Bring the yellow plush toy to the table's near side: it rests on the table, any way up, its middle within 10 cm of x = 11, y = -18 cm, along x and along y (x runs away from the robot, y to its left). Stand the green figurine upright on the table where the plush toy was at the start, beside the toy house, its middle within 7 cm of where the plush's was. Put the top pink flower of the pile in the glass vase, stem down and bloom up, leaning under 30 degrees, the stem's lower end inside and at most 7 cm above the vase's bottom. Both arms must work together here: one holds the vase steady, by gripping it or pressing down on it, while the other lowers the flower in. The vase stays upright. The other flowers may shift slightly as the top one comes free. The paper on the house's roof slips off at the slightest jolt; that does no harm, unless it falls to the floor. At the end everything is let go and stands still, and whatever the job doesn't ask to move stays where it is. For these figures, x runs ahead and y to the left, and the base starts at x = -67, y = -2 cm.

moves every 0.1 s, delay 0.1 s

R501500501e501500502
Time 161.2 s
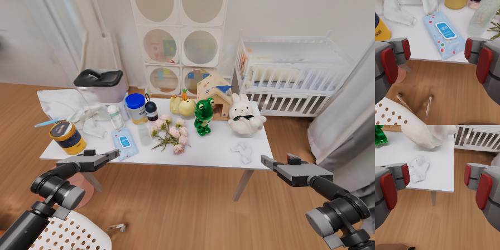C548 R602688366500566575600498501105e606626229 L389693379495570571600505502105e390624245 E500547

R502498503498502502500e504500508 L501502499
R503496507497503505500e508499517 L501502499
R504493511496503506500e513497524
R506490512494504506500e516494532
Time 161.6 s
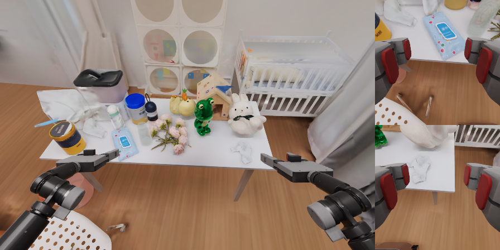C548 R603687368499569572600502499106e609625234 L389693379495570571600505502105e390624245 E500547

R505485513493505507500e519491538
R504481510491504507500e521486541
R505476505490503506500e523481544
R505469502490503506500e524476542
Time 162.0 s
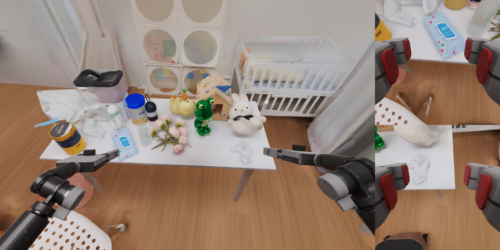C548 R606682371496578562599511492106e617620250 L389693379495570571600505502106e390624245 E500547

R508466494489502505500e525471542
R511463488488502503500e524467538
R514461482488502501500e523464534
R516459477489501499500e522464527
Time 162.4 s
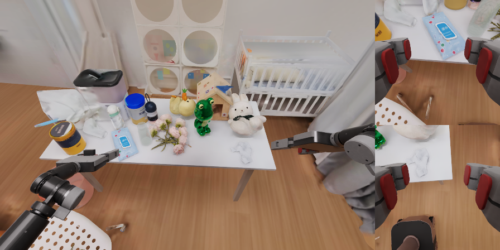C548 R610668366494588547598514486106e627608267 L389693379495570571600505502106e390624245 E500547

R519461473490501498500e519465521
R520462472491501498500e517466516
R519466473492501497500e515470512
R518471476494501497500e512475508
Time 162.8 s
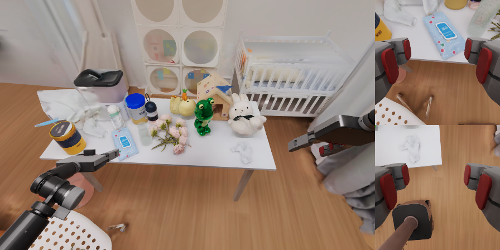C548 R619652353498595531598508483106e636593276 L389693379495570571600505502106e390624245 E500547

R513478482496500498500e508482504
R506487490e504490502
R501496497e501497501
hold
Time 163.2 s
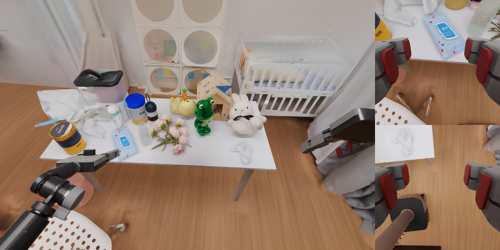C548 R624645346501596526598504483106e639585278 L389693379495570571600505502106e390624245 E500547

R498501500
R497500500
R497500500
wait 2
L511500501500503500500e499500500
L542500503502513500500e495500500
L581501501503524500500e491500499
L613503488504533499500e489499501
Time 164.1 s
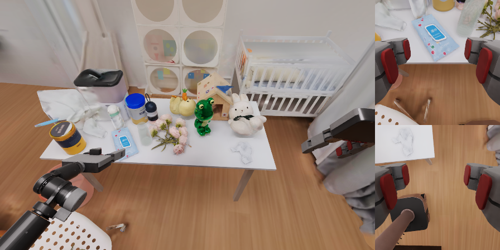C548 R624645346501596527598504482106e639585278 L402693380505569572599505488106e389624245 E500547

L634503468505538497500e487499499
L641503444505540495500e486499499
L638504420505541494500e485498499
L622502404504537492500e486498499
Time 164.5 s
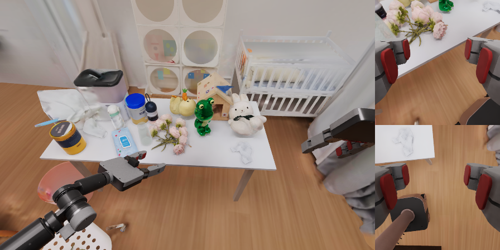C548 R624645346501596527598504482106e639585278 L460694363549562561576504435106e384624245 E500547

L599500399503531492500e488498498
L575499405502525492500e490499498
L550499423501518494500e493499498
L526500454500510497500e496499499
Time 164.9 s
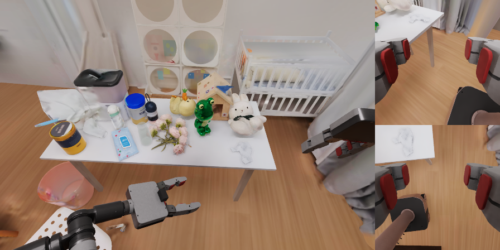C548 R624645346501596527598504482106e639585278 L500693323577552536542501409106e379623244 E500547

L509500482499504499500e499500500
L501500497
hold
hold
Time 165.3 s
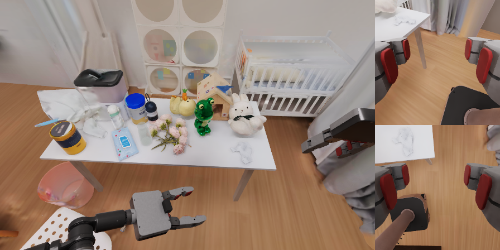C548 R624645346501596527598504482106e639585278 L505694314580551531536500407106e378623244 E500547

hold
B505501504
B510502507
B515503510
B518503512
B518504513
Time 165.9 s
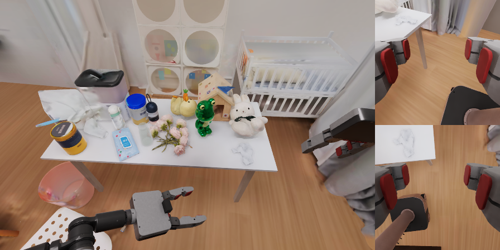C548 R630648342501596527598504482106e645589274 L510698312581551530535500406106e383627242 E500547

B518504514
B518505513
B518505513
B519505514
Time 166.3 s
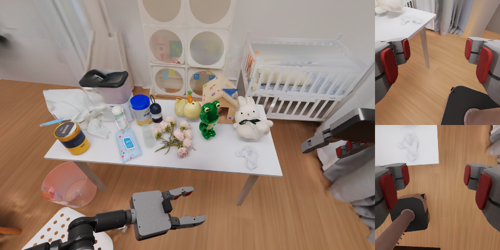C548 R623645347501596527598504482106e638586278 L504694316581551530535500406106e377623246 E500547

B519505514
B519504514
B519504513
B518504513
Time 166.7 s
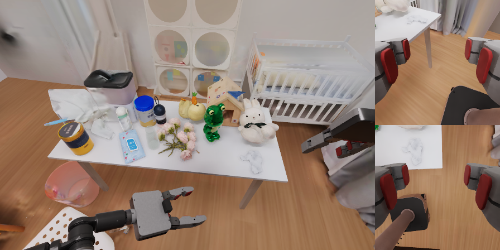C548 R625645349501596527598504483106e641586280 L506695316580551531536500407106e380624245 E500547

B518505513
B518505513
B519505513
B519505513
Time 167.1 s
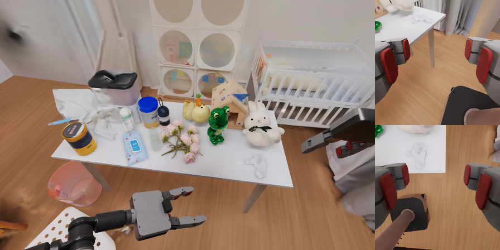C547 R624639349501596527598504482106e640580281 L505688317580551531536500407106e378617247 E500547

B519505514
B519505514
B519504513
B519504513
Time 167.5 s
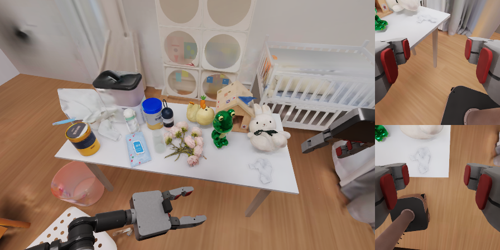C547 R621644349501596527598504483106e636585281 L502694317580551531536500407106e375623246 E500547

B519504513
B518505513
B518505514
B518505514
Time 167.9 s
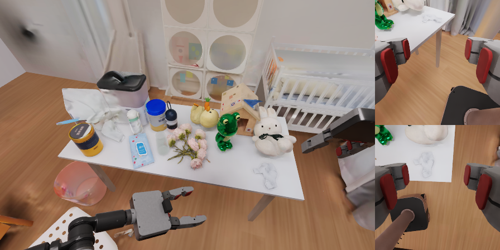C547 R626644346501596527598504482106e641585278 L506694315580551531536500407106e380623244 E500547

B519504513
B519504513
B519504513
B519505513
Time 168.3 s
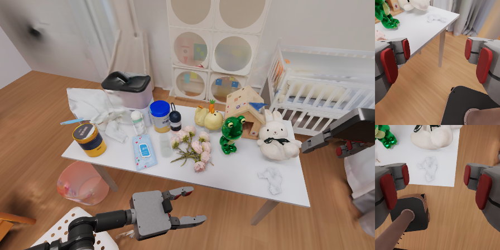C547 R627641350500596527599504484106e643582282 L508691317580551532537500407106e382620244 E500547

B519505514
B519505514
B518505514
B518504513
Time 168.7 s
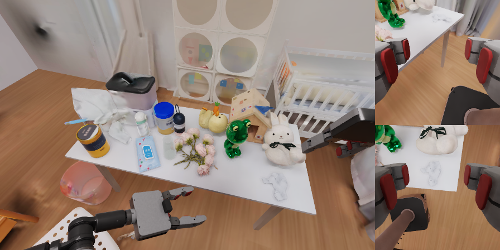C547 R626639348501596527598504483106e642580279 L507689316580551531536500407106e380618245 E500547

B518504513
B519504513
B519504513
B519505514
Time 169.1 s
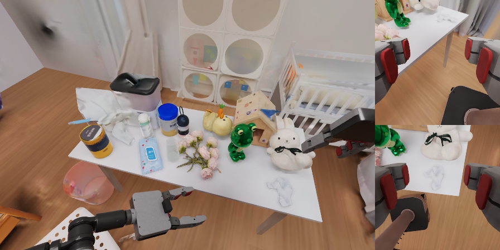C548 R628646343501596527598504481106e643587275 L508695313581551530535500406106e381624244 E500547

B519505514
B519505514
B519505513
B519504513
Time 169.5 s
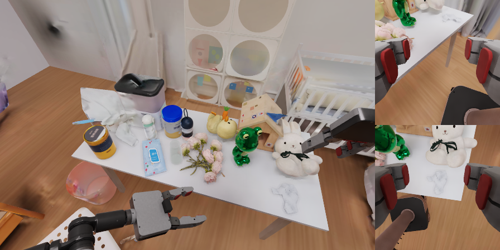C548 R624643348501596527598504482106e639584279 L504692316580551531536500407106e378621245 E500547

B519504513
B519504513
B519504513
B518505514
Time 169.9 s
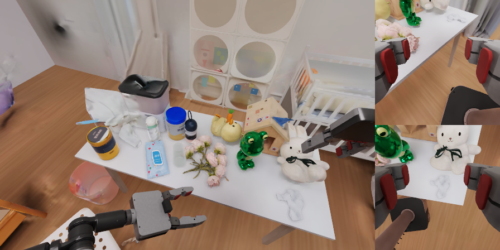C547 R624643350501596527598504483106e640584281 L505692317580551531536500407106e378622246 E500547

B518505513
B518505513
B519504514
B519504514
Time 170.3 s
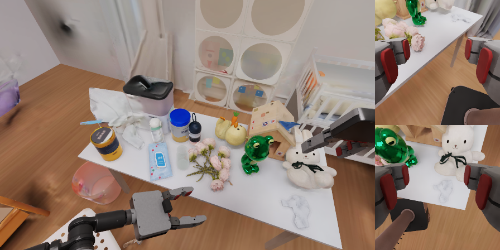C548 R623642347500596527599504484106e639583279 L504691314580551532537500407106e379620241 E500547

B519504514
B519504513
B519504513
B519504513
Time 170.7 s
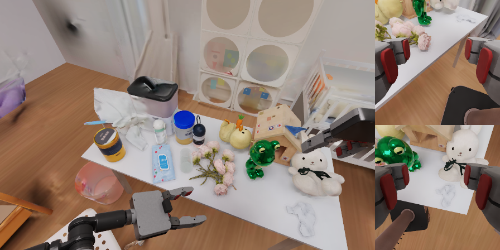C547 R627643348501596527598504481106e641584279 L507692317581551530535500406106e380621248 E500547

B519505513
B519505513
B519505514
B519504513
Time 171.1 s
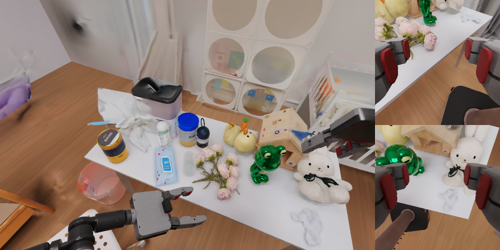C548 R625645346500596527598504483106e641586277 L506694313580551531537500407106e380623242 E500547

B519504513
B519504514
B519504514
B519504514
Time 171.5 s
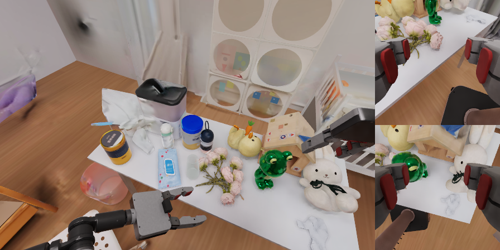C546 R623643350501596527598504482106e638584281 L503692318581551531536500407106e376621248 E500547

B519504513
B519504513
B518505513
B518505513
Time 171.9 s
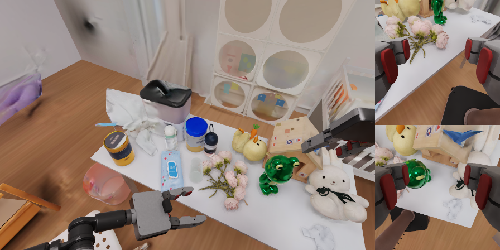C547 R627643348500596527598504483106e642584280 L508692316580551532537500407106e381621244 E500547

B518505514
B519504514
B519504514
B519504513
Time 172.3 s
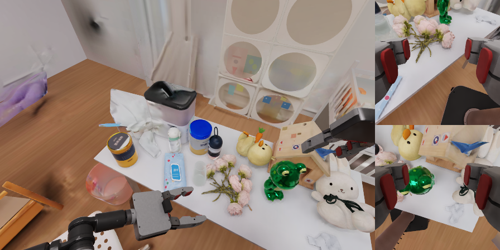C548 R625644347501596527598504483106e641585279 L506694315580551531536500407106e380623244 E500547

B519504513
B519504513
B519504513
B519504514
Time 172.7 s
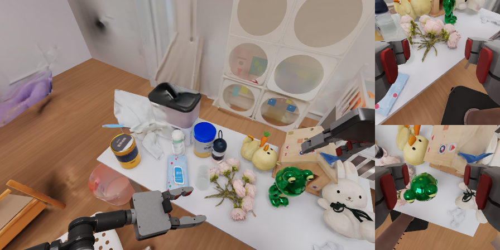C546 R627642351500596527598504483106e643583282 L508691318580551532537500407106e382621246 E500547

B519504514
B519504514
B519504513
B519504513
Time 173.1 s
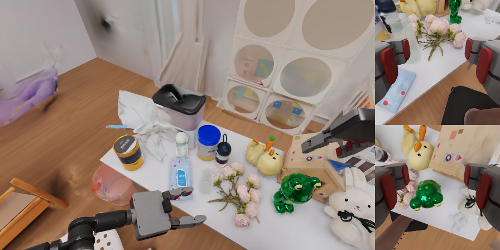C547 R623641349501596527598504482106e638582280 L503690318581551531536500407106e377619247 E500547

B519504513
B519505514
B519505514
B519505514
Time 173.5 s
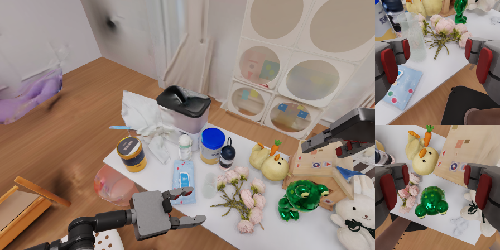C547 R624642349500596527598504483106e639583280 L504691316580551532537500407106e378620244 E500547

B519504513
B519504513
B519504513
B519504513
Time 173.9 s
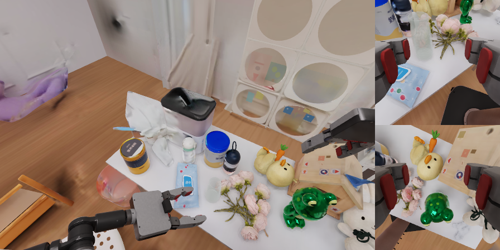C548 R627645347500596527598504483106e642586279 L508694315580551532537500407106e381623243 E500547

B519504514
B519504514
B519504513
B514503510
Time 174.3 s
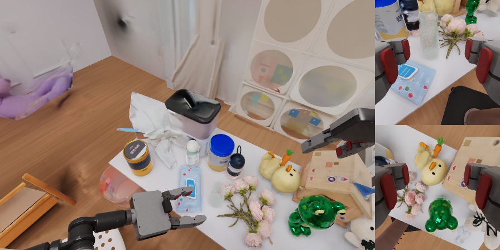C547 R627644344501596527598504483106e643585275 L508694311580551531536500407106e381623240 E500547

B509502506
hold
hold
hold
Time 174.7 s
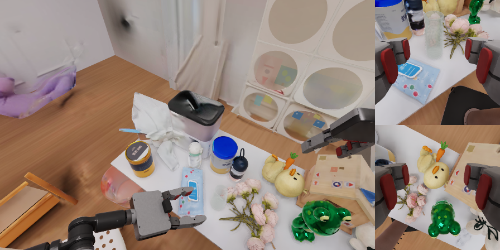C547 R628644347501596527598504483106e643585279 L508693315580551531536500407106e382622244 E499548

hold
hold
E342582
E342582
E387537
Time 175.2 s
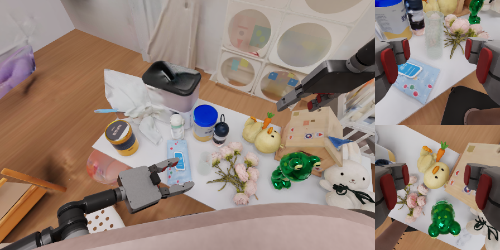C557 R606641363496596526600504498106e632582298 L493690313575551543550500414106e380619223 E488556

E458505
E493501
hold
hold
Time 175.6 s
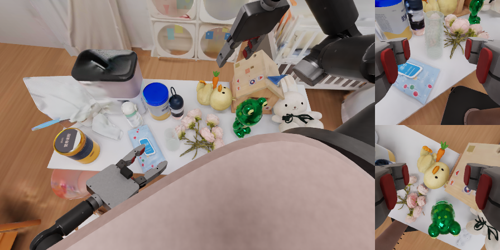C564 R543640393486596523593504537106e592581343 L458689303552551569580500440106e388618176 E469563

R498504502499502500500e498499501
R492513507498505501500e497501500
R485526512497509503500e495504499
R482537517497513503500e494507498
R485547520498516502500e492508498
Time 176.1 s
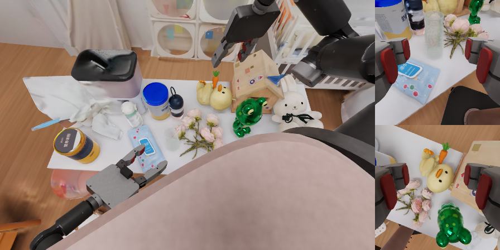C564 R538647397486597522596508527106e590582343 L458689303552551569580500440106e388618176 E469563

R487554523499517502500e492510497
R494557523500516501500e491510497
R500557522502514499500e491510497
R504552520503511498500e491508497
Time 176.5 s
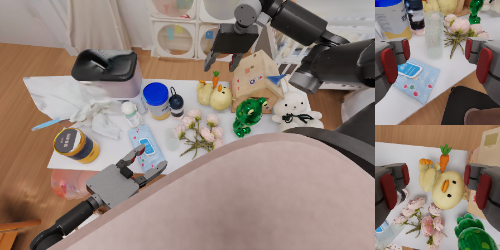C564 R533670408488596525599511502106e587585341 L458689303552551569580500440106e388618176 E468563

R505543517503508499500e493507497
R506533511502506499500e495506497
R505520506501503499500e496504498
R502507502e499501499
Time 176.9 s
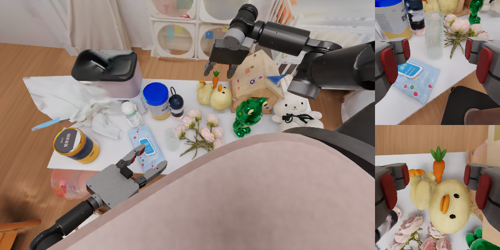C564 R535687415493595530599510491106e584588340 L458689303552551569580500440106e388618176 E468563

hold
hold
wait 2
R499504501e499501499
R498513505e492501499
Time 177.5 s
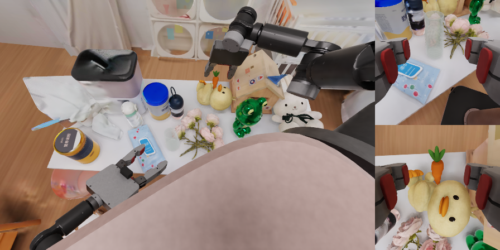C564 R535688415494595530599510490106e583589340 L458689303552551569580500440106e388618176 E468563

R496524508500501501500e485501499
R496529508e480501499
R499529506e478499499
R500524504e480498500
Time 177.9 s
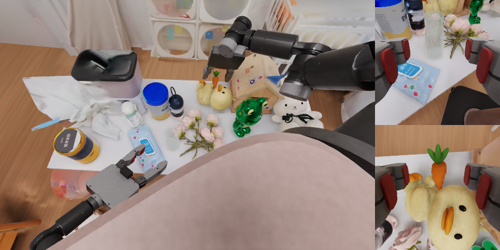C564 R534699418493595530599511490106e577589340 L458689303552551569580500440106e388618176 E468563

R500515503e485498500
R500505501e493498500
hold
hold
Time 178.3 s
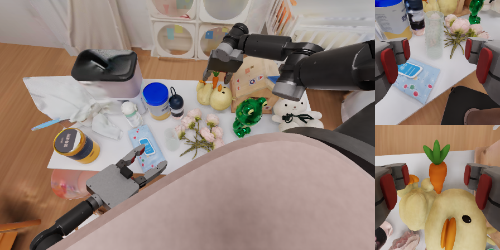C564 R534704420493595530599510490106e572589340 L458689303552551569580500440106e388618176 E468563

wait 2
R500500500500500499495
R500500500500500499495
R500500500500500500489
R500500500500500500489
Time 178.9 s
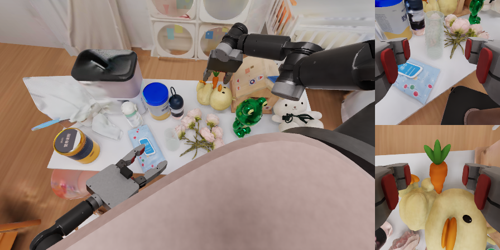C564 R534704420494595530599510490096e572589340 L458689303552551569580500440106e388618176 E468563

R500500500500500500489
R501500500500500500495
R500500500500500500489
R500500500500500500489
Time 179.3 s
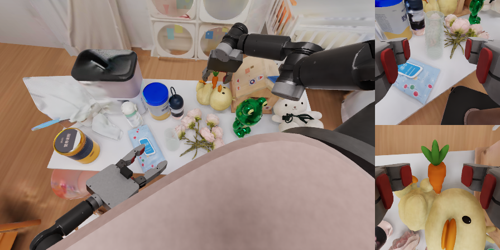C564 R534704420493595530599510490076e572589340 L458689303552551569580500440106e388618176 E468563

R500500500500500500489
R500500500500500500489
R500500500500500500489
R500500500500500500489
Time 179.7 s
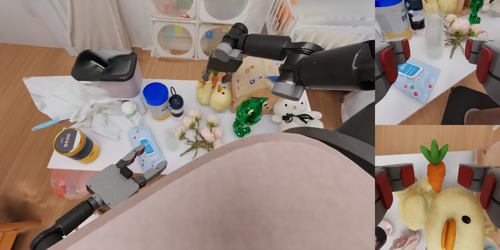C564 R534704420493595530599510490061e572589340 L458689303552551569580500440106e388618176 E468563

R500500500500500500489
R500500500500500500489
R500500500500500500495
R500500500500500500495
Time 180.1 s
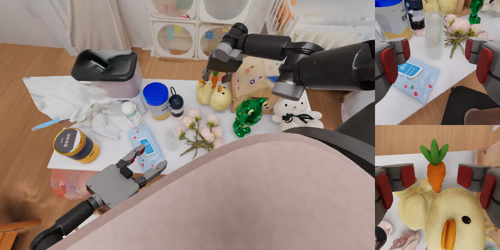C564 R534704420493595530599510490059e572589340 L458689303552551569580500440106e388618176 E468563

R500500500500500500495
R500500500500500500505
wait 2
R499497500e500500500
R495489499e503499501
R491478497499501501500e506497503
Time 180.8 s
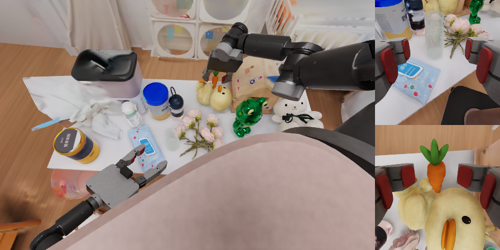C564 R533703419494595530599510490059e572588340 L458689303552551569580500440106e388618176 E468563

R489468495e509496503
R489461494e512496504
R493459492e512495504
R496459492e512495503
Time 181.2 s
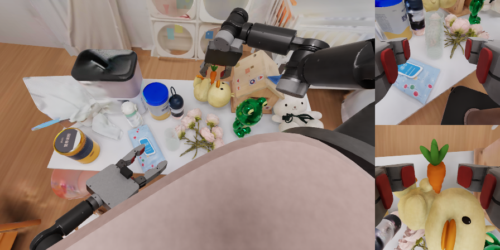C564 R529689416493596529599510489058e576587341 L458689303552551569580500440106e388618176 E468563

R499463492501499500500e511496503
R500470493e509496502
R502483495e505498501
R501494499e501499501
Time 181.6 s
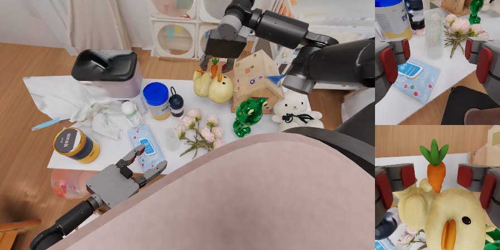C564 R529675413493595530599510490058e580585342 L458689303552551569580500440106e388618176 E468563

hold
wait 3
R500500499e499500500
R499501496500501500500e499501500
R497502492499503500500e499501500
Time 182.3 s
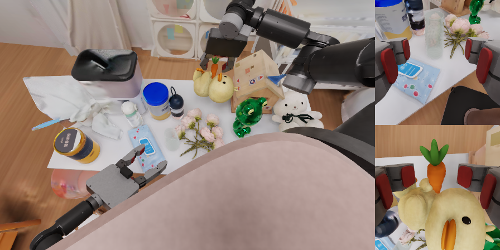C565 R529674412493595530599511489058e580585342 L458689303552551569580500440106e388618176 E468563

R496503487497505501500e499501500
R495503483496506502500e500502499
R494503480496507502500e501503499
R494504476496508502500e502503498
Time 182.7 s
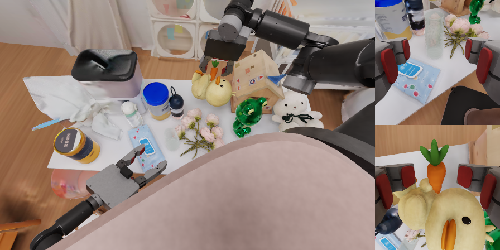C565 R528675407494596526597512480058e580586342 L458689303552551569580500440106e388618176 E468563

R494505473495509503500e502504498
R494506469494511502500e501504498
R494505466493512501500e500503499
R495505463493511501500e501504498
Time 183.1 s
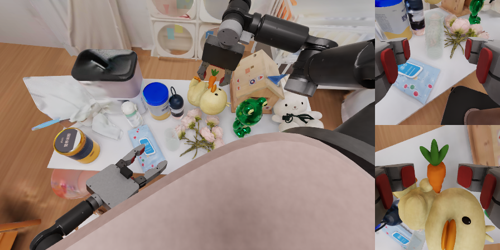C565 R526678394495598519592512464058e580587341 L458689303552551569580500440106e388618176 E468563

R497505461493512501500e503505497
R499505459493513500500e503505497
R500504458493514500500e502505497
R502503456493514499500e502505497
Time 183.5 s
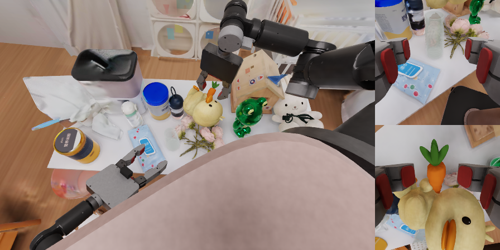C565 R524680377496600509583508445058e580588340 L458689303552551569580500440106e388618176 E468563

R504502456493514498500e500504498
R505501455493513497500e500504497
R508501455493513496500e500504497
R510500456494514496500e501505497
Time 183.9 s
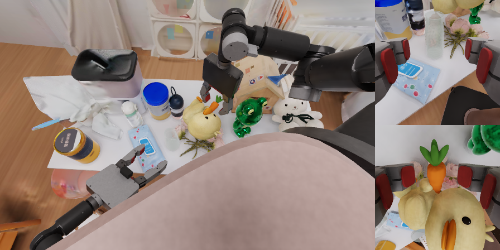C565 R527680358501600499569498427058e581590339 L458689303552551569580500440106e388618176 E468563

R513498456494514495500e501505497
R514497458495513494500e500504497
R515496460496512494500e500504497
R517496462496511494500e501505497
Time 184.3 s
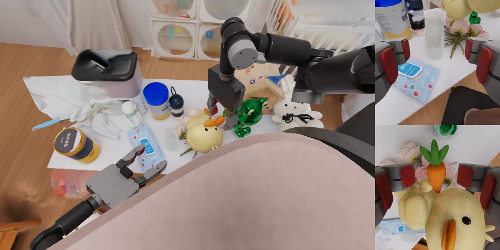C565 R533680339508599490551487415058e581592338 L458689303552551569580500440106e388618176 E468563

R518495465496511493500e500504497
R518494468497511493500e500504497
R519494472499510493500e501504497
R519494473499508494500e501504497
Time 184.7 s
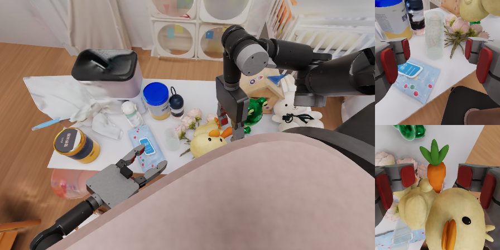C565 R541677324516597483533479408058e582594337 L458689303552551569580500440106e388618176 E469563

R518494475499507494500e502504497
R517494479499508494500e500503498
R516494482500507495500e501503498
R515495485501505495500e501503498
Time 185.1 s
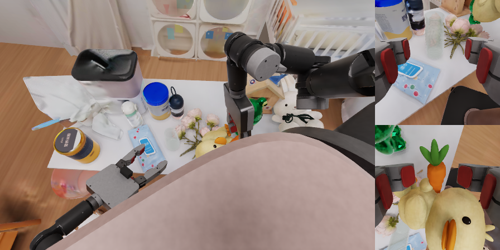C565 R549675314523595480519476405058e582596336 L458689303552551569580500440106e388618176 E469563

R513495487500504496500e500502498
R510496490500504497500e501502498
R509497493501503497500e500502499
R506497495501502498500e500501499
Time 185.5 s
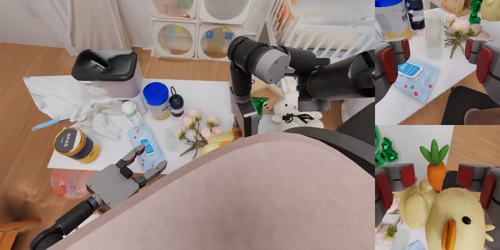C565 R554673309527594479510476404058e582597335 L458689303552551569580500440106e388618176 E469563

R503498497e500501499
Re501500500
hold
hold
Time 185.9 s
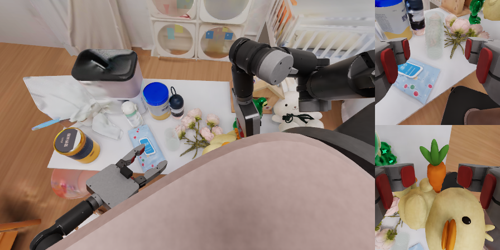C565 R556672308528594479509476403058e582597335 L458689303552551569580500440106e388618176 E469563

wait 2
R502502500500502499500e501501499
R509506498501507496500e503503497
R518511496503513492500e507507494
R525515495505518490500e510509491
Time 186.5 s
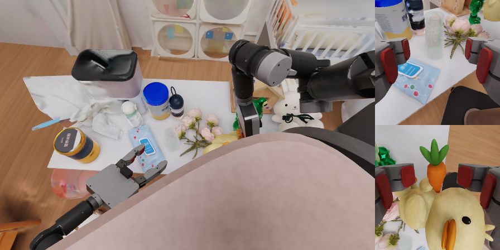C565 R558674307530593478500477403058e583598334 L458689303552551569580500440106e388618176 E469563

R532518493507521487500e513511489
R538519491508524485500e514512487
R542518489509524484500e516512485
R544516488510523483500e515511485
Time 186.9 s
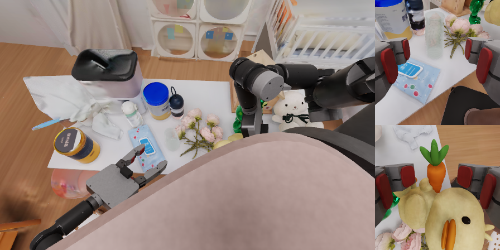C565 R572681304540589477464492407058e589602329 L458689303552551569580500440106e388618176 E469563

R543514489510521484500e515509486
R541512489510519485500e515508486
R535508490509515487500e512506488
R526505493507511491500e509504491
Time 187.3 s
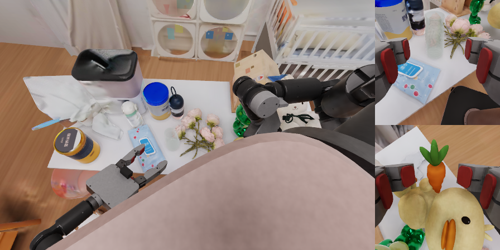C565 R590687300553582476438518423058e595606324 L458689303552551569580500440106e388618176 E469563

R516503496504506495500e506502494
R506501498501502498500e502501498
hold
hold
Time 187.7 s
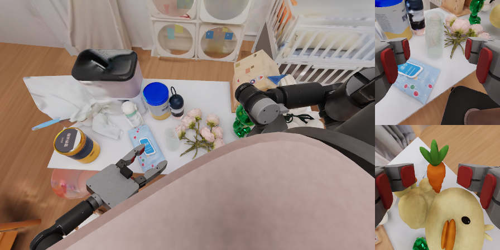C565 R595688299556579476434526429058e597608321 L458689303552551569580500440106e388618176 E469563

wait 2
R499511500e499505494
R500531501e498512483
R502533501e498513481
R503515500e499506491
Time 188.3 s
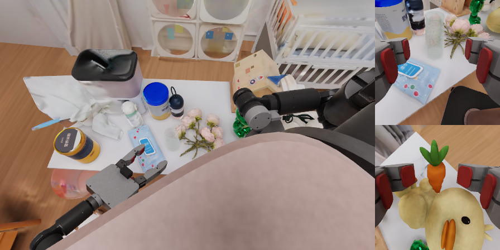C565 R596696300556579476434526429058e597610318 L458689303552551569580500440106e388618176 E469563

R500503499
hold
hold
hold
R500500500500500500540
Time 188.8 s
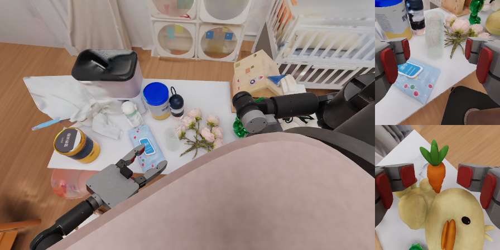C565 R596698300557579476434526430058e597611316 L458689303552551569580500440106e388618176 E469563

R501500500500500500540
R500500500500500500535
R500500500500500500516
R500500500500500500505
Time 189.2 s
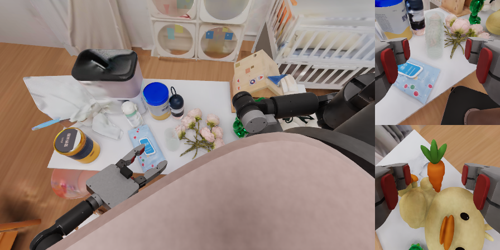C565 R596698300557579476434526430104e596611316 L458689303552551569580500440106e388618176 E469563

hold
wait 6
R486495501e487501504
R456480505e457500513
R435466512501497500500e435494520
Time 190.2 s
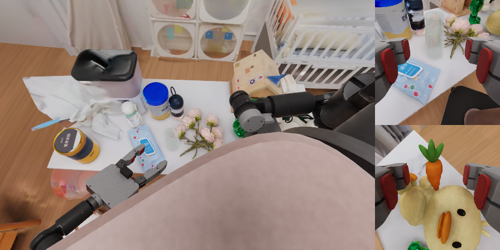C565 R591696300557578476434526430106e592611317 L458689303552551569580500440106e388618176 E468563

R446469515502495501500e444490517
R476487509e477494507
R494498502
hold
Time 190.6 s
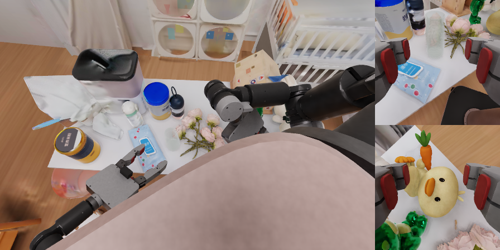C565 R574687304557579480437527428106e575609322 L458689303552551569580500440106e388618176 E468563

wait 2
R498501501e498500499
R492504505500497502500e495502497
R483508509501494504500e491504493
R475512513502491506500e487506489
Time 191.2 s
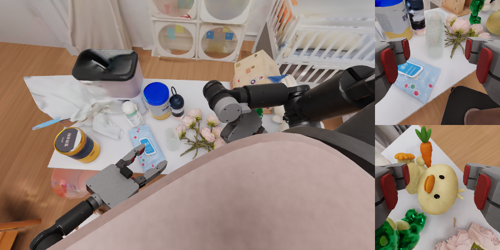C565 R572688306557580482438526426106e573609321 L458689303552551569580500440106e388618176 E468563

R469513517502488508500e484507486
R463512520503487508500e481507483
R458509520503485508500e477506481
R456505523504483508500e477505479
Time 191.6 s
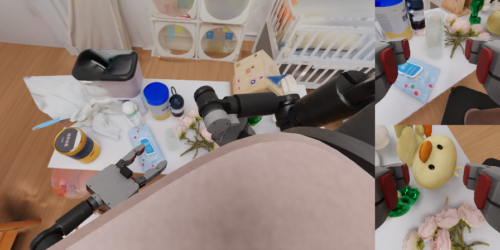C565 R558693314549587495451523416106e566612315 L458689303552551569580500440106e388618176 E468563

R456500524505482507500e476504478
R455496524506482506500e475502477
R456491524506483505500e475500477
R460486522506484503500e477498478
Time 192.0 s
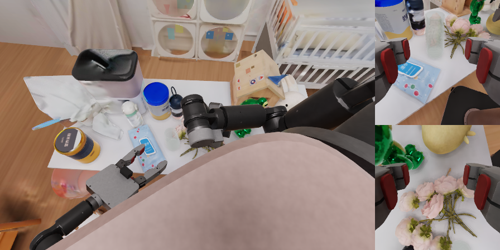C565 R539693325539591515473526407106e556613305 L458689303552551569580500440106e388618176 E468563

R464482520507485502500e478497480
R467480518507486501500e481496481
R473480515506488500500e484496484
R479482511504490500500e488496487
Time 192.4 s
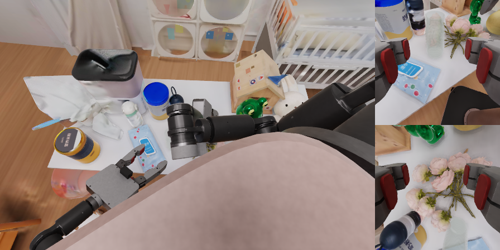C565 R524685334532589532494536407106e547612297 L458689303552551569580500440106e388618176 E468563

R485486508503493500500e492497490
R492492505502497500500e495498494
R497498501e499500498
hold
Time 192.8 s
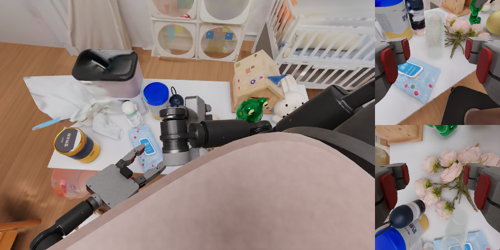C565 R518680337529588538502540408106e544611293 L458689303552551569580500440106e388618176 E468563

hold
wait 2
R503502500500499499500e503502498
R512507502501496496500e508506494
R523513505502493493500e515511490
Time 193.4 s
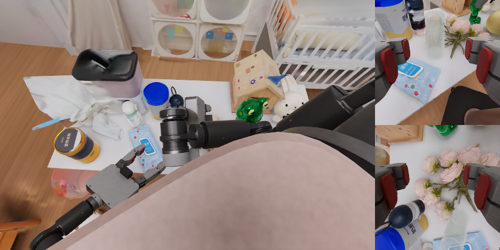C565 R519680337529587539504540408106e545612292 L458689303552551569580500440106e388618176 E468563

R534517506502490489500e522514485
R542519506503486485500e527515480
R546518505503482482500e531515476
R549516502502479480500e536514472
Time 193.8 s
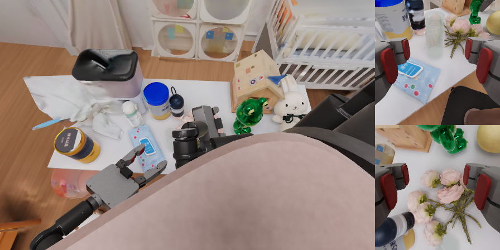C565 R533687341537579549528541413106e554617285 L458689303552551569580500440106e388618176 E468563

R545511500501477478500e537511471
R541508497501475477500e537507470
R534504494500474477500e538504470
R526501491499475478500e535501473
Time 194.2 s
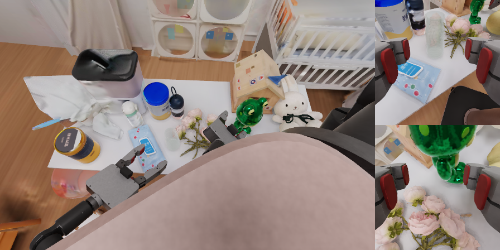C565 R551691341539565565569526433106e569622274 L458689303552551569580500440106e388618176 E468563

R518501487499477481500e531498475
R511499488499480484500e526497480
R507499490499485488500e519497485
R503500493499491493500e512497491
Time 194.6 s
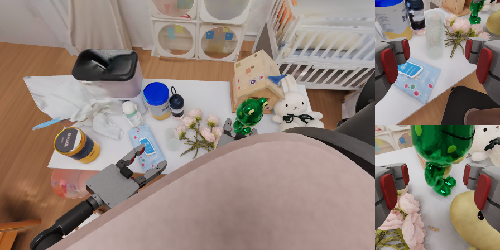C565 R557691337532555577591504459106e582621264 L458689303552551569580500440106e388618176 E468563

R501500497500497497500e504499497
R501500499
hold
hold
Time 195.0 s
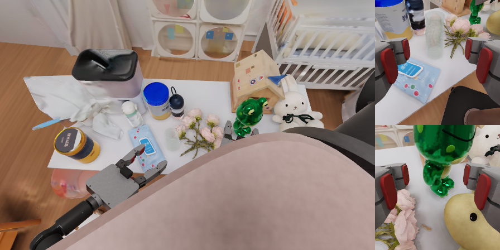C565 R558691336530554579594499465106e584621263 L458689303552551569580500440106e388618176 E468563

hold
R506514517500501500500e501502511
R522538550500505500500e500506530
R530538556500507500500e499505533
R518516530500504500500e500502517
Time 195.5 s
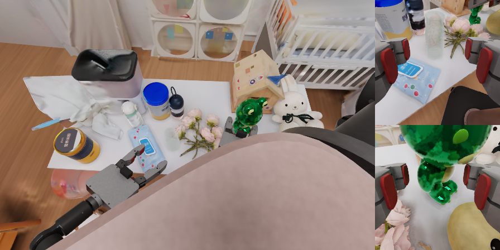C565 R563701349533554577592500461106e584622269 L458689303552551569580500440106e388618176 E468563

R504502507
hold
hold
hold
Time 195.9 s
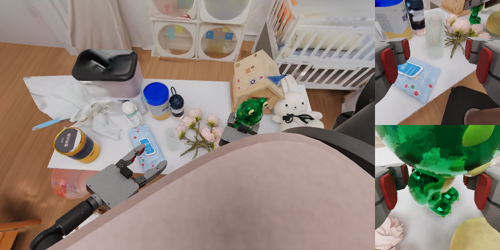C565 R566703353535554576591500458106e584622272 L458689303552551569580500440106e388618176 E468563

R500500500500500500460
R499500500500500500460
R500500500500500500493
R500500500500500500492
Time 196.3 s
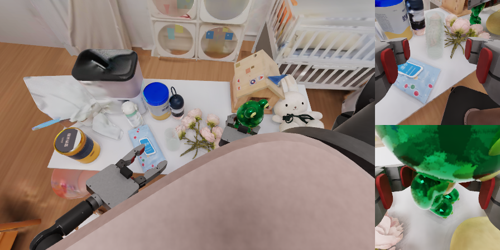C565 R566703353535555576591500458062e584622272 L458689303552551569580500440106e388618176 E468563

hold
hold
R500500500500500500505
hold
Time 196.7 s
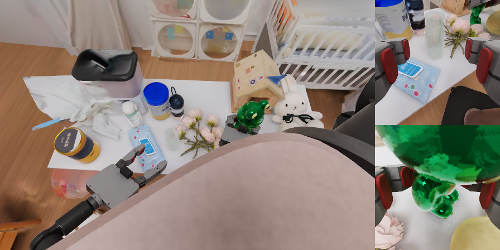C565 R566703353535555576591499459056e584622272 L458689303552551569580500440106e388618176 E468563

hold
hold
hold
hold
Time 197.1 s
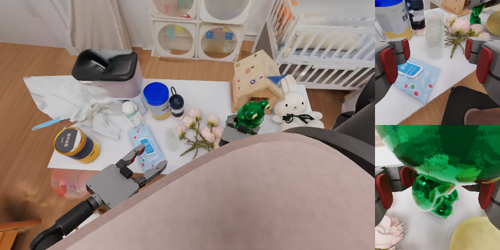C565 R566703353535555576591499459057e584622272 L458689303552551569580500440106e388618176 E468563

hold
hold
hold
R500500500500500500505
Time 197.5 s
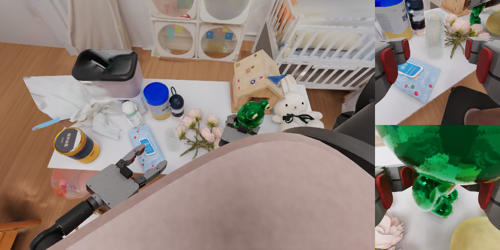C565 R566703353535555576591499459057e584622272 L458689303552551569580500440106e388618176 E468563

hold
R500500500500500500506
hold
hold
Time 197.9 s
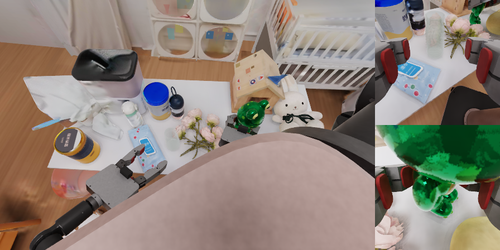C565 R566703353535555576591499459057e584622272 L458689303552551569580500440106e388618176 E468563

hold
R500500500500500500505
hold
R500500500500500500507
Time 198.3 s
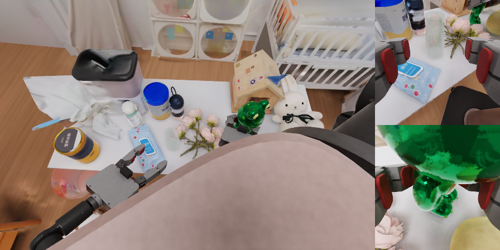C565 R566703353535555576591499459056e584622272 L458689303552551569580500440106e388618176 E468563

hold
R500500500500500500505
hold
R500499500500500500506
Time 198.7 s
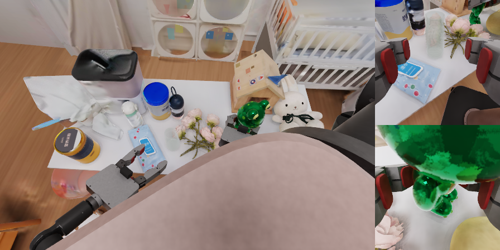C565 R566703353535555576591499459057e584622272 L458689303552551569580500440106e388618176 E468563

hold
hold
hold
R500500500500500500505
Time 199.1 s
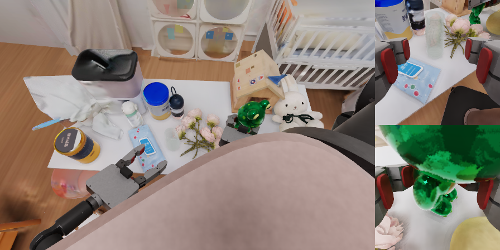C565 R566703353535555576591499459057e584622272 L458689303552551569580500440106e388618176 E468563

hold
hold
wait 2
R497495501e496500500
R488482503501501499500e490500501
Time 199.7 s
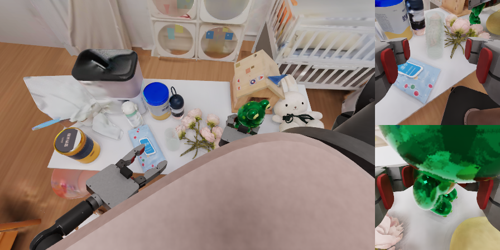C565 R566703353535554576591499459057e583622272 L458689303552551569580500440106e388618176 E468563

R479467504501502499500e481500502
R474455503499503499500e475500502
R475449500497504499500e471499502
R477450495496505500500e469497503
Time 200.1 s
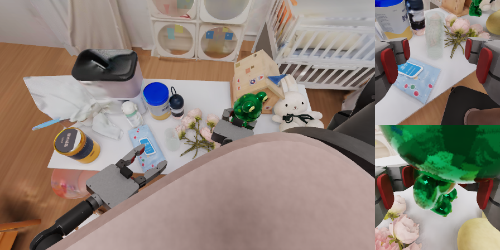C565 R558687354539554574589496455057e576622273 L458689303552551569580500440106e388618176 E468563

R482456490494504500500e469496503
R486464488492503501500e473495503
R490474489493502501500e479495503
R493485492496501501500e487497502
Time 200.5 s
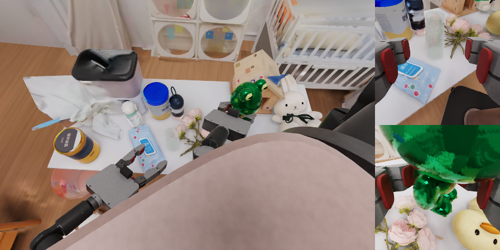C565 R551670350544560567587491452057e565621274 L458689303552551569580500440106e388618176 E468563

R497495497e495499500
hold
hold
hold
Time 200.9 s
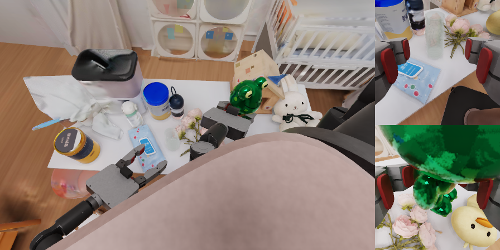C565 R550668348543562565587490451057e562620274 L458689303552551569580500440106e388618176 E468563

hold
R497502504500499500500e501500502
R491506516501495500500e505502507
R485511531502491500500e511504513
R479515542503487500500e516504519
R476518550504485500500e520504524
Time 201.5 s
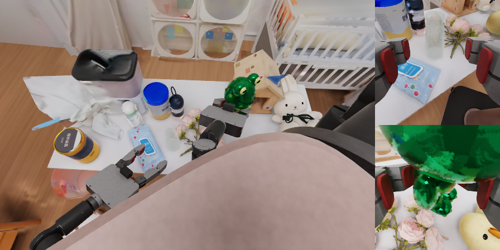C565 R544671357536562570591492460057e565621278 L458689303552551569580500440106e388618176 E468563

R475520554503484500500e521502527
R477520554502484499500e522500529
R478519553502484499500e522498530
R482517550502486499500e522496529
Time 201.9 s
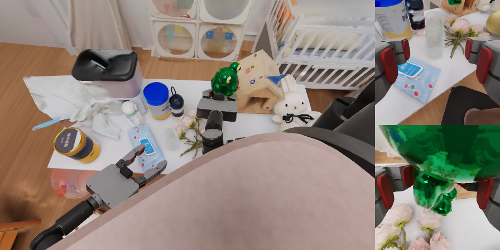C565 R533681380517559579598493483057e574622290 L458689303552551569580500440106e388618176 E468563

R489514545502488499500e520495527
R492510537501490500500e518494522
R495506528500493500500e513495517
R499502516500496500500e507497510
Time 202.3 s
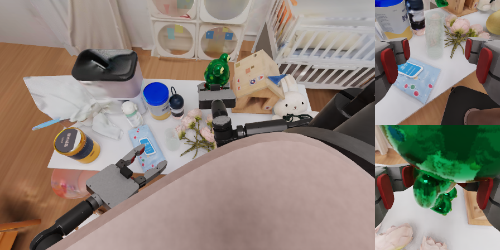C565 R527686397504558582600493500057e581620300 L458689303552551569580500440106e388618176 E468563

R500500507e503499504
hold
hold
hold
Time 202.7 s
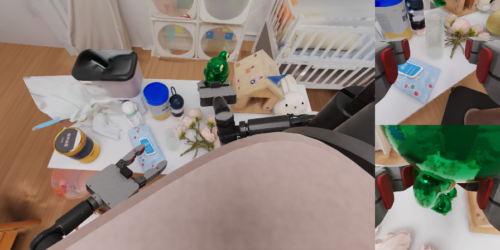C565 R527687400502558582600493503057e583619302 L458689303552551569580500440106e388618176 E468563

hold
R499505500e497500500
R498518501500500499500e492500501
R497532502499500498500e487499502
R499538500498500498500e486499502
R503536498497500499500e489499501
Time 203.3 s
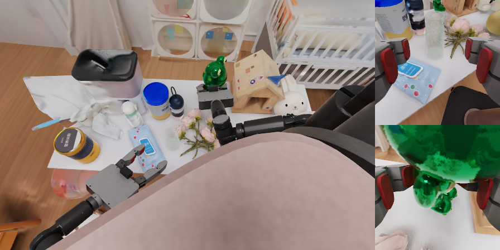C565 R526697401503558581600491503057e580619303 L458689303552551569580500440106e388618176 E468563

R503524499e493499501
R501510500e496499501
R500502500
hold
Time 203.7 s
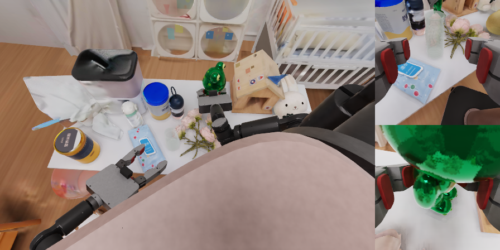C565 R527705401503560580599490503057e577619303 L458689303552551569580500440106e388618176 E468563

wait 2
R500500500500500500540
R500500500500500500540
R500500500500500499524
R500500500500500500512
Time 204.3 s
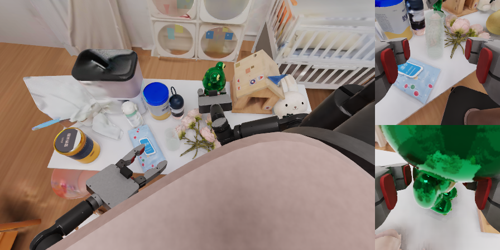C565 R527705401503560580599490503099e577619303 L458689303552551569580500440106e388618176 E468563

hold
hold
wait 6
R498498491500499499500e500502496
R494493468501498498500e504505484
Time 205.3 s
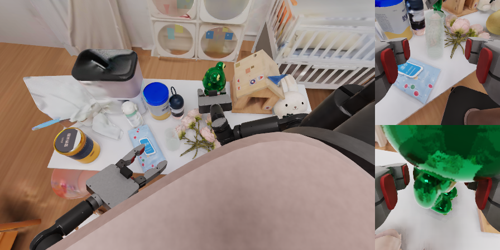C565 R527704400503560580599490503106e577619302 L458689303552551569580500440106e388618176 E468563

R491487443501497499500e508509470
R493481426e512509460
R501479424499501501500e511507459
R508483434498503502500e510504463
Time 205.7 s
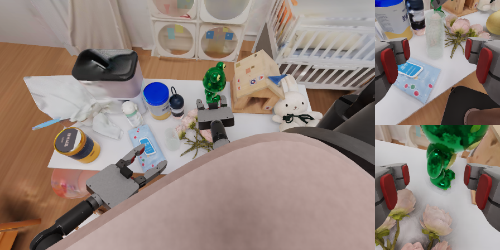C565 R525697376502558581599489506106e581622291 L458689303552551569580500440106e388618176 E468563

R508488458498502502500e508501476
R504497483e504500491
R501499496
hold
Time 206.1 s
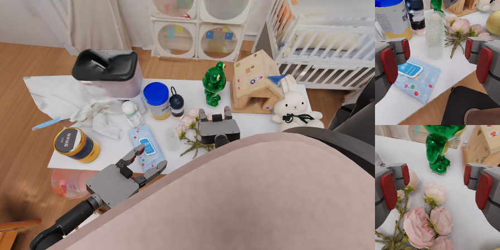C565 R527693361503560580600491504106e584623282 L458689303552551569580500440106e388618176 E468563

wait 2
R504500504499503500500e496500501
R516500513497511502500e489500504
R528500520495521505500e482499508
R534501518491528508500e474498512
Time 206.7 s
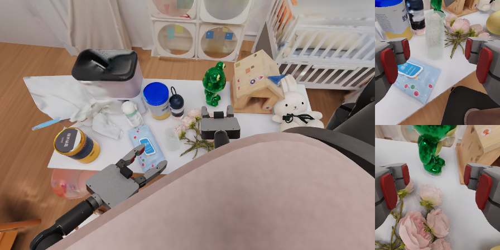C565 R533693364511563577599492492106e580623283 L458689303552551569580500440106e388618176 E468563

R531504506486532511500e469496514
R518505492483534514500e464493515
R499507477480532518500e462490515
R476505463478529521500e463488513
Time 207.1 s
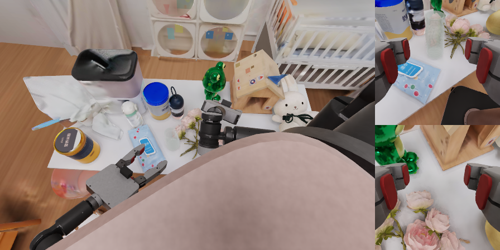C565 R544696364530581550585501447106e567621288 L458689303552551569580500440106e388618176 E468563

R458498456477524523500e464486512
R447490457479517522500e469485509
R446485462482512519500e473486507
R454484472487508515500e480489505
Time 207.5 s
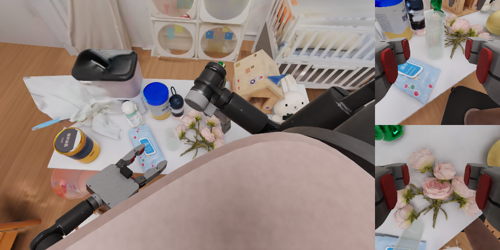C565 R527694346512599511562501422106e553615293 L458689303552551569580500440106e388618176 E468563

R471489483493504510500e489493502
R490495495498501504500e496498500
R499499499
hold
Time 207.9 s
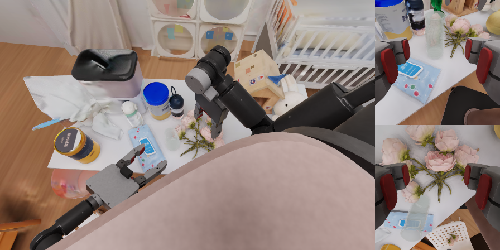C565 R517691339500600501558501418106e548613294 L458689303552551569580500440106e388618176 E468563

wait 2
R499506500e500500499
R499520502e503502497
R499536503e507504496
R502547501e510506494
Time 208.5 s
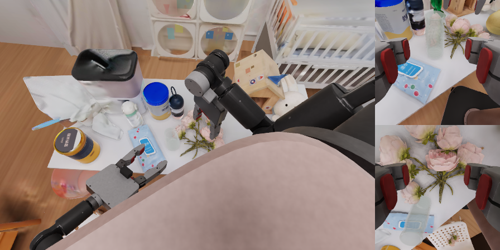C565 R516696340499600501558502418106e549613293 L458689303552551569580500440106e388618176 E468563

R505550497e510506493
R506543494e509505494
R504527495e506503497
R503510497e502501499
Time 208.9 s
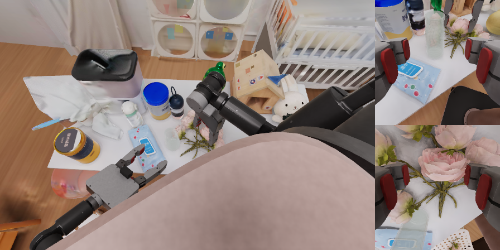C565 R517715339499600501558501419106e553615290 L458689303552551569580500440106e388618176 E468563

R501502499
hold
hold
hold
R500500500500501500460
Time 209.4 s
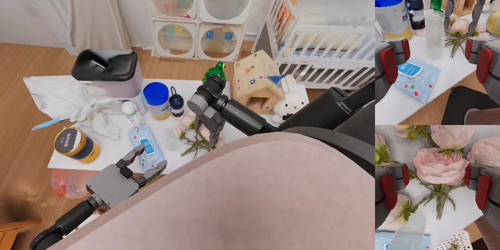C565 R517716339500600501558501419106e554616290 L458689303552551569580500440106e388618176 E468563

R500500500500501500460
R500500500500500500477
R500500500500500500483
hold
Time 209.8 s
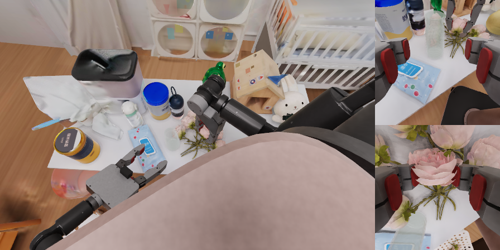C565 R517717339499600501557501418045e554616290 L458689303552551569580500440106e388618176 E468563

R500500500500500500505
hold
hold
hold
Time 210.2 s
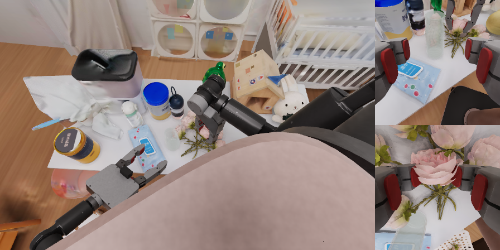C565 R517716339499600501557501418044e554615290 L458689303552551569580500440106e388618176 E468563

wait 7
R500494501e498499502
R498476504e495497505
R497457505e493496508
R496446504e491495510
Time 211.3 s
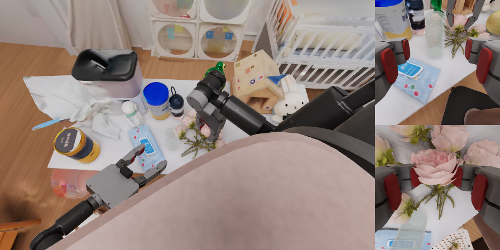C565 R518710339501600500557500418044e553615291 L458689303552551569580500440106e388618176 E468563

R498447500e491494509
R500455498e492495507
R501472498e495497505
R500489499e498499502
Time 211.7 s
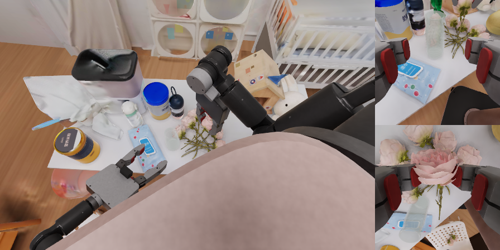C565 R518690339500600501557501418044e549613294 L458689303552551569580500440106e388618176 E468563

R499498500
hold
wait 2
R502502503502499500500e502502498
R505506512507496499500e509507492
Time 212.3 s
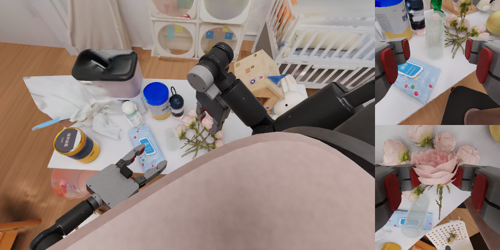C565 R518688339500600501558501418044e550613294 L458689303552551569580500440106e388618176 E468563

R509511521512492499500e517512485
R509512527517488499500e525515476
R505508525520484499500e532516469
R498501518521480499500e537514464
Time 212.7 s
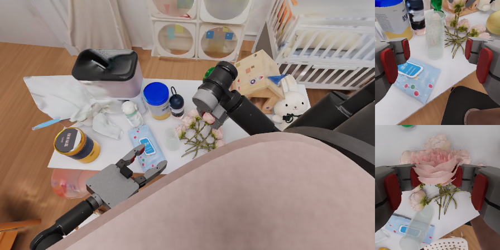C565 R520691349498597523569518430044e558618286 L458689303552551569580500440106e388618176 E468563

R489493508520477500500e540510460
R479484495519475502500e541505458
R473478482517475504500e541500456
R471474474514477504500e537495460
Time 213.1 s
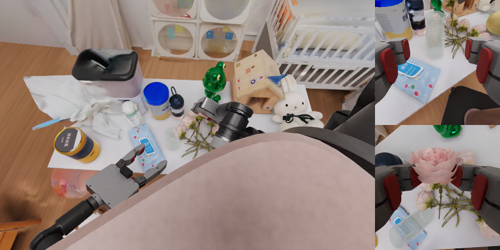C565 R512686352482585549587537467044e574621270 L458689303552551569580500440106e388618176 E468563

R475475472510482504500e529492468
R480477475508487504500e523492475
R490488483504493502500e513495485
R498497493e504498495
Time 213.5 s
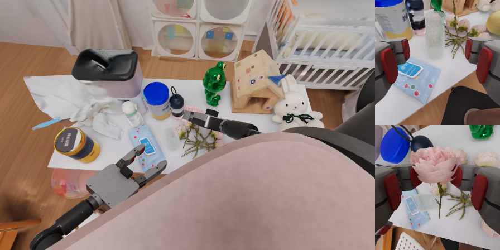C565 R502675342464576555589545495044e586619257 L458689303552551569580500440106e388618176 E468563

hold
hold
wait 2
R500496505502499499500e502501502
R500486518509497499500e510502508
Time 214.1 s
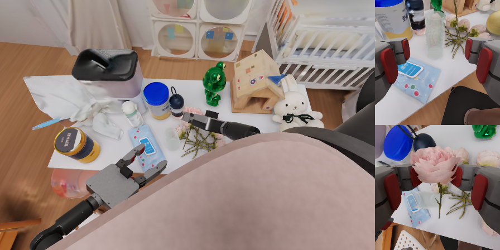C565 R502674341463575555589546497044e589619257 L458689303552551569580500440106e388618176 E468563

R497472530519493499500e523501514
R490458533526488498500e531501521
R479448525530483497500e535499528
R466443508532478497500e536496533
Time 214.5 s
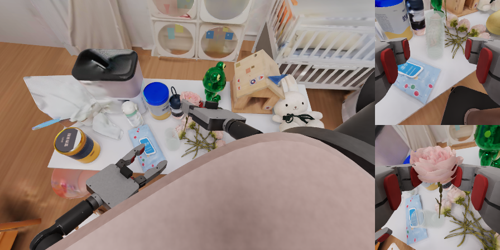C565 R498659353456556570588542523044e598619264 L458689303552551569580500440106e388618176 E469563

R457448485531473497500e538492536
R455460462528470496500e536489536
R460477446524469494500e531487535
R470493440519472493500e525486531
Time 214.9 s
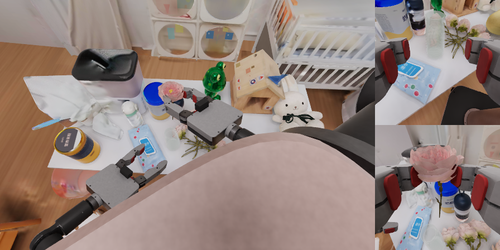C565 R480639343428527564569518570044e612615278 L458689303552551569580500440106e388618176 E469563

R482504448514478494500e518488524
R492506468508487496500e511492514
R498504489503496499500e503497505
hold
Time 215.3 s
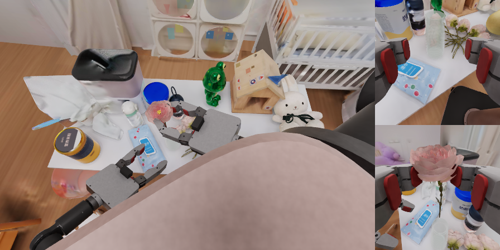C565 R473639325415522548549500587044e619611287 L458689303552551569580500440106e388618176 E469563

hold
hold
hold
L501501501e501500501
L504505505e504501506
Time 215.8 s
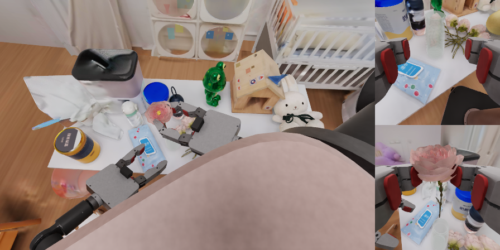C565 R473639325415522547549500587044e619611287 L458689303552551569580500440106e388618176 E469563

L509509509500500499500e508502512
L513513514500500498500e512503518
L515515518e515503523
L516516520499499499500e517501526
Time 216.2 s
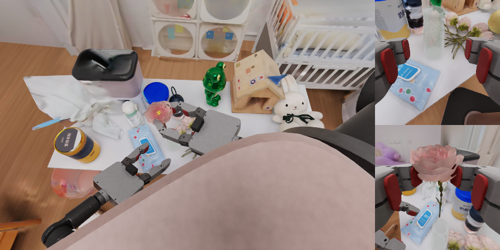C565 R473639325415522547549500587044e619611287 L462694307552550569580499440106e392619182 E469563

L518514523500498499500e518500529
L518515523e519497531
L517513523e519495532
L515509523500499500500e520493531
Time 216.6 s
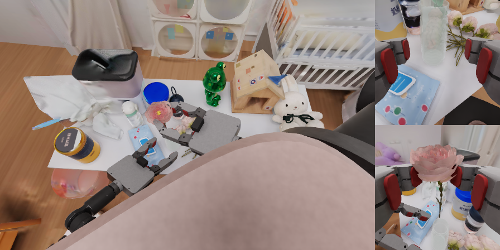C565 R473639325415522547549500587044e619611287 L469701317552550569581498442106e400619194 E469563

L513505523501498501500e520493527
L510505519e518492524
L506503515500499501500e511491522
L505501512e510493515
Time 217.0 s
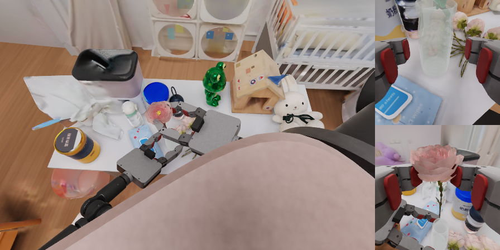C565 R473639325415522547549500587044e619611287 L474704325550550571582499443106e407616206 E469563

L503500508e506496509
L502498503e502499503
hold
hold
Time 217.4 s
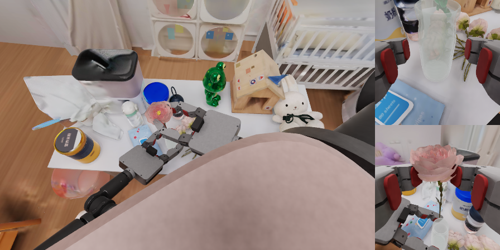C565 R473639325415522547549500587044e619611287 L475703328549550571582500443106e409614209 E469563

hold
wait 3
L500500500500499500460e503502497
L500500500500499500460e503502497
L499501500500500500493
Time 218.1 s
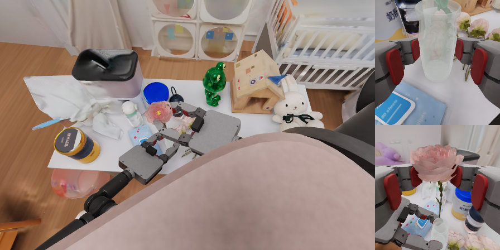C565 R473639325415522547549500587044e619611287 L474704328549550572583500444068e410614209 E469563

hold
hold
hold
hold
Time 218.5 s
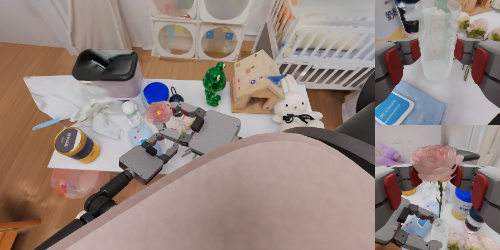C565 R473639325415522547549500587044e619611287 L474704328549550571582500443062e409614209 E469563

hold
hold
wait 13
R500503500e500500501
R500510500499500499500e497501501
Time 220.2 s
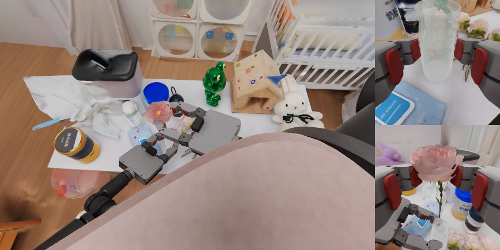C565 R473640325415522547549500587044e619611287 L474703328549550572582500443063e409614209 E469563

R500520500500501498500e494504501
R501528500500503499500e490506502
R501534501500503499500e487507503
R501537501501502499500e486507504
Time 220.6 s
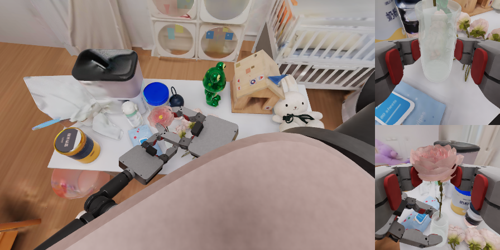C565 R474650325417524550551500586044e616613288 L474703328549550572582500443063e409614209 E469563

R502538503501502499500e484508504
R502538503501502500500e482508504
R502534503501502501500e481508505
R502531503501501501500e481507506
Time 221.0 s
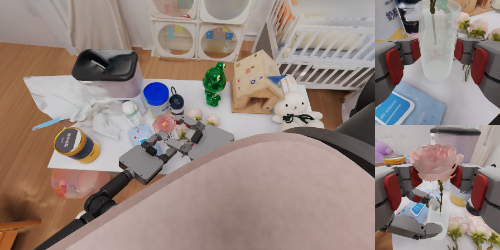C565 R475666327418523553554499584044e609616290 L474703328549550572582500443063e409614209 E468563

R501528502501500502500e481506506
R501524501e483505505
R501520501501499502500e485504505
R501516501e487503504
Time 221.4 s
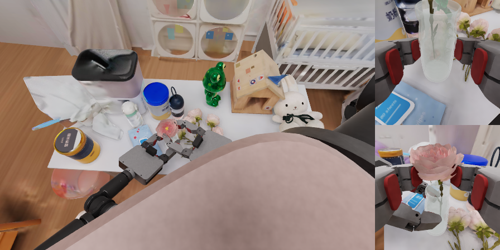C565 R476678327418521553554500584044e602619292 L474703328549550572582500443063e409614209 E468563

R500511500500499501500e492501504
R499505500e496500503
Re500500502
hold
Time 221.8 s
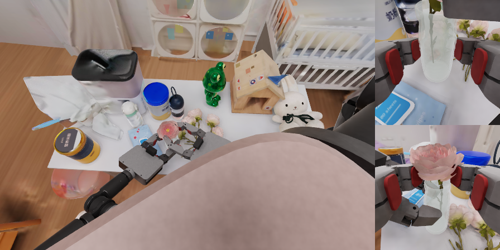C564 R476682328417519553553500584044e598620293 L474703328549550572582500443063e409614209 E468563

hold
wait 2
R500500500500499500540
R500500500500499500540
R501500501500500500535
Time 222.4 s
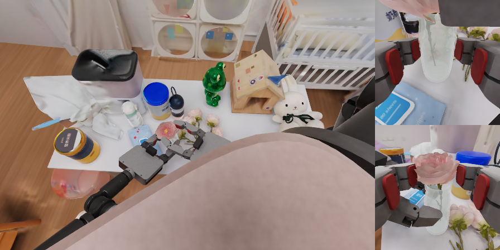C564 R476682328417519552553500585077e598620293 L474703328549550572582500443063e409614209 E468563

R500500500500500500523
R500500500500500500508
hold
hold
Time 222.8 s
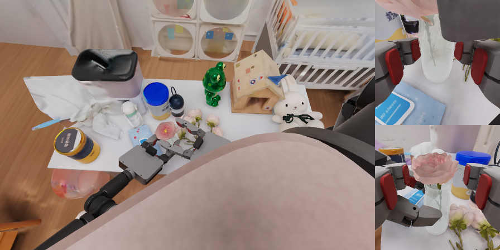C564 R476682328417519552553500585106e599619293 L474703328549550572582500443063e409614209 E468563

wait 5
R513498491e510498497
R541493472e529493489
R560487459e542487484
R551489465e534487487
R522497485e514494495
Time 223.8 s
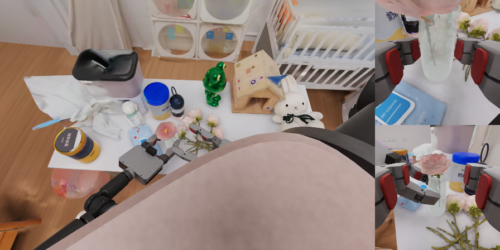C565 R493678316417519552553500585106e609617289 L474703328549550572582500443063e409614209 E468563

R504500496
hold
hold
hold
L500499500500500500540
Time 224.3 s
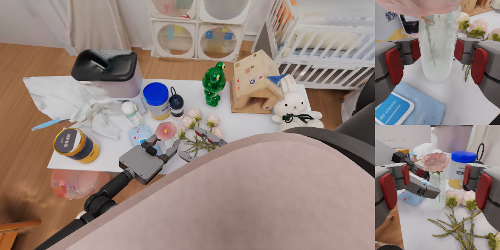C565 R497677314417519552553500585106e612615288 L474703328549550572582500443063e410614209 E468563

L500500500500500500540
L500500500500499500518
L500500500500500500506
hold
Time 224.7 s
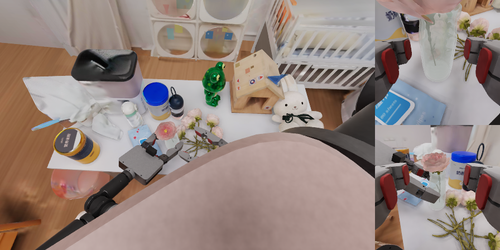C565 R497677314417519552553500585106e612615288 L474704328549550572583500444104e410614209 E468563

hold
hold
hold
hold
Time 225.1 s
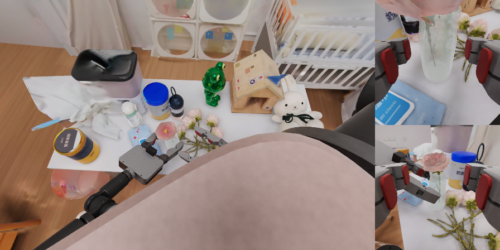C565 R497677314417519552553500585106e612615288 L474703329549550572583500444106e409614209 E468563

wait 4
L500499498e500503495
L500498492499500499500e496506487
L497496485499501498500e490509479
L493491482e485510473
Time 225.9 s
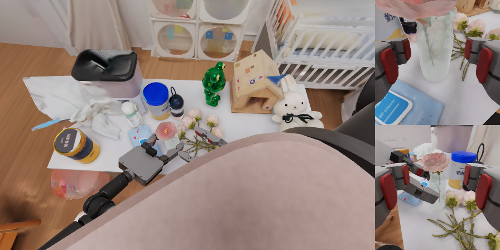C565 R497677314417519552553500585106e612615288 L474702326550550571582499443106e408616205 E468563

L488492477e484511466
L483489476e482509464
L480487477e481506465
L480487481500499501500e484503470
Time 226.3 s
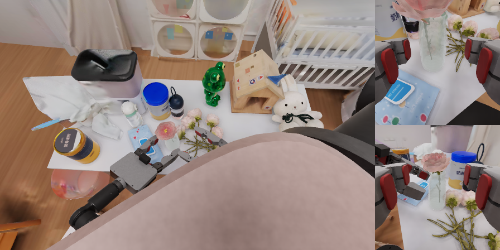C565 R497677314417519552553500585106e612615288 L469698317551549571582499442106e402620192 E468563

L482488485500499501500e488502475
L489493490e493500485
L496496497e497500493
hold
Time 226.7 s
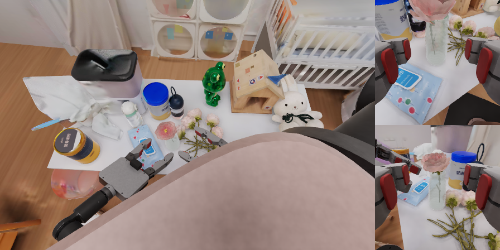C565 R497677314417519552553500585106e612615288 L464693312550550571582500443106e397620183 E468563

hold
hold
hold
hold
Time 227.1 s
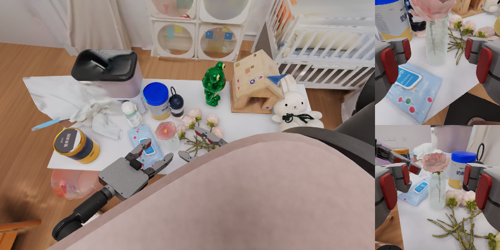C565 R497677314417519552553500585106e612615288 L463693312550550571582500443106e397620183 E468563

hold
hold
hold
hold
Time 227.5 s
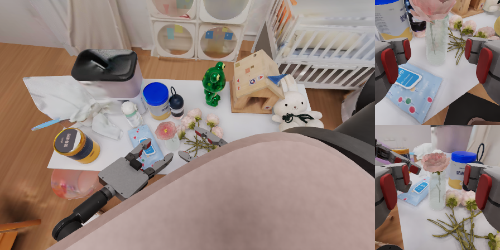C565 R497677314417519552553500585106e612615288 L463693312550550571582500443106e397620183 E468563

hold
hold
hold
hold
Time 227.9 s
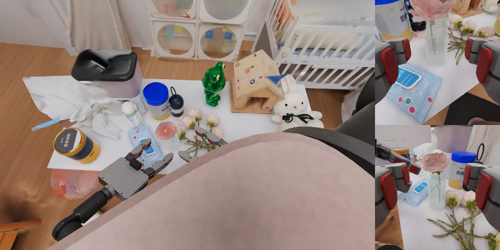C565 R497677314417519552553500585106e612615288 L463693312550550571582500443106e397620183 E468563

done
